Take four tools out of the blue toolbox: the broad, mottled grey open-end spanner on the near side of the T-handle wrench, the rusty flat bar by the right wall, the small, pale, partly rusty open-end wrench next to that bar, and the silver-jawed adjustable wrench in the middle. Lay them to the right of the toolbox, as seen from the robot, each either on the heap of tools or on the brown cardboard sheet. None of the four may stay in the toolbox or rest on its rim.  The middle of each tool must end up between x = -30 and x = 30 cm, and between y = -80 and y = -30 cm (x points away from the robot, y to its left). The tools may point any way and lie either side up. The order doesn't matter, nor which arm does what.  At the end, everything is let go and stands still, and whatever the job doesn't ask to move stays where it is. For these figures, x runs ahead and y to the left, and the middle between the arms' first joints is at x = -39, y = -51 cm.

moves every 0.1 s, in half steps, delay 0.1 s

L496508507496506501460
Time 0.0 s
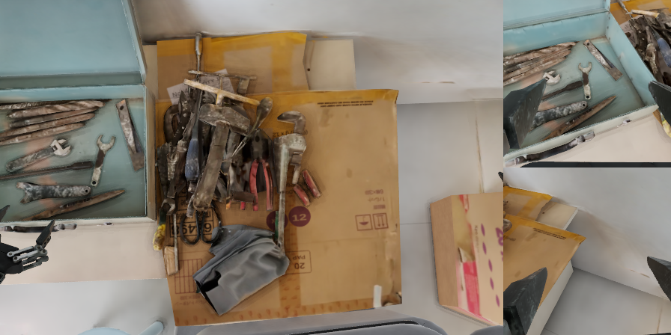C578 R627741305463558572587495549089e621704167 L406744281526558577596497471088e445721160

L490514516489510504460
L482524531482516506460e391452507
L480532539477524509472e364434519
L474550541468530513484
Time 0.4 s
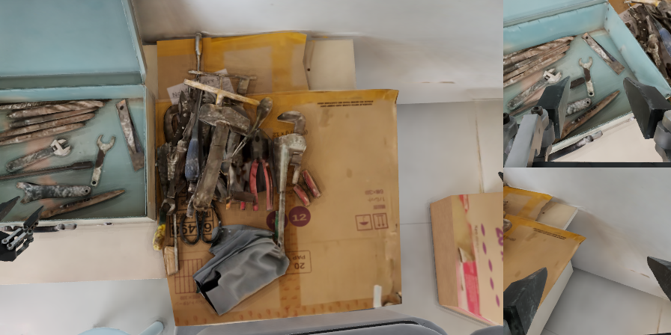C578 R627741305463558572587495549089e621704167 L403747285530566569592498462044e431715163

L469556550465532516493
L466552556469534519500e355406597
L466554556469534519500e369390608
L461558550467534525500
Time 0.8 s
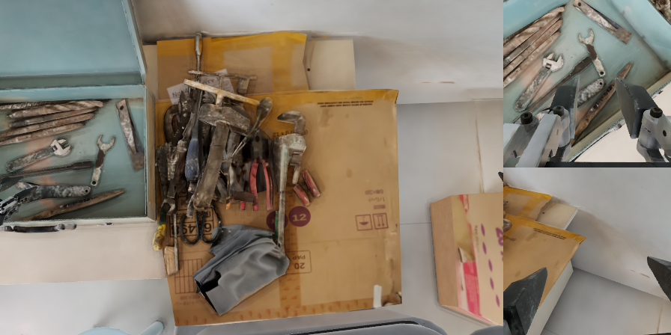C578 R627741305463558572587495549089e621704167 L397757296534583544581498441033e403699179

L461556550471534526500
L460552554475534529500
L460552556475532529500e490504637
L468554566479534528500e509524634
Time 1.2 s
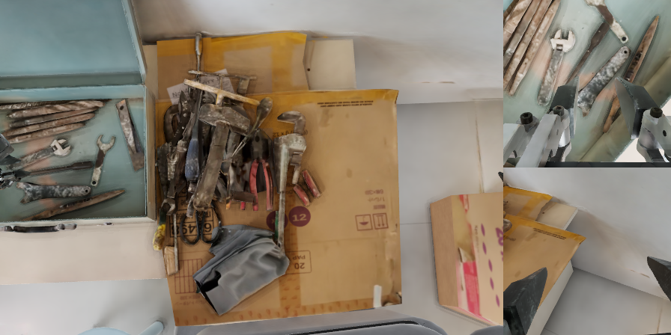C578 R627741305463558572587495549089e621704167 L390769306524595518564499423033e390688205

L466562566482534531500
L472582557485528527500
L477598546489524522500
L482596522492514515500
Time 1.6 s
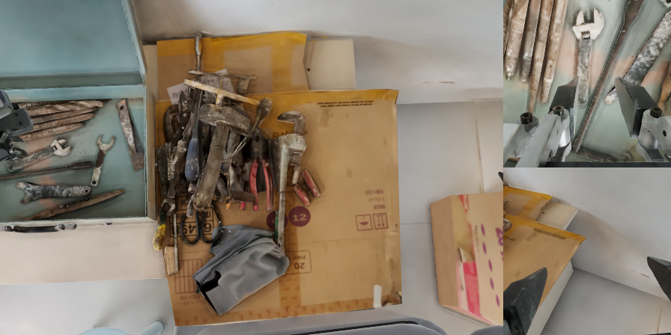C578 R627741305463558572587495549089e621704167 L383784319505600503544500410033e394694228

L490584508496504507500e522516538
L492560500e511506521
L495540497
L496518499
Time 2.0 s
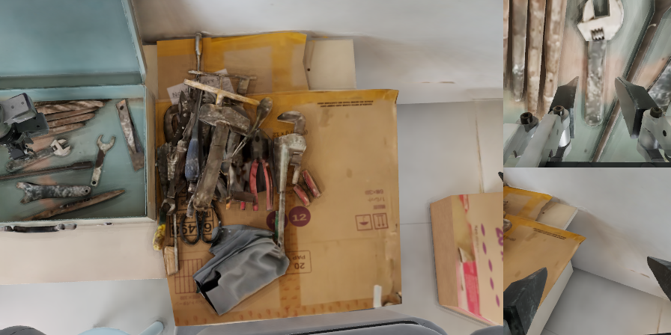C578 R627741305463558572587495549089e621704167 L382799321500600500540500408033e399699236

L498506500
hold
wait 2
L502504500
L504508501500502500500
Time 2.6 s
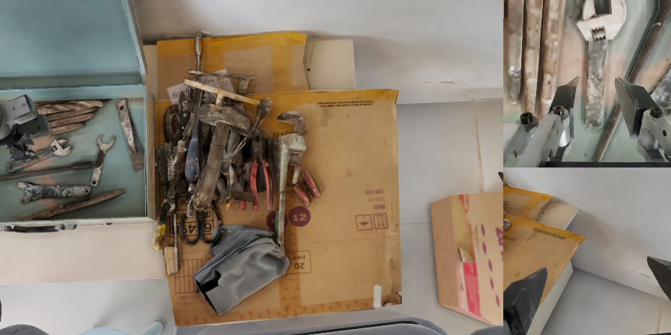C578 R627741305463558572587495549089e621704167 L381801321500600500540500408033e399699237

L504510501
L502510499498502500500
L502510499
L502510500500502500500
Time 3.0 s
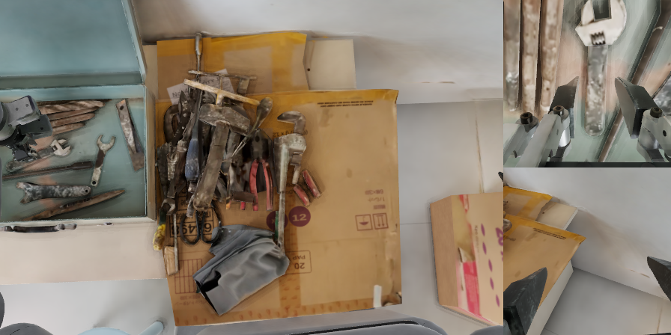C578 R627741305463558572587495549089e621704167 L382803321500600500539499408033e400700238

L502510500e497492503
L502510499e495492503
L497508497500502502500
L496508499
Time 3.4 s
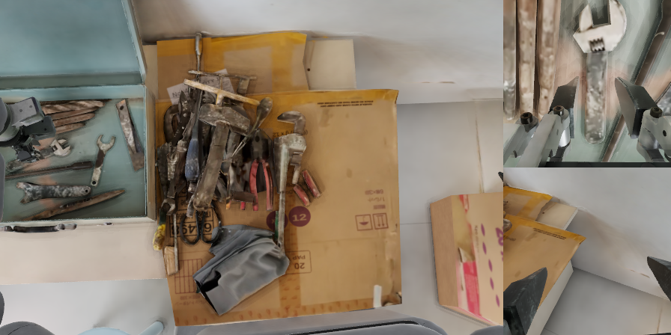C578 R627741305463558572587495549089e621704167 L383805321500600500537500407033e400699238

L499510498
L500510498
L500512498
L501514496
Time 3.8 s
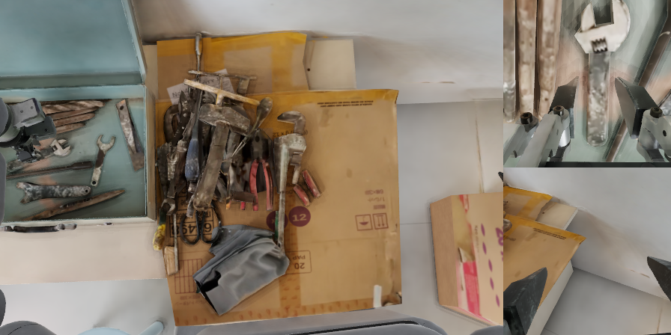C578 R627741305463558572587495549089e621704167 L383806321500600500537500407033e400700239

L499512496
L499512496
L499512496
L499512496
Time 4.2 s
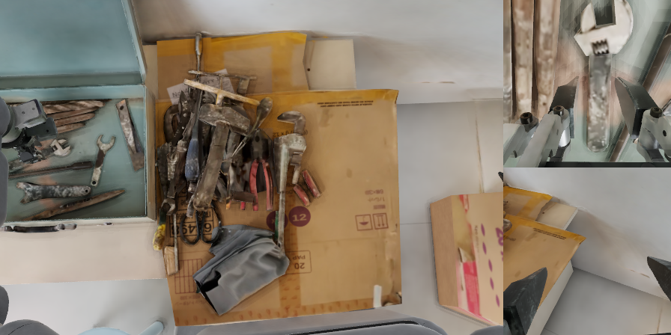C578 R627741305463558572587495549089e621704167 L383808321500600500537500407033e401700239

L499514496
L499512496
L501512496e501496506
L500500500
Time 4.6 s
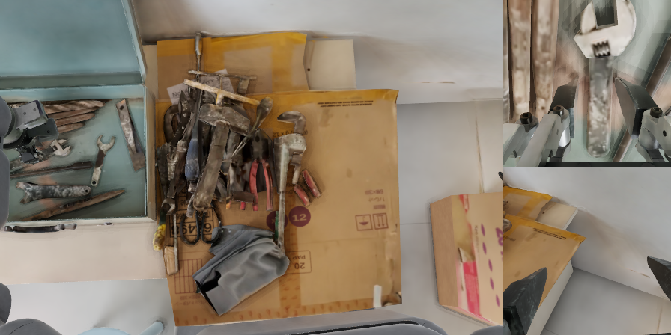C578 R627741305463558572587495549089e621704167 L383809321500600500537500407033e402701240

hold
hold
hold
L500502500500500500467
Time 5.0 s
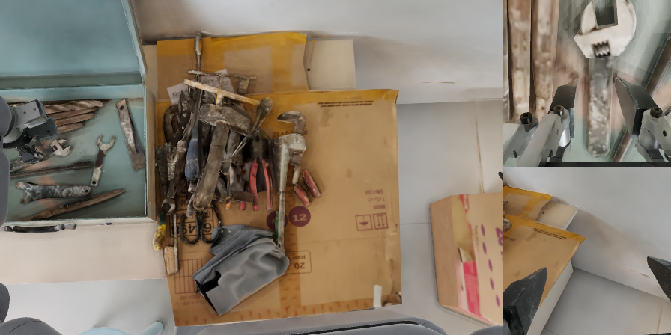C578 R627741305463558572587495549089e621704167 L383809321500600500537500407033e401700241

L500502500500500500467
L500502498500500498477
L500500500500500498483
L500500500500500500482
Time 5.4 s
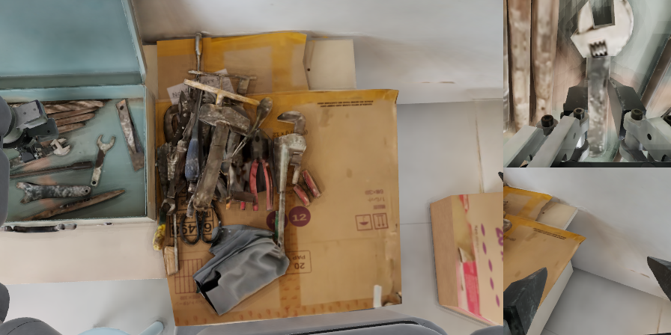C578 R627741305463558572587495549089e621704167 L383810321500600500537500407018e401700241

L500500500500500500482
L500494500
L500488500
L500472500
L500458502
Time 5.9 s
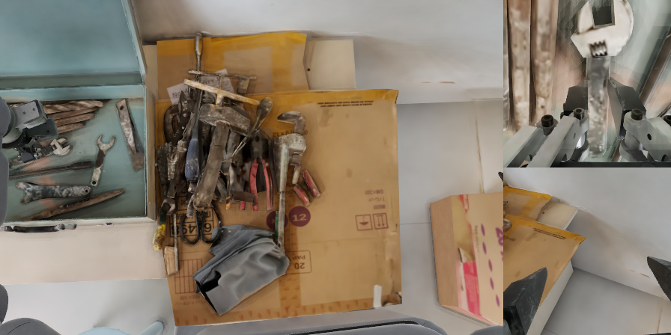C578 R627741305463558572587495549089e621704167 L383808321501600500537500407018e401699240

L501454504
L502454507
L502470509
L500486508
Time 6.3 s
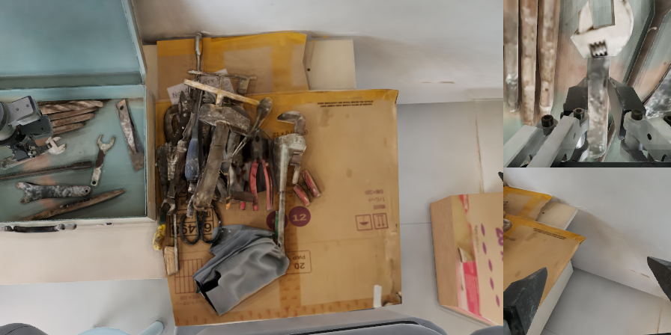C578 R627741305463558572587495549089e621704167 L383801321501600500537499407018e398697238

L501496504
L501496502
L501496502
L501496502
hold
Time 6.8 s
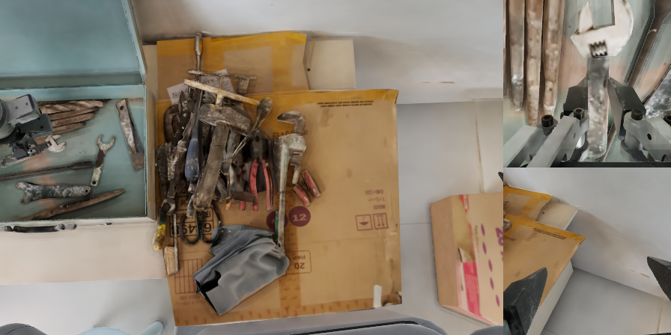C578 R627741305463558572587495549089e621704167 L383800321501600500537500407018e398696237

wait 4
L503482497
L508466494
L514440491
L522422487
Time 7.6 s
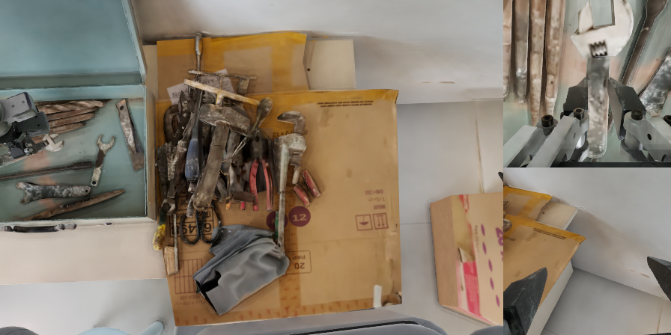C578 R627741305463558572587495549089e621704167 L384794320501600500538500407018e396694235

L530400485
L541390483502506500490
L568396492504514501490
L590410495504522501490e479452483
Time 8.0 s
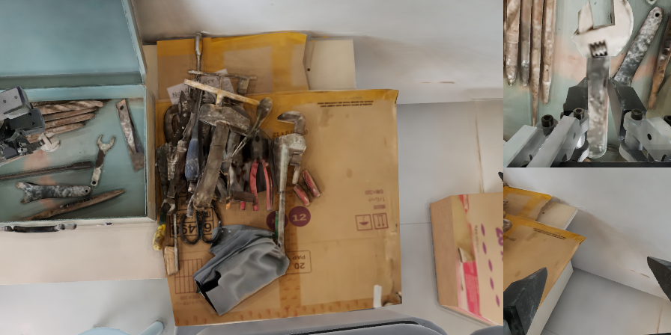C578 R627741305463558572587495549089e621704167 L390774316500600500536500407018e390686228

L613442498504532501490e488466497
L619466500505536503490
L631488503504538501490
L632496507504540499490
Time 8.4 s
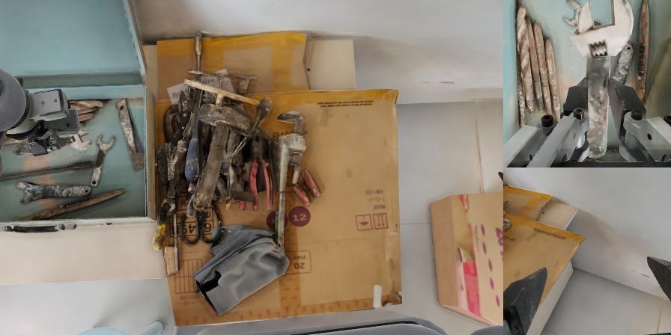C578 R627741305463558572587495549089e621704167 L412763316500600503516503401018e388681228

L632502507504540499490
L631502505504540499490e515508547
L632502505504540499490e518504554
L628500508504540501490
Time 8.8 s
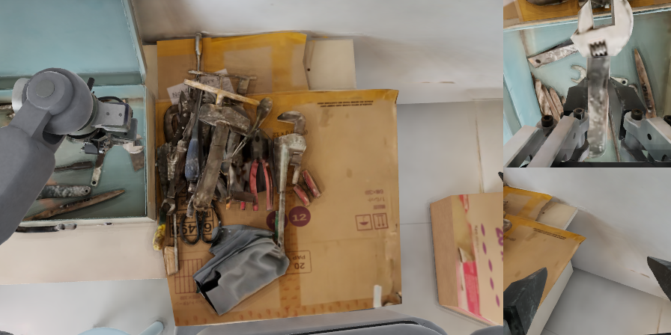C578 R627741305463558572587495549089e621704167 L438763318501600506489506401018e392684236

L630502507504540499490
L628502506504538499490
L626502506504538499490e537504569
L628500506505540497490e542496574
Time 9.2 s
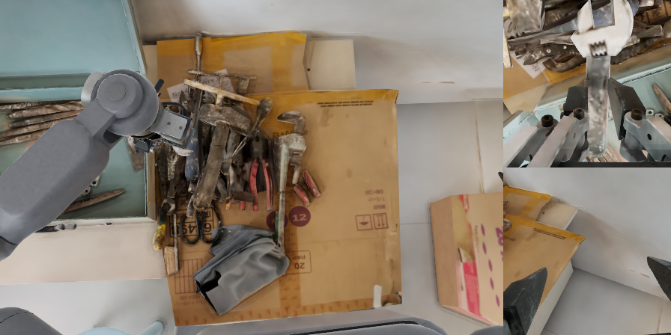C578 R627741305463558572587495549089e621704167 L464763319504600509462510408018e399688249

L624500507504540499490
L626502508504538499490
L626504506503536497490
L624504507503538497490e565490573
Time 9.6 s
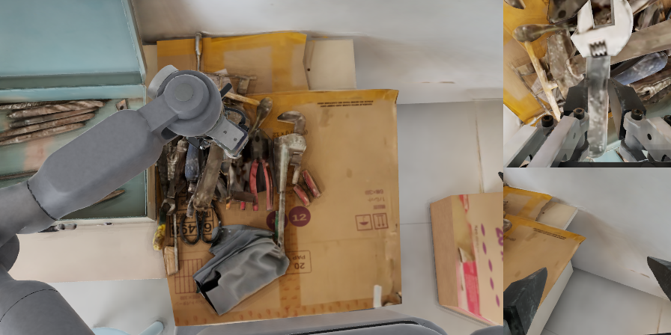C578 R627741305463558572587495549089e621704167 L491763321509599510438513422018e410689263

L621504509504538499490e569478574
L618502512504536499490
L621508509503536497490
L621514510503538497490
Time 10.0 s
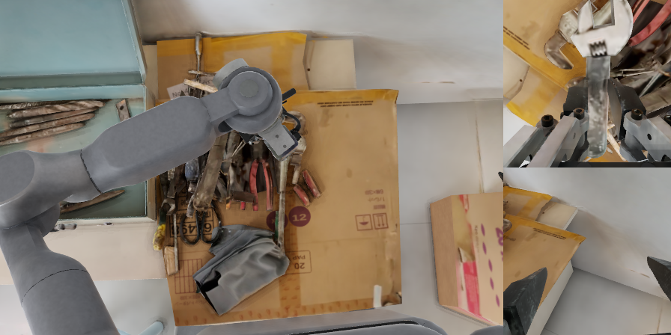C578 R627741305463558572587495549089e621704167 L517763322514599510420517443018e425688277

L615536509502538499490e588486552
L608554512502536499490e590488546
L578584510502534500490
L560606508500530500490
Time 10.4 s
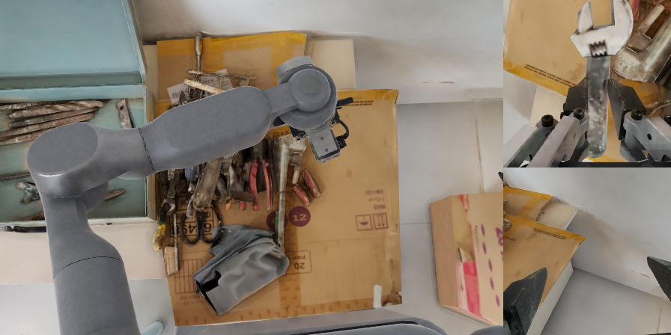C578 R627741305463558572587495549089e621704167 L541770324520598507408521468018e442688286

L533626502498522501490
L516630500498518501490
L500614498497512503490
L499598498497508503490e532550477
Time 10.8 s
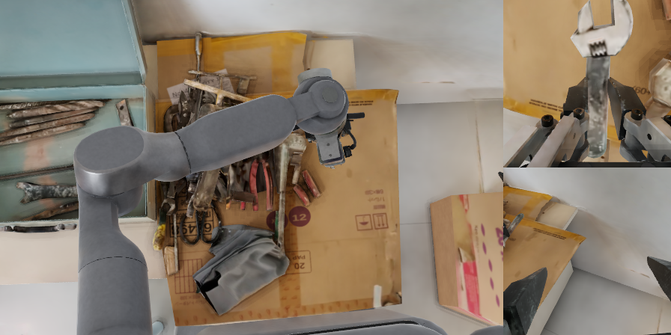C578 R627741305463558572587495549089e621704167 L549793325521598504404521484018e453695286

L500568498500506502490e524542479
L501550494498502500490
L502524499
L499512496
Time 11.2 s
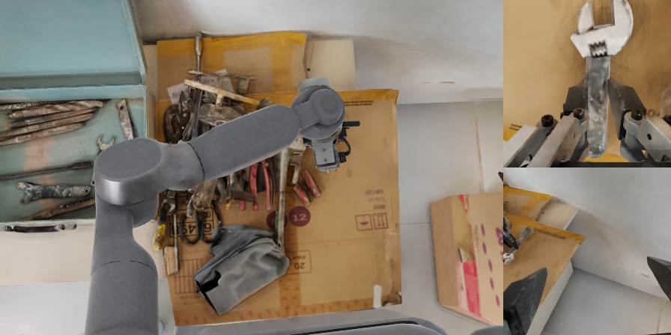C578 R627741305463558572587495549089e621704167 L549805325520598503403521488018e458701283

L501504496
L501504496
L501504496
L501504496
L501502496
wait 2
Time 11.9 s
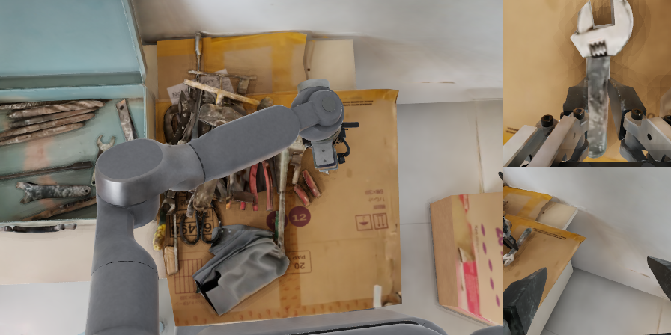C578 R627741305463558572587495549089e621704167 L548806325520598503403520488018e458702283

hold
L500506498
L500510500
L500512500
L500508502
L500506500
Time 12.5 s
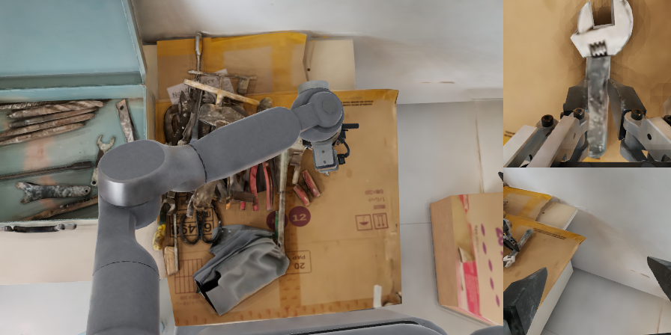C578 R627741305463558572587495549089e621704167 L549807325520598503403520488018e459702283

L498508500
L498512500
L498510500e502514490
L500500500
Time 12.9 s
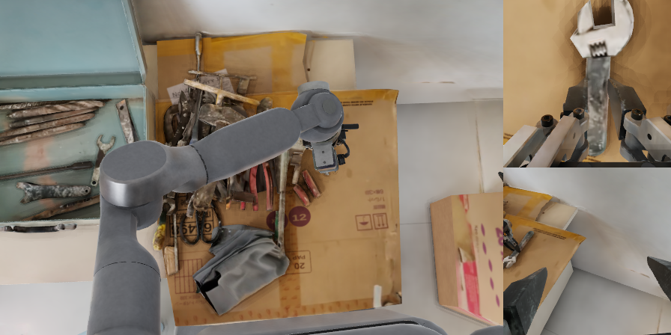C578 R627741305463558572587495549089e621704167 L549808325521598503403521489018e459703282

L500500500500500500490
hold
hold
L498502500500500500514
L498502500500500500511
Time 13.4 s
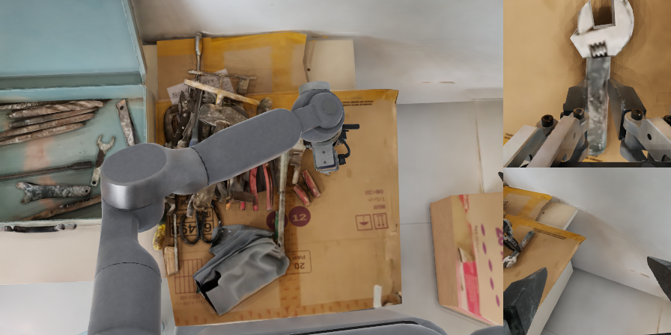C578 R627741305463558572587495549089e621704167 L549808325521598503403521489019e459704282

L498500500500500500508
hold
hold
hold
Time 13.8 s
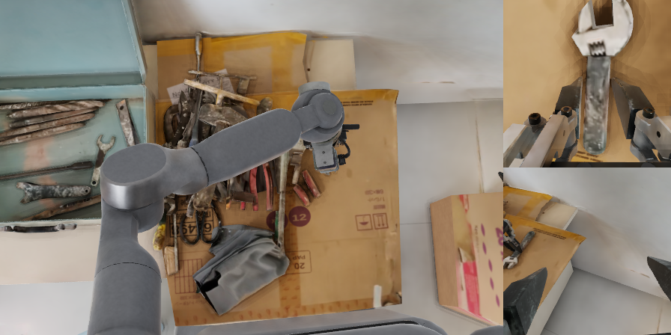C578 R627741305463558572587495549089e621704167 L549808325521598503403521489027e459704282

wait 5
L498482501
L496464501
L501430504
L505406503
L501382502503500497524
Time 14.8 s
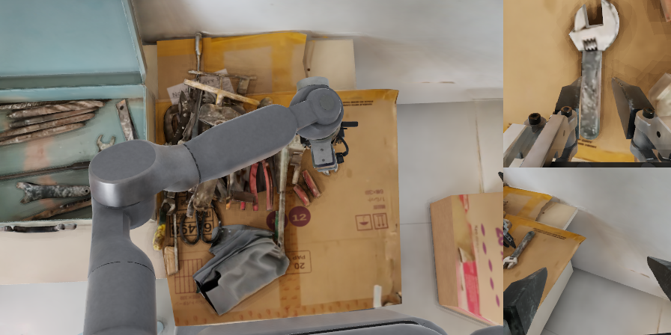C578 R627741305463558572587495549089e621704167 L547800324519598502403519489027e455701283

L496370501503500497524e461468509
L474372498502494499517e449464506
L459380492500488498506
L429404487502482500500
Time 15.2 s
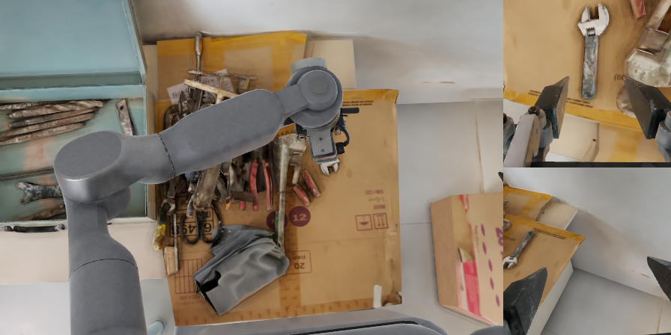C578 R627741305463558572587495549089e621704167 L541777324518598503403519484051e445694284

L411424485502476500500
L395454477500472502500e400450472
L391472476500470502500e402448464
L382488476501470504500
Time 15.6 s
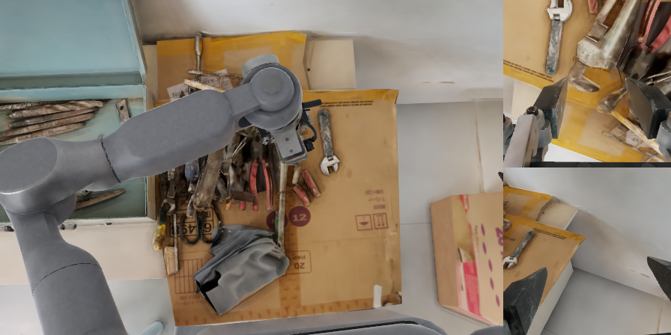C578 R627741305463558572587495549089e621704167 L520764320516599506408517465051e427686279

L383494472499470504500
L385496472498470501500
L385496474498468501500e420466431
L385496474498468501500e427462429
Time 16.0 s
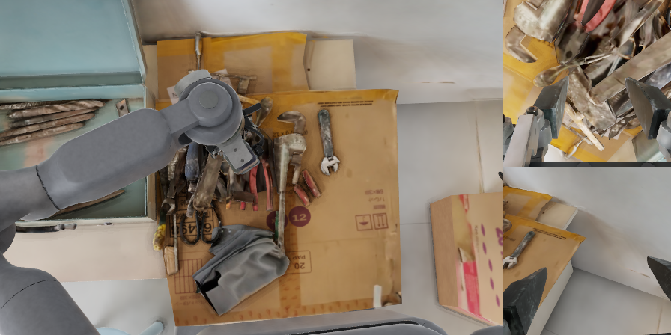C578 R627741305463558572587495549089e621704167 L494764315511599508418513444051e408681266

L382496476499468504500
L382498476499468504500
L385498474498468501500
L382498478496468501500
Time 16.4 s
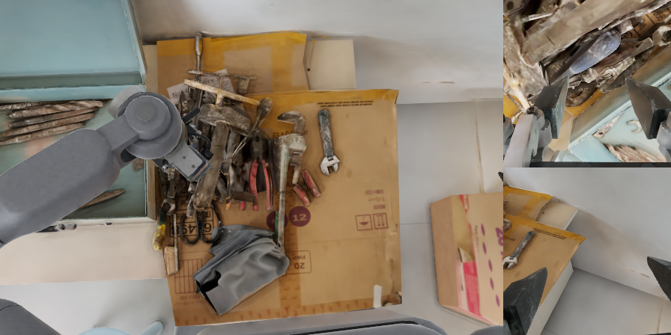C578 R627741305463558572587495549089e621704167 L468763310506600508434510426051e394674250

L381496480498468501500
L381498480498466501500
L379498479498466501500
L379498481498466501500
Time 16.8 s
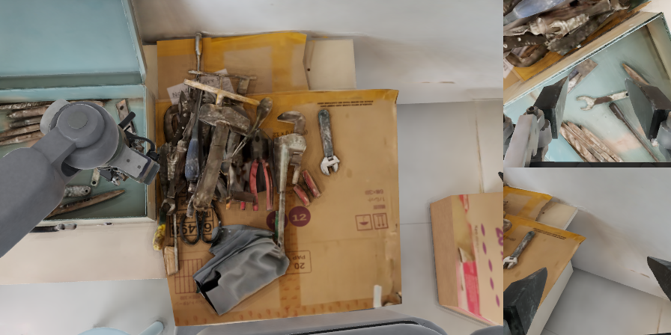C578 R627741305463558572587495549089e621704167 L443763305503600506453507412051e386668233

L377498481496466501500
L375500480496466501500
L372500484498466501500
L374512484498466501500
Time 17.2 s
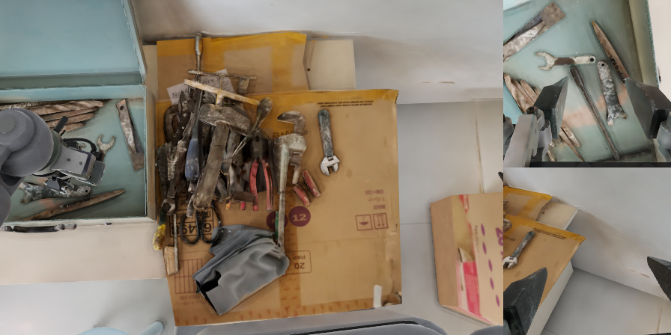C578 R627741305463558572587495549089e621704167 L418763300501600503476503403051e383663219

L376522485498466501500
L394556487496470501500
L409586493496474501500
L445612497496484499500e506544526
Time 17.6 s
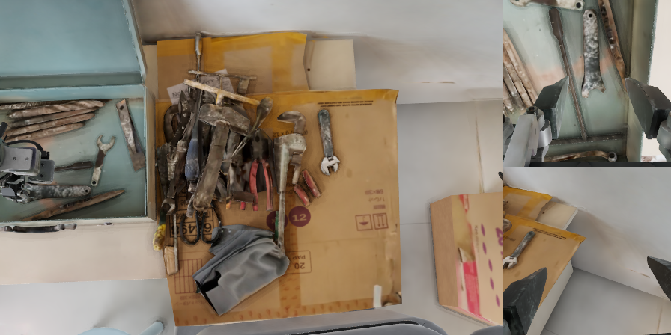C578 R627741305463558572587495549089e621704167 L395771297500600501498501400051e383662214

L468620503498492500500e511558533
L490610506
L495592505
L496564507
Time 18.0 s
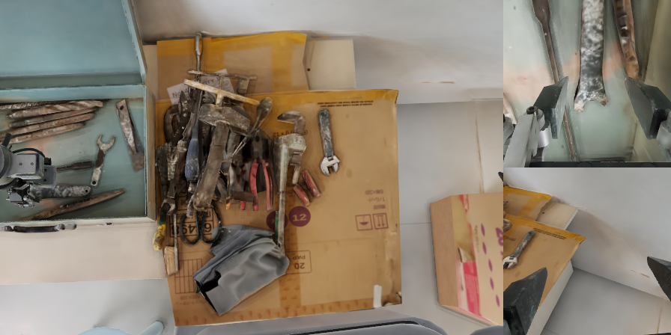C578 R627741305463558572587495549089e621704167 L390793298500600500503500400051e384671220

L500546502
L497522503
L500508502
hold
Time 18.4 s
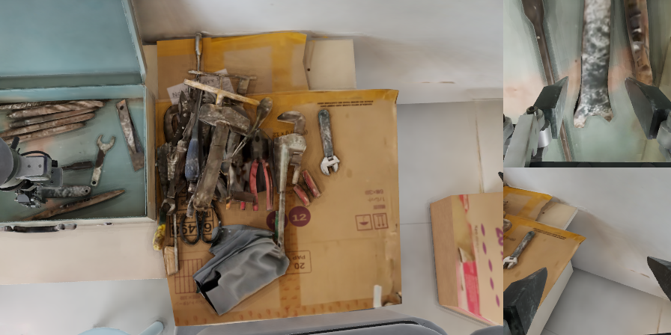C578 R627741305463558572587495549089e621704167 L390800298500600499504499400051e386675224

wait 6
L500510500
L498518500
L497528495
L497532495
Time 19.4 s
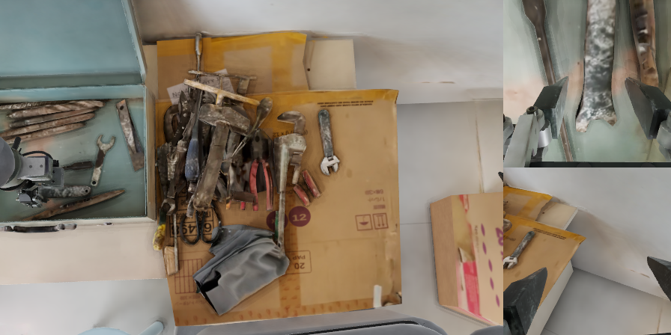C578 R627741305463558572587495549089e621704167 L390803299500600500503500400051e386676225

L498530493
L497526495500502502500
L497518497
L501514496
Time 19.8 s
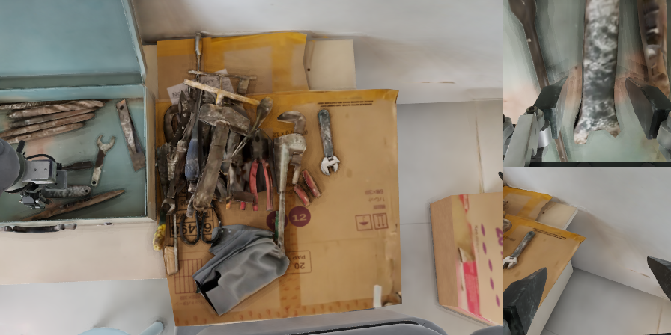C578 R627741305463558572587495549089e621704167 L389808299500600500503500400051e387679226

L499508498
L499506496
L499504498498500500460
L499504498498500500460
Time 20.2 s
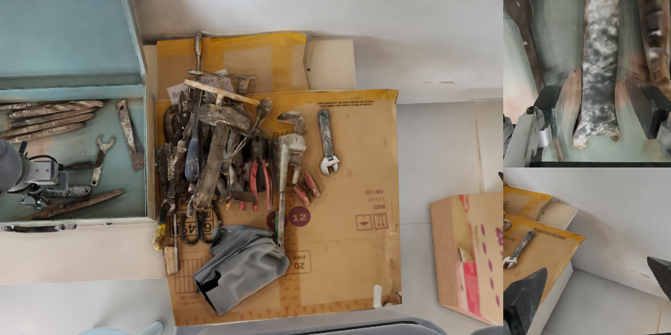C578 R627741305463558572587495549089e621704167 L389809298500600500502500400047e387680227

L500502502502500500460
L500498498500500500463
L501498496500500500463
L500498498500500500463
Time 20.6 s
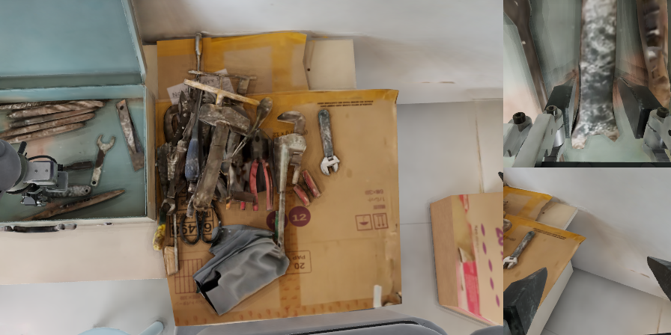C578 R627741305463558572587495549089e621704167 L389809298500600500502500400038e387679226

L500494498
L500488498
L500470500
L501456504
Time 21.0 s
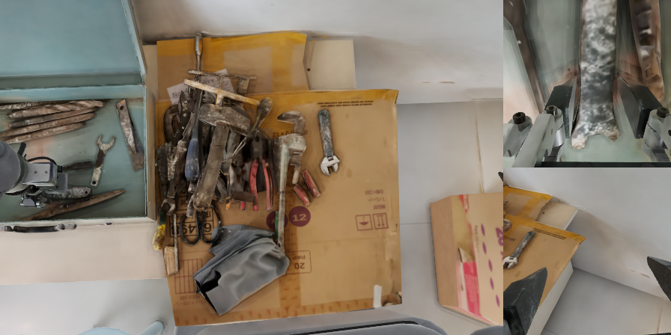C578 R627741305463558572587495549089e621704167 L389808297500600499502499400038e387678226

L502452509
L504456507
L503472505
L503488505
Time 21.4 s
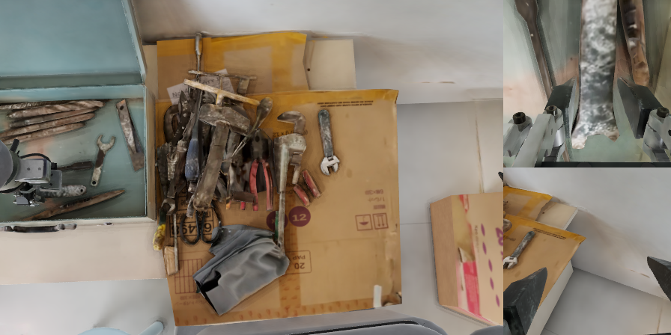C578 R627741305463558572587495549089e621704167 L389800297500600499502499400038e386675223

L501496502
L501496502
L501496502
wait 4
L503482503
L505466505
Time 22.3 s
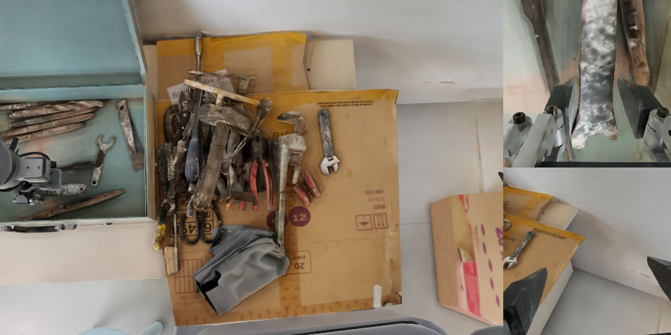C578 R627741305463558572587495549089e621704167 L389799298500600499502499400038e385674222

L511438513
L518420512
L528400519
L539388520502504499490
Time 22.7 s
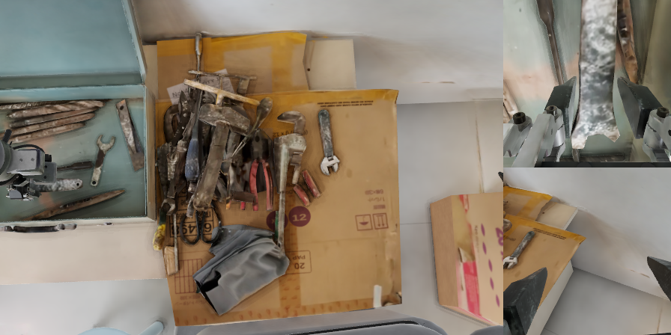C578 R627741305463558572587495549089e621704167 L391785298500600499503499400038e384670220

L564394517504512499490
L584408510504516499490
L612440498504524499490
L621464494504528499490
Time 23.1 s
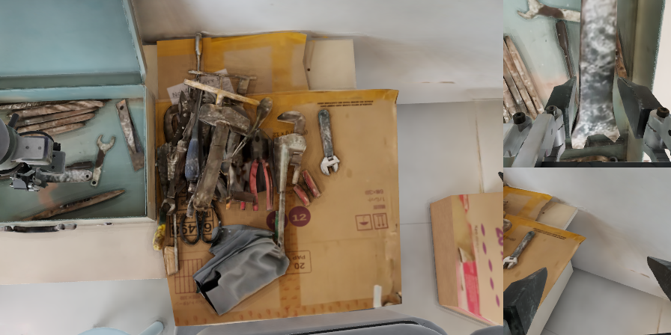C578 R627741305463558572587495549089e621704167 L405766300500600501495501400038e383665217

L629486486502530499490e505524515
L629496486504530499490e507530524
L633502478503530497490
L629502477502532499490
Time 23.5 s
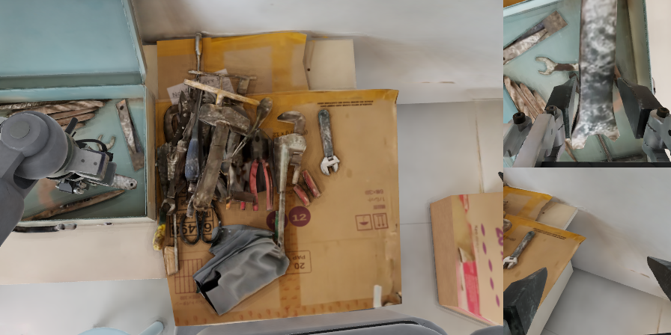C578 R627741305463558572587495549089e621704167 L429762299500600504476504403038e384669221

L629504477502532499490
L631504476501530496490
L629502477500530498490
L626502481502530499490
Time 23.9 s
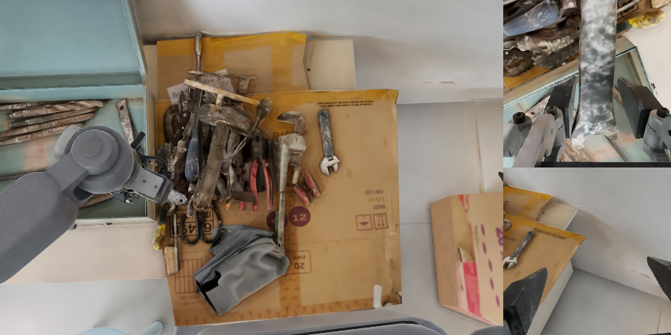C578 R627741305463558572587495549089e621704167 L455763295502600505456505410038e388676232

L628500481503530497490
L624500478503530497490
L624500480503530497490
L624502478502530499490e563514597
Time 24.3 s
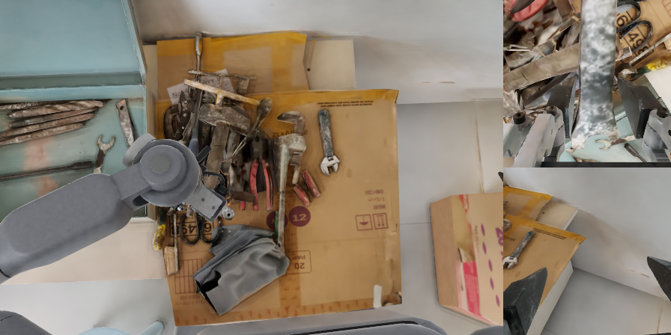C578 R627741305463558572587495549089e621704167 L481763291505600507438508422038e397683248

L624502480502530499490e572504602
L619502483502532499490
L619502485502530499490
L619504483500528498490
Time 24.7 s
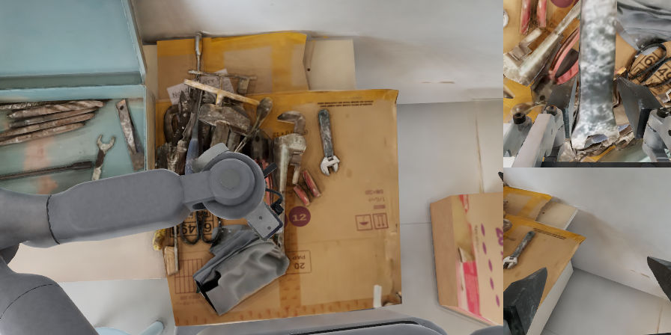C578 R627741305463558572587495549089e621704167 L506762287508599507423511437038e412687267

L619504483500528498490e600492582
L618504487502528499490e605480579
L615514491504530499490
L616524487502530499490
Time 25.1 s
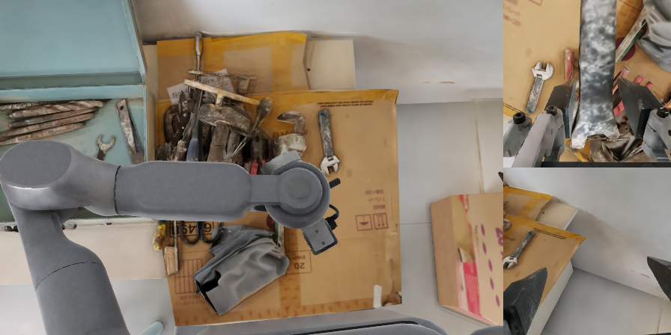C578 R627741305463558572587495549089e621704167 L532763284512599506412513455038e433687282

L606550488500528498490
L595574488500528498490e591510522
L566602491498522500490e570518509
L544614498500520502490
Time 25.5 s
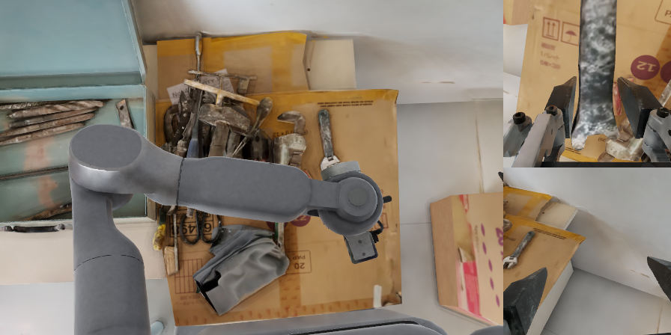C578 R627741305463558572587495549089e621704167 L554773281516599504405516475038e452691288

L520624501499514504490
L511626496500512502490
L500606498500508502490e509566461
L497584495500506502490e506564458
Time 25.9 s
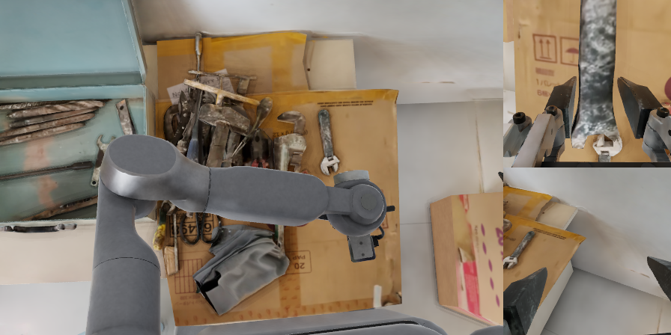C578 R627741305463558572587495549089e621704167 L559796282516599503402516486038e460698285

L502556490
L501538496
L502524499500502500490
L501516496e499528477
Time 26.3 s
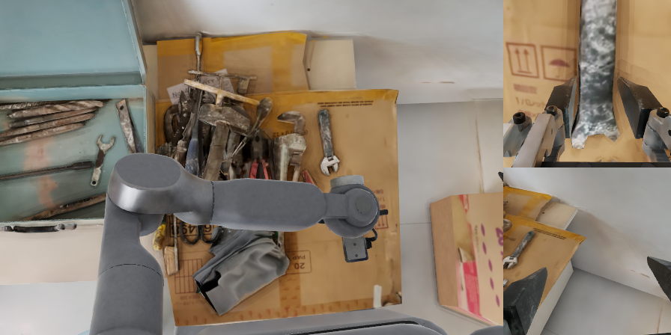C578 R627741305463558572587495549089e621704167 L559806281516599502402516487038e461706280

L501508496500502500515e499526479
L502504492496500499515
L502502499498500500512
L500502500500500500505
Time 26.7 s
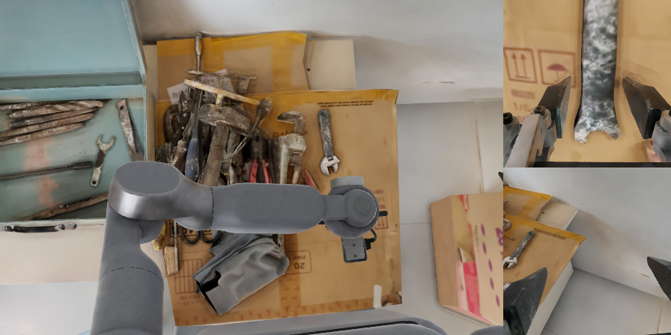C578 R627741305463558572587495549089e621704167 L559807281516599502402516489049e460709278

L500502498
L501502496
L501502496
hold
hold
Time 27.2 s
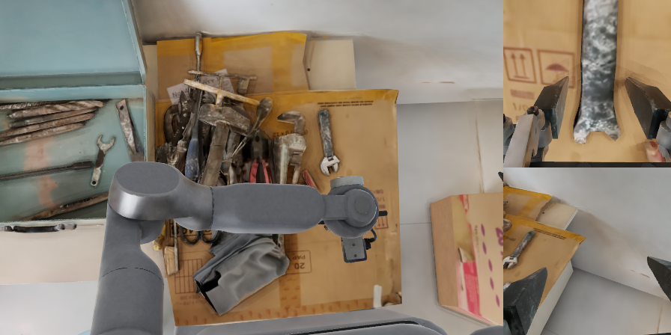C578 R627741305463558572587495549089e621704167 L559808281516599502402516489051e460709278

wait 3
L498482500
L498464500
L497432503
L495412505e481480512
L492388506500500498494e477470517
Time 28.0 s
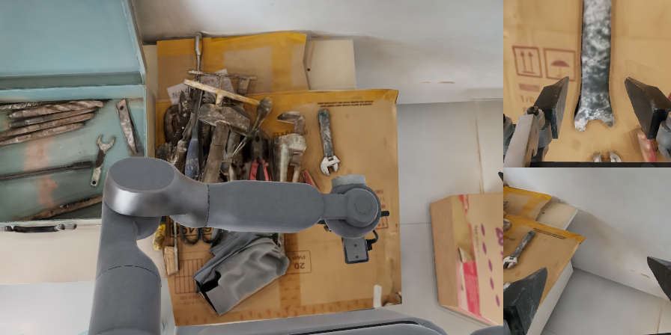C578 R627741305463558572587495549089e621704167 L557799280515599501402515489051e458706280

L489376504500500498494
L470374513502502499500
L451382515502504499500
L423406523504506501500e426412525
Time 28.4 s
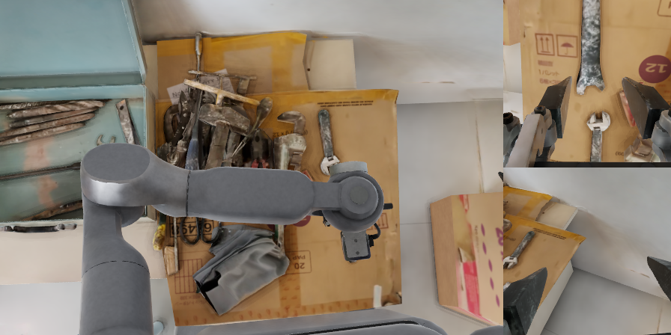C578 R627741305463558572587495549089e621704167 L552776281514599501402514489046e451698283

L405426527504508501500e411404518
L385456534505510505500
L381476531503510505500
L380490529503508503500
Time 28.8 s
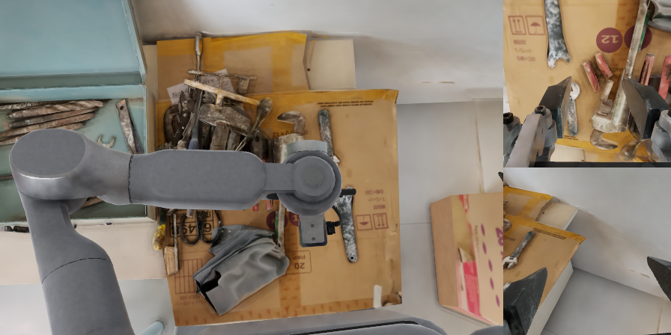C578 R627741305463558572587495549089e621704167 L531764286512599502401512495046e432683284

L380494531503508503500e399430457
L378496528503508505500e408428453
L375494534504508507500
L376498530503508505500
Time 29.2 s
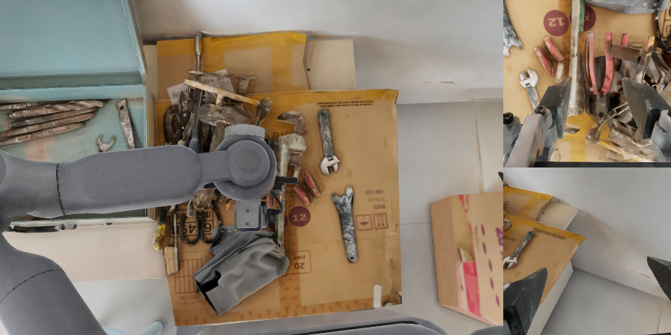C578 R627741305463558572587495549089e621704167 L506763292510599503400510501046e412672273

L378498528503506503500
L378496530503506505500
L378496530501506504500
L377496534503506505500
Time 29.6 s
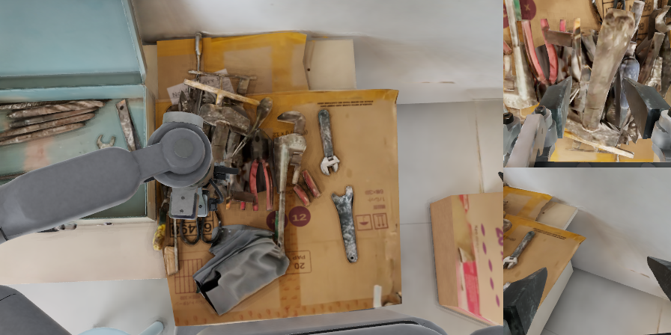C578 R627741305463558572587495549089e621704167 L481763298507600504401507508046e397665258

L375498534503506505500
L377498532503506503500
L373498533503504505500
L374496536503504505500
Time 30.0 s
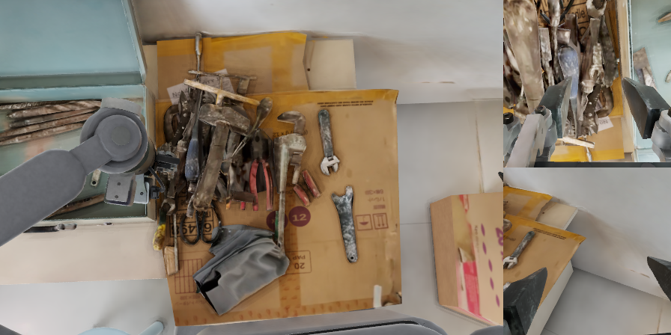C578 R627741305463558572587495549089e621704167 L457763304506600505401505514046e389658244

L358494536502506507500e520334511
L346508535504506509500e519384505
L348522535504504509500
L382556529501502506500
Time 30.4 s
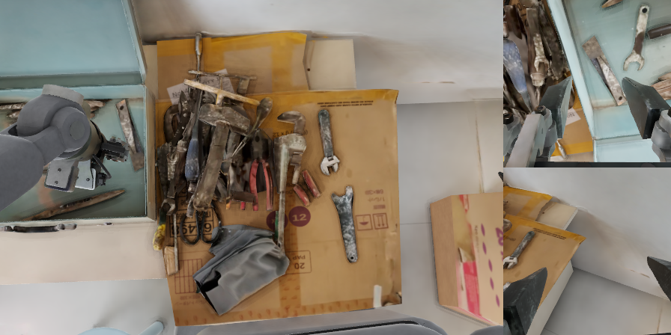C578 R627741305463558572587495549089e621704167 L432765311504600508402502520046e391636245

L409582530501500504500e518516545
L444608519e530526571
L462618513
L482608506
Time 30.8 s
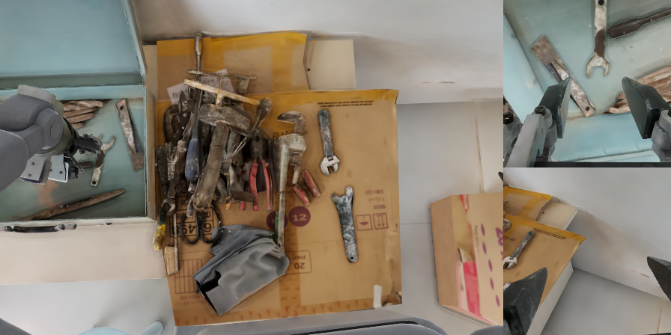C578 R627741305463558572587495549089e621704167 L418782317502600509402500521046e395639253

L490592506
L498560510
L499542506e523518532
L499518506e515504522
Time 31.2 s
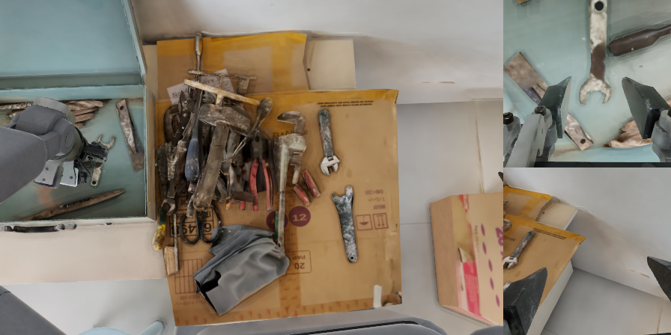C578 R627741305463558572587495549089e621704167 L417799318501600508402500521046e399649262

L496506501
L496500501
hold
hold
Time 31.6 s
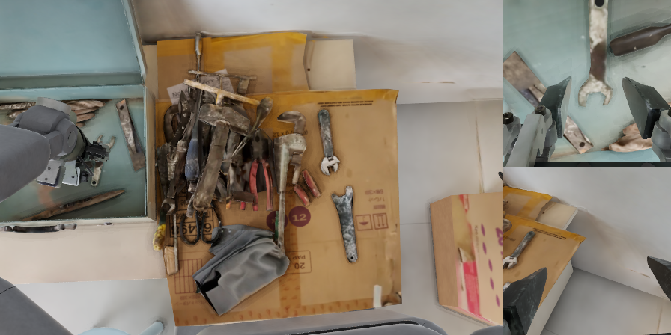C578 R627741305463558572587495549089e621704167 L416800318501600508402499521046e401650264

hold
L498508501500502500500
L498518501
L498528501
L498532501
L500528502
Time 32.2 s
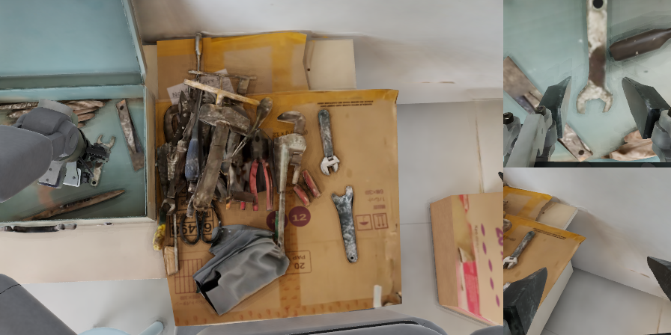C578 R627741305463558572587495549089e621704167 L416804318501600508402499522046e402652266

L500524502
L501516502e513506515
L501512502e513502513
L498508501
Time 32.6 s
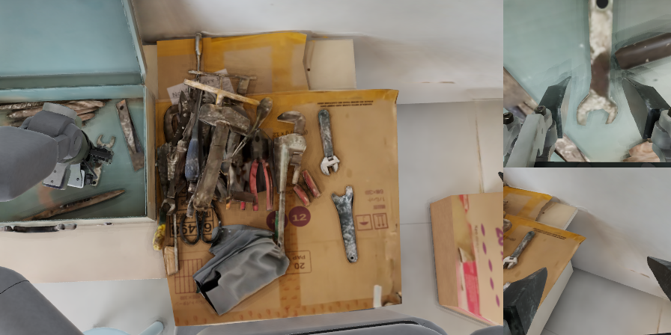C578 R627741305463558572587495549089e621704167 L416809319502600508402500522046e404655268

L496504501
L500504500500500500460
L500502500500500500460
L500502498500500500464
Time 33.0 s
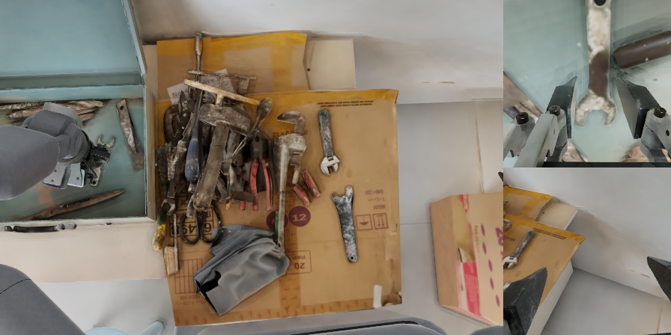C578 R627741305463558572587495549089e621704167 L416809319501600508402499522034e405655269

L501502496500500500468
L501502496500500500468
L500502498500500500468
L500496498
L501490496
L500474498
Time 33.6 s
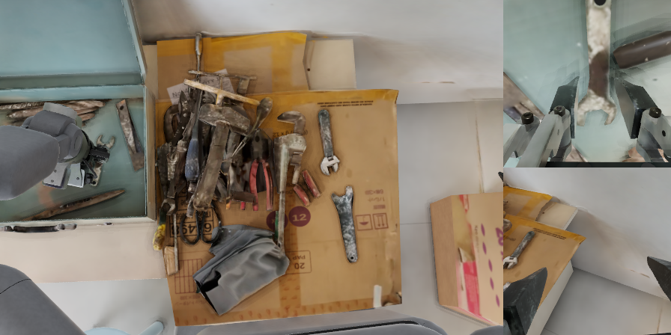C578 R627741305463558572587495549089e621704167 L416809319501600508402499522032e404655269

L500458502
L501454504
L501456502
L500474500
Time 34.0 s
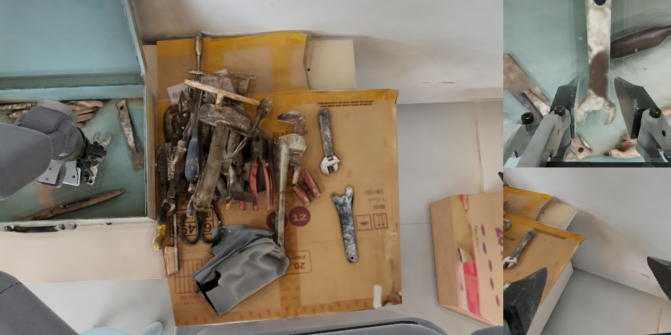C578 R627741305463558572587495549089e621704167 L416802319501600508402500522032e403650267

L500490502e503488503
Le506494508
hold
hold
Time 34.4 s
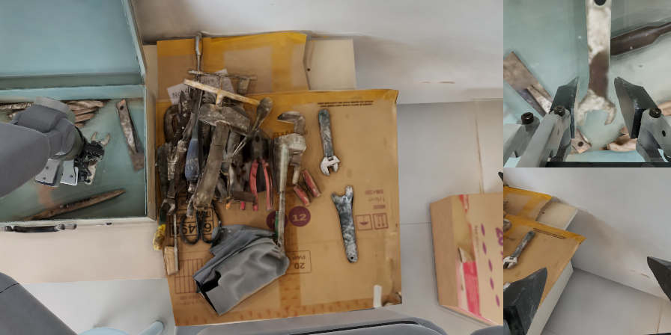C578 R627741305463558572587495549089e621704167 L416800319501600508402499522032e403647266

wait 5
L499484496
L498466491
L493438486
L494420482
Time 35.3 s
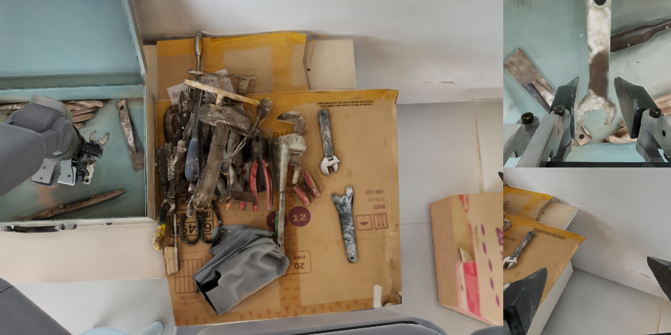C578 R627741305463558572587495549089e621704167 L416795318501600508402500522032e401643263

L499400479
L505386472e487412441
L533392465500498500490e500412449
L558404456500496500490
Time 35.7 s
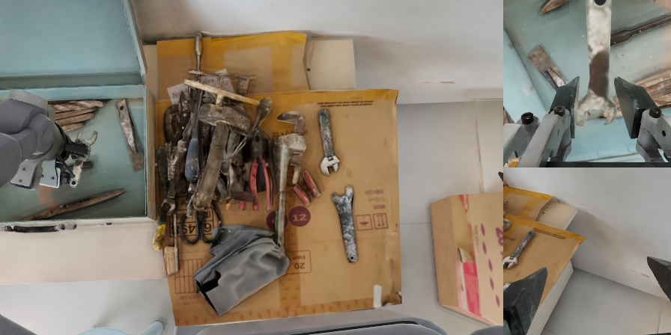C578 R627741305463558572587495549089e621704167 L416775313501600508402499521032e398629253

L594440451500496498490
L613468451500494498490e528458513
L623488449498496500490e540468540
L618496452498496501490
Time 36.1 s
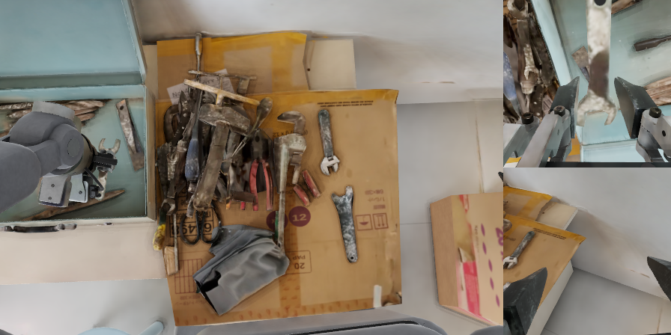C578 R627741305463558572587495549089e621704167 L434763304501600509401499515032e400619250

L623502451498496500490
L625502452499496498490
L623502451499496498490e532524557
L621502451498496500490e536532562
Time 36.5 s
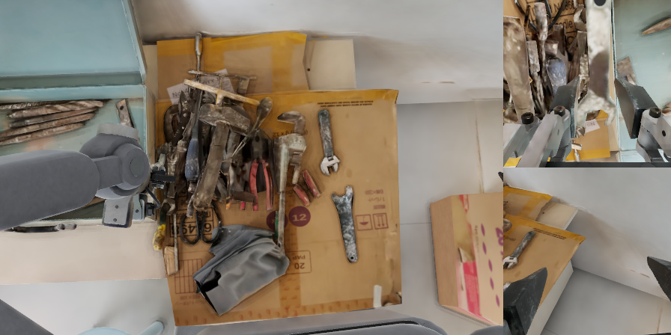C578 R627741305463558572587495549089e621704167 L458763296500600509400499509032e409617261

L625502452498494500490
L626502454499494498490
L624502454499496498490e563548573
L622502453498496500490e565558571
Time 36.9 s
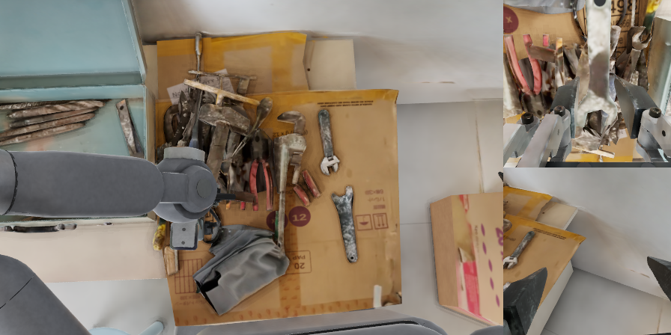C578 R627741305463558572587495549089e621704167 L482763288499600509400499503032e420623275

L626502454499494498490
L626502456499494498490
L621512459500494498490
L620524461500494498490e584608551
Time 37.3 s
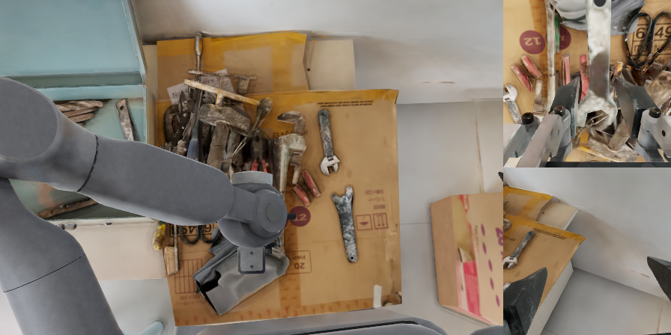C578 R627741305463558572587495549089e621704167 L506763279499600509400499497032e437635289

L608550462498494500490e573636538
L603572463497492497490
L574596475499492498490
L549612485498494500490e537638490
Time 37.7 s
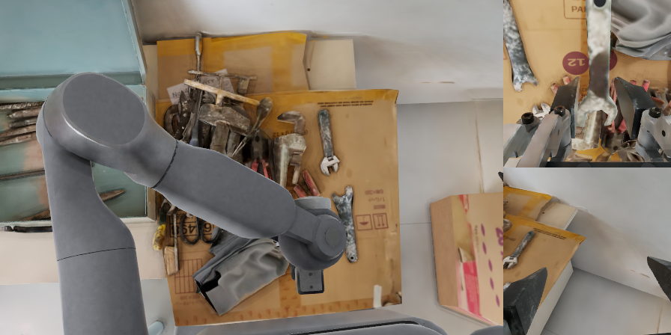C578 R627741305463558572587495549089e621704167 L528774272499600509400500493032e454658296

L518622492498494501490e506646477
L511624488496494501490
L503604495
L500582498e490590465
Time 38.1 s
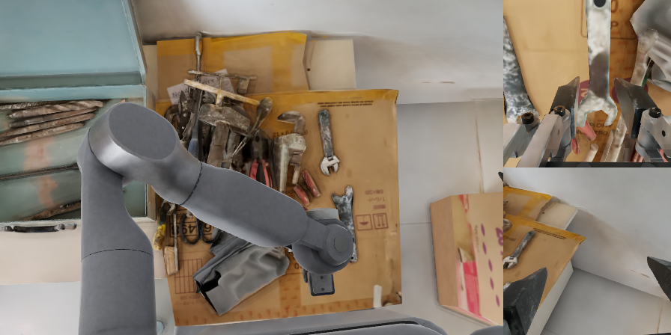C578 R627741305463558572587495549089e621704167 L533797271499600509400500490032e459680293

L500556500500498502490e474584463
L498540491496494501490
L505520497
L501514502e481538475
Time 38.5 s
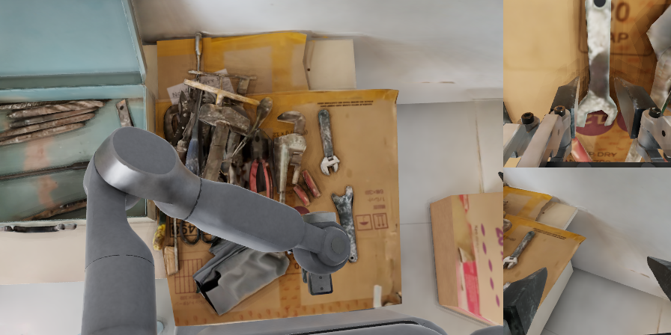C578 R627741305463558572587495549089e621704167 L533808270498600508401499489032e457693288

L502508499500500500515e481536477
L500504492498498500515
L501502496500500500512
L500502498500500500505
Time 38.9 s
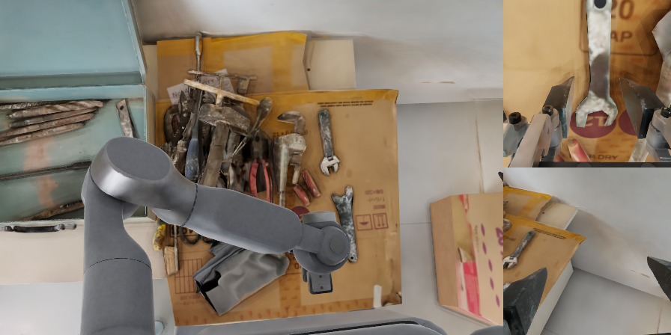C578 R627741305463558572587495549089e621704167 L533809271498600509401499489043e455697285

hold
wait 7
L499482498
L497464497
L498432501e471488501
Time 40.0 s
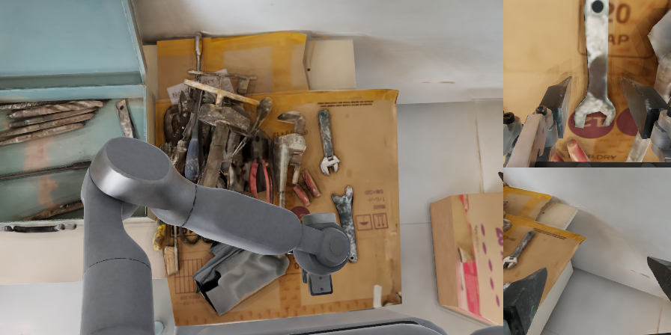C578 R627741305463558572587495549089e621704167 L532807270498600508401499489045e454696285

L495412505e467480502
L495390503501500496494
L490374506501500496494
L475374519
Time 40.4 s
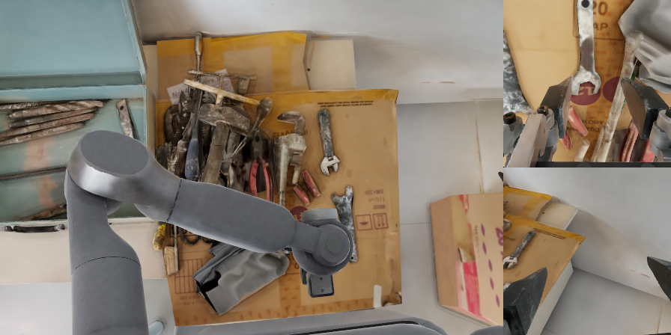C578 R627741305463558572587495549089e621704167 L530789270498600508401499488043e448690287

L460382528502498499500
L433406546e423402502
L419424557502496499500e406394488
L399452570504494501500
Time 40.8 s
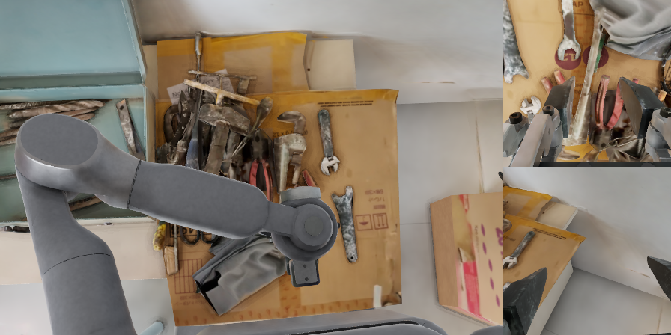C578 R627741305463558572587495549089e621704167 L519768276498600507401499486040e435675287

L397474570502494499500
L393490569500492500500
L393494571502492500500e417442441
L392498573502492500500e428446440
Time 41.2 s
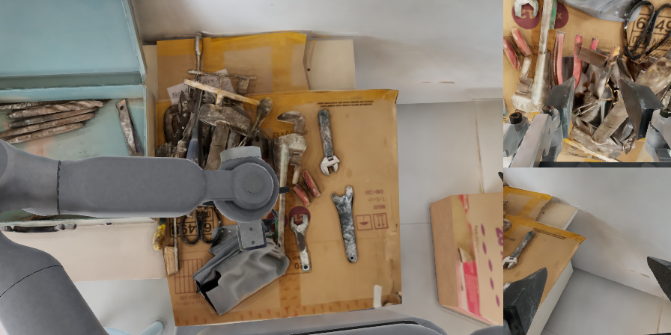C578 R627741305463558572587495549089e621704167 L498764289499600507402500483040e414663277

L387496576501492502500
L388498574502490500500
L390498574502490500500
L388498574501490502500
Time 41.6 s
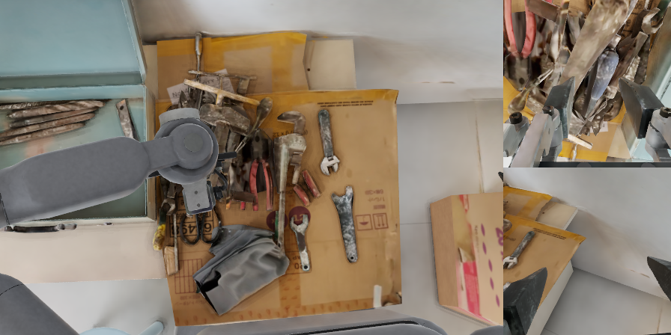C578 R627741305463558572587495549089e621704167 L476764303499600507402500478040e401656264

L389496576502492500500
L387498576502492500500e471506456
L385498577501490502500e478512464
L392512575502490500500
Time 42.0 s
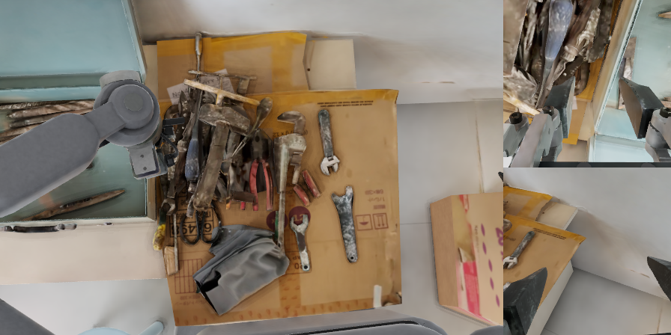C578 R627741305463558572587495549089e621704167 L454764317498600507403500474040e395655255

L394524575502490500500
L407558562500490502500
L420582559500492502500
L450608535
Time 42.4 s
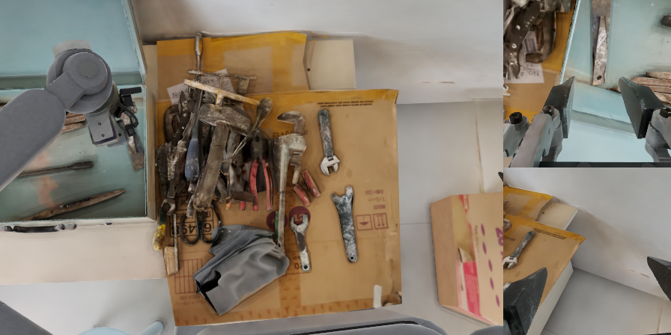C578 R627741305463558572587495549089e621704167 L436771332497600509405500469040e395659255

L467618525
L487608509
L490592506
L494564507
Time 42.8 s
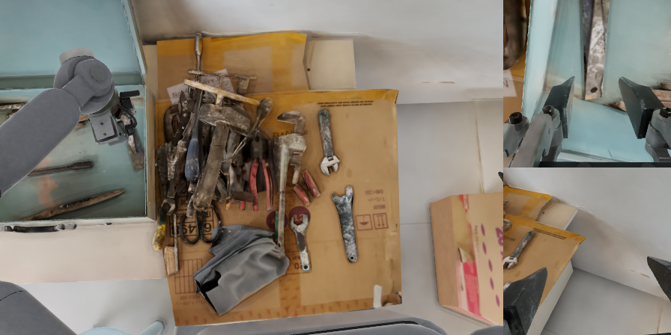C578 R627741305463558572587495549089e621704167 L431793336497600508405500469040e400668262

L495544505
L495518505
L496504501
L497498503
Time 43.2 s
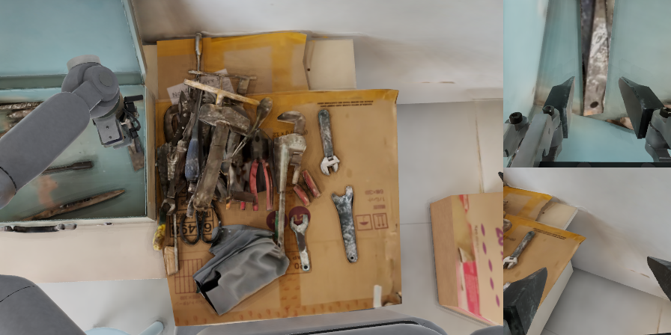C578 R627741305463558572587495549089e621704167 L431801337497600507405499468040e403673264

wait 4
L498508501
L498518501
L499528498500498500500
L499534498
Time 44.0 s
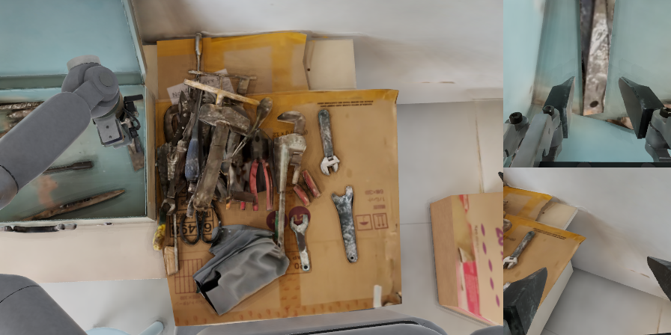C578 R627741305463558572587495549089e621704167 L431803338497600508405500468040e404674265

L499532498
L499526498
L499518498e510498511
L500514498e507492512
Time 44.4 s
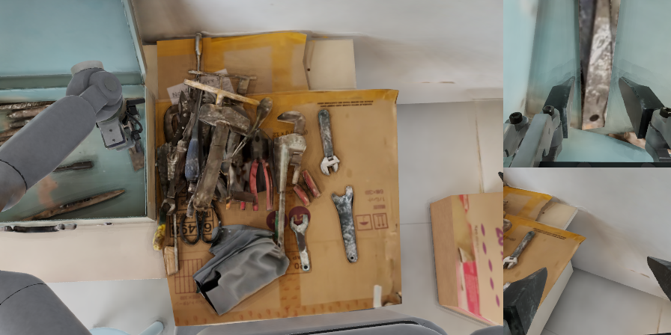C578 R627741305463558572587495549089e621704167 L431809337497600508406500467040e406677266

L498508501
L498504501
L498504500500500500460
L499504498500500500460
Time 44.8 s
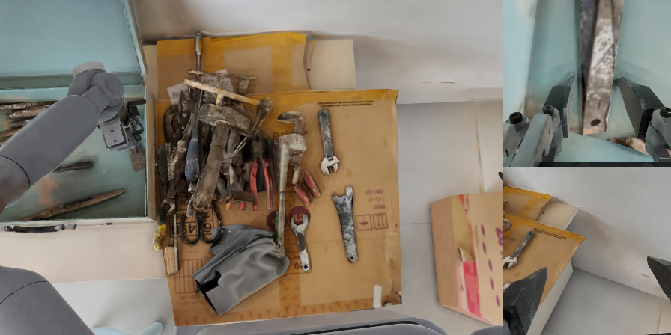C578 R627741305463558572587495549089e621704167 L431810338497600508406500467035e407676267

L501504496500500500471
L501504496500500500474
L501504496500500500474
L501504496500500500474
L501498494
L500490492
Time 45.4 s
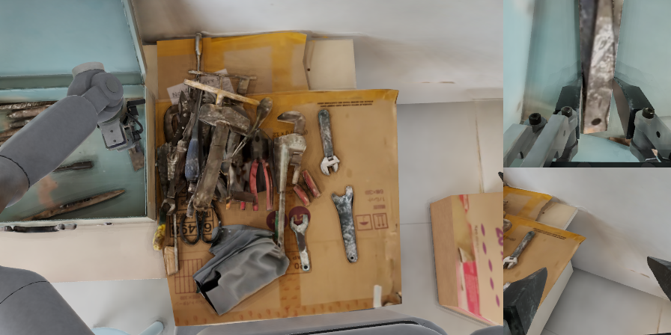C578 R627741305463558572587495549089e621704167 L431810338497600508406500467027e407676267

L500474490
L502458492e483464494
L505452497e485462494
L504454499
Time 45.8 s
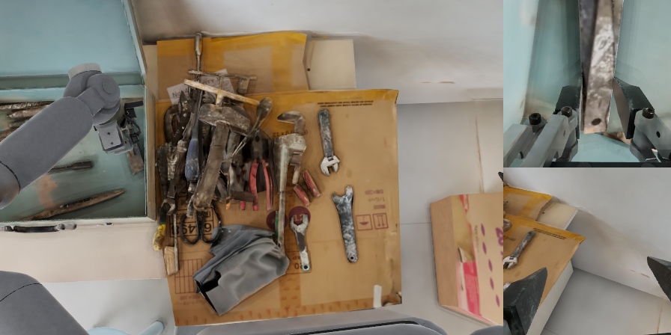C578 R627741305463558572587495549089e621704167 L430805335497600508406499467027e404672266

L504474501
L504490501
L502496500
L501496502
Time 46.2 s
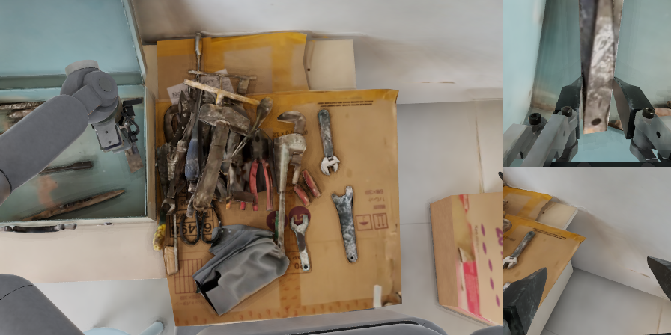C578 R627741305463558572587495549089e621704167 L431801335497600508406499467027e403669265

L501496502
L501496502
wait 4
L499482498
L498464493
L496436489
L497418485
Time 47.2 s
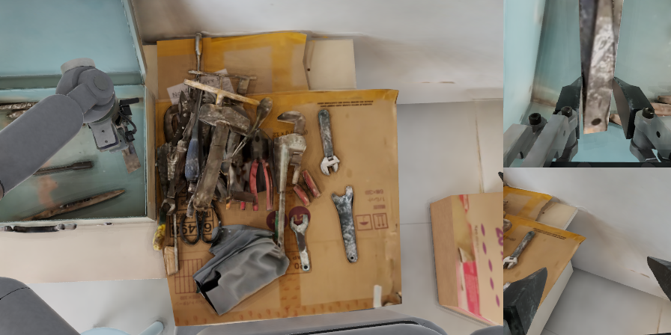C578 R627741305463558572587495549089e621704167 L430795333496600508406499467027e400666262

L502396482
L510384476
L541390465502504499490
L566404456503506497490
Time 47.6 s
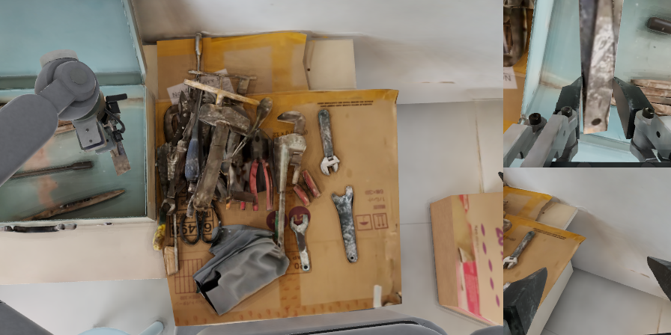C578 R627741305463558572587495549089e621704167 L429775328496600508406499466027e394656254

L597438447501508496490
L609466448500508498490
L621488443500510498490e509522521
L620496445500508498490e516532528
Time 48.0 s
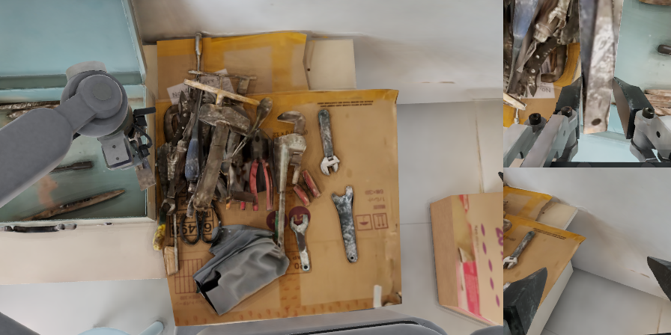C578 R627741305463558572587495549089e621704167 L447763318497600509405500469027e393652252

L625502442499508496490
L623502443499508498490
L619502442499508498490
L619502442500508498490
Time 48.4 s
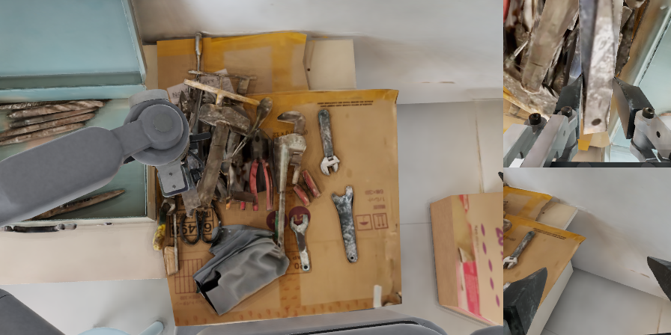C578 R627741305463558572587495549089e621704167 L472763308499600509404501473027e399657261

L617502442500508498490
L619502440499508498490e566532567
L616502444499508498490
L618500444499508498490
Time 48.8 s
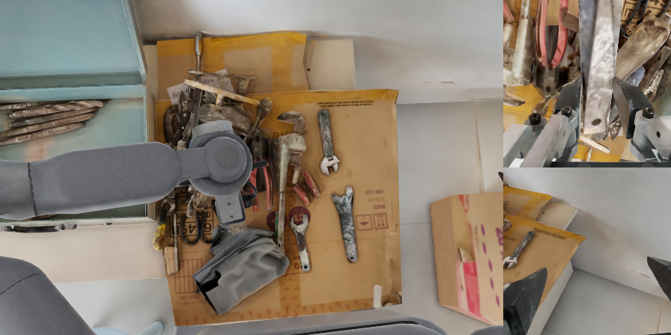C578 R627741305463558572587495549089e621704167 L495763297500600509403502478027e411662275

L616500444499506498490
L616502444500506498490
L614512445500508498490e617512559
L613522447499508498490e624514550
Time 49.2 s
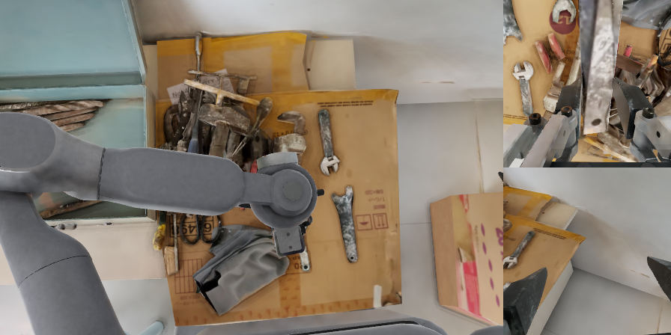C578 R627741305463558572587495549089e621704167 L519763285502600509402503482027e431668287

L597548457
L592570460500504500490
L567598469
L548614479498504500490
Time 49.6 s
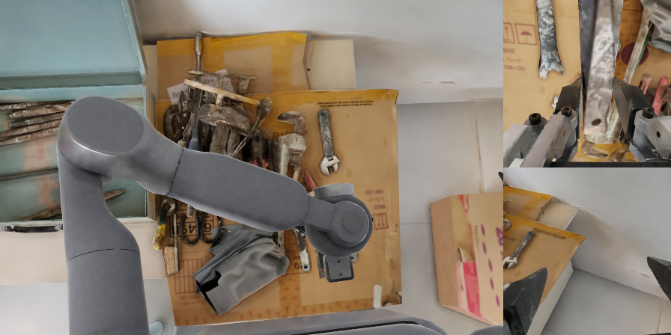C578 R627741305463558572587495549089e621704167 L540773277503599510401505487027e453675294

L521624489
L510624492e514604460
L500606498e501600455
L500588490
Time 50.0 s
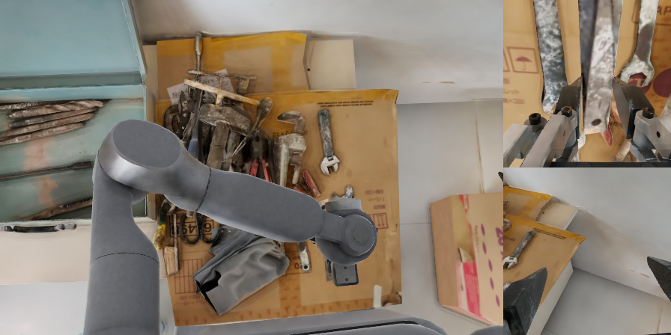C578 R627741305463558572587495549089e621704167 L545796275504599510401505489027e461690289

L503558497500500502490
L500540498e498544473
L502522499e490542473
L502516492
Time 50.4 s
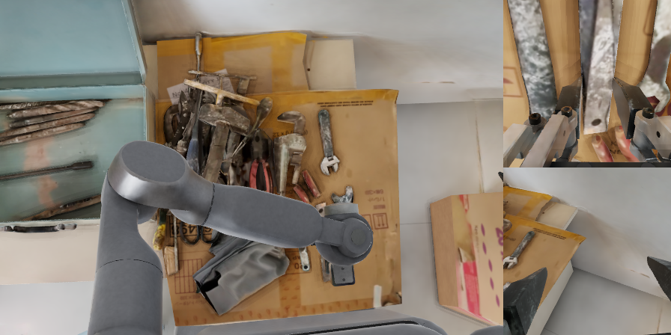C578 R627741305463558572587495549089e621704167 L545807275502600510401503490027e461700284

L503508497499500498514
L502504500500500498511
L500502500500498500508
L503500497
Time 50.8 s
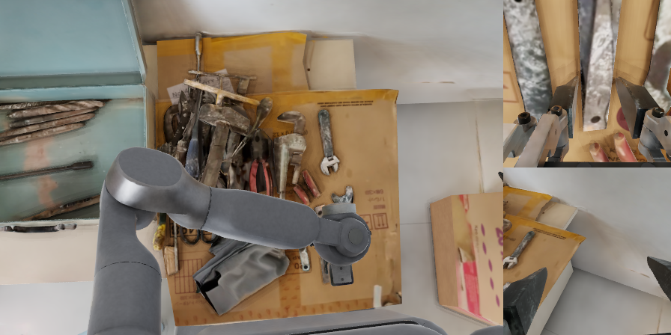C578 R627741305463558572587495549089e621704167 L545808275503600509401504489035e460703282

L503500497
L503502497
hold
hold
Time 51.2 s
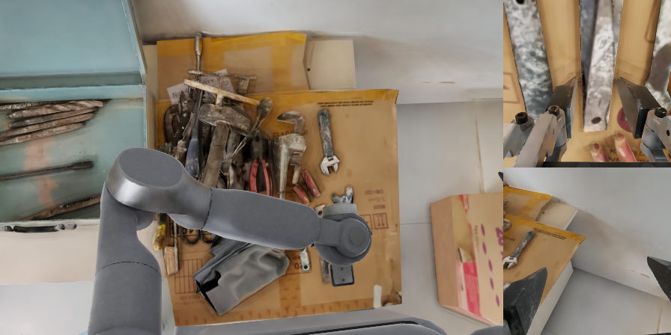C578 R627741305463558572587495549089e621704167 L545808274503600509401504489036e460703282

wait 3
L498482500
L498462500
L495430503
L489408502e472472512
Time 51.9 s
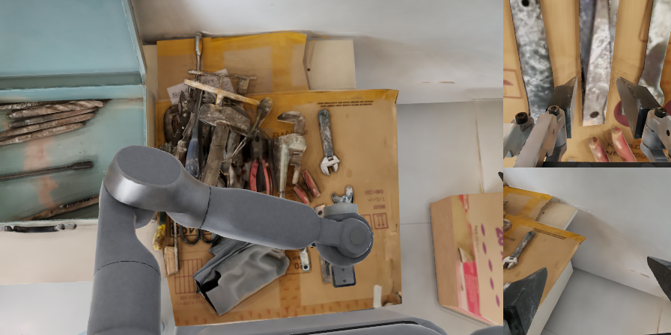C578 R627741305463558572587495549089e621704167 L545803274502600508401503488036e459701283

L481388502502502499540e461460515
L474378496500502498540
L471388499501502496540
L473406500503502497522
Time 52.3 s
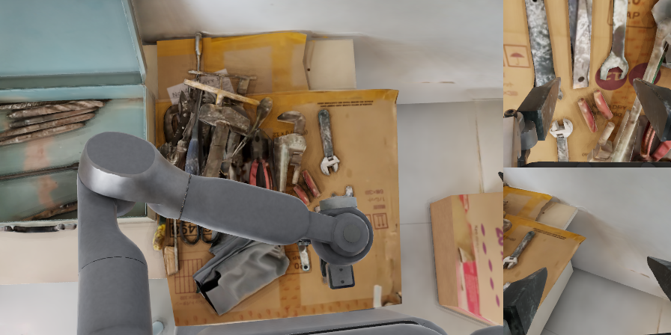C578 R627741305463558572587495549089e621704167 L539782274502600508401503488071e452693287

L478434497502502499511e484430525
L488452499e495428528
L490476508
L495494503
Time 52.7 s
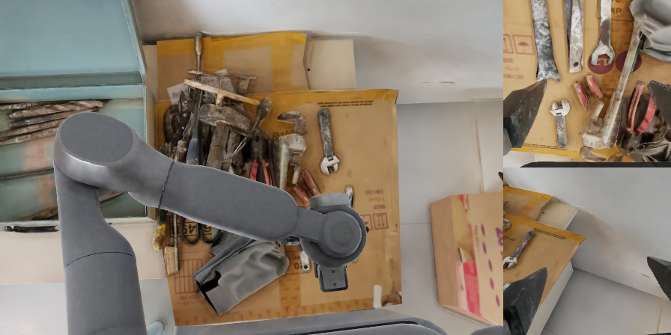C578 R627741305463558572587495549089e621704167 L536770273503600509401504488087e448682291

hold
hold
hold
hold
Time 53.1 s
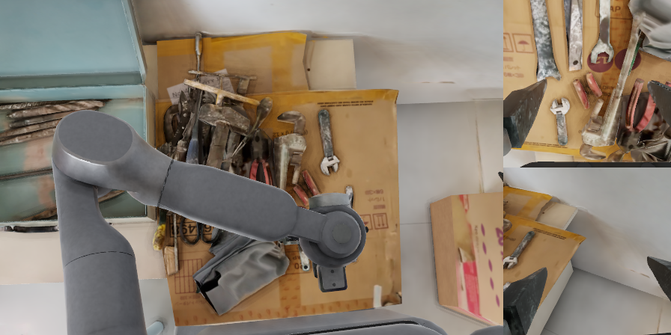C578 R627741305463558572587495549089e621704167 L536770273503600509401504489087e448681291

hold
hold
hold
hold
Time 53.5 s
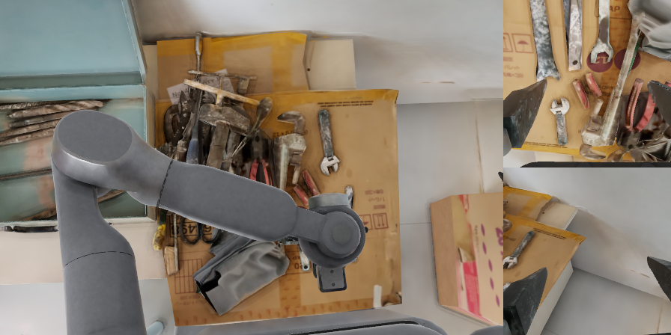C578 R627741305463558572587495549089e621704167 L535770273503600509401504489087e448681291

hold
hold
hold
hold
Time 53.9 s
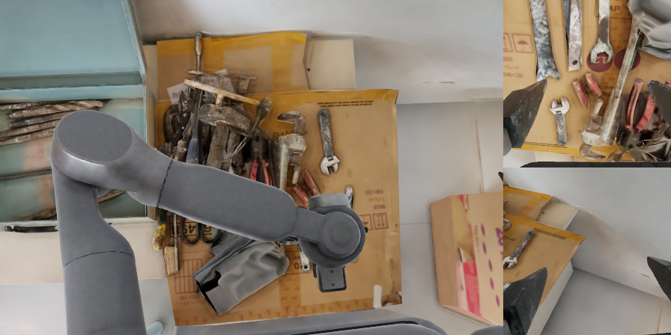C578 R627741305463558572587495549089e621704167 L535770273503600509401504489087e448681291

hold
hold
hold
hold
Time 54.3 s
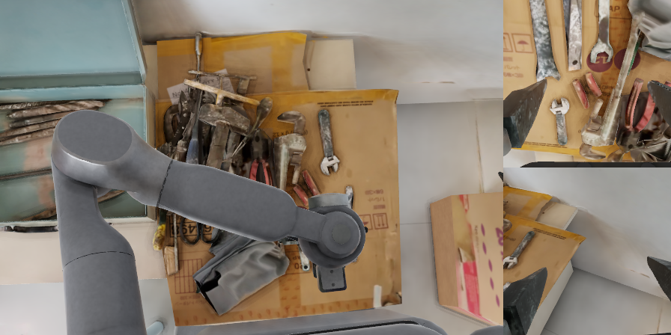C578 R627741305463558572587495549089e621704167 L535770273503600509401504489087e448681291

done
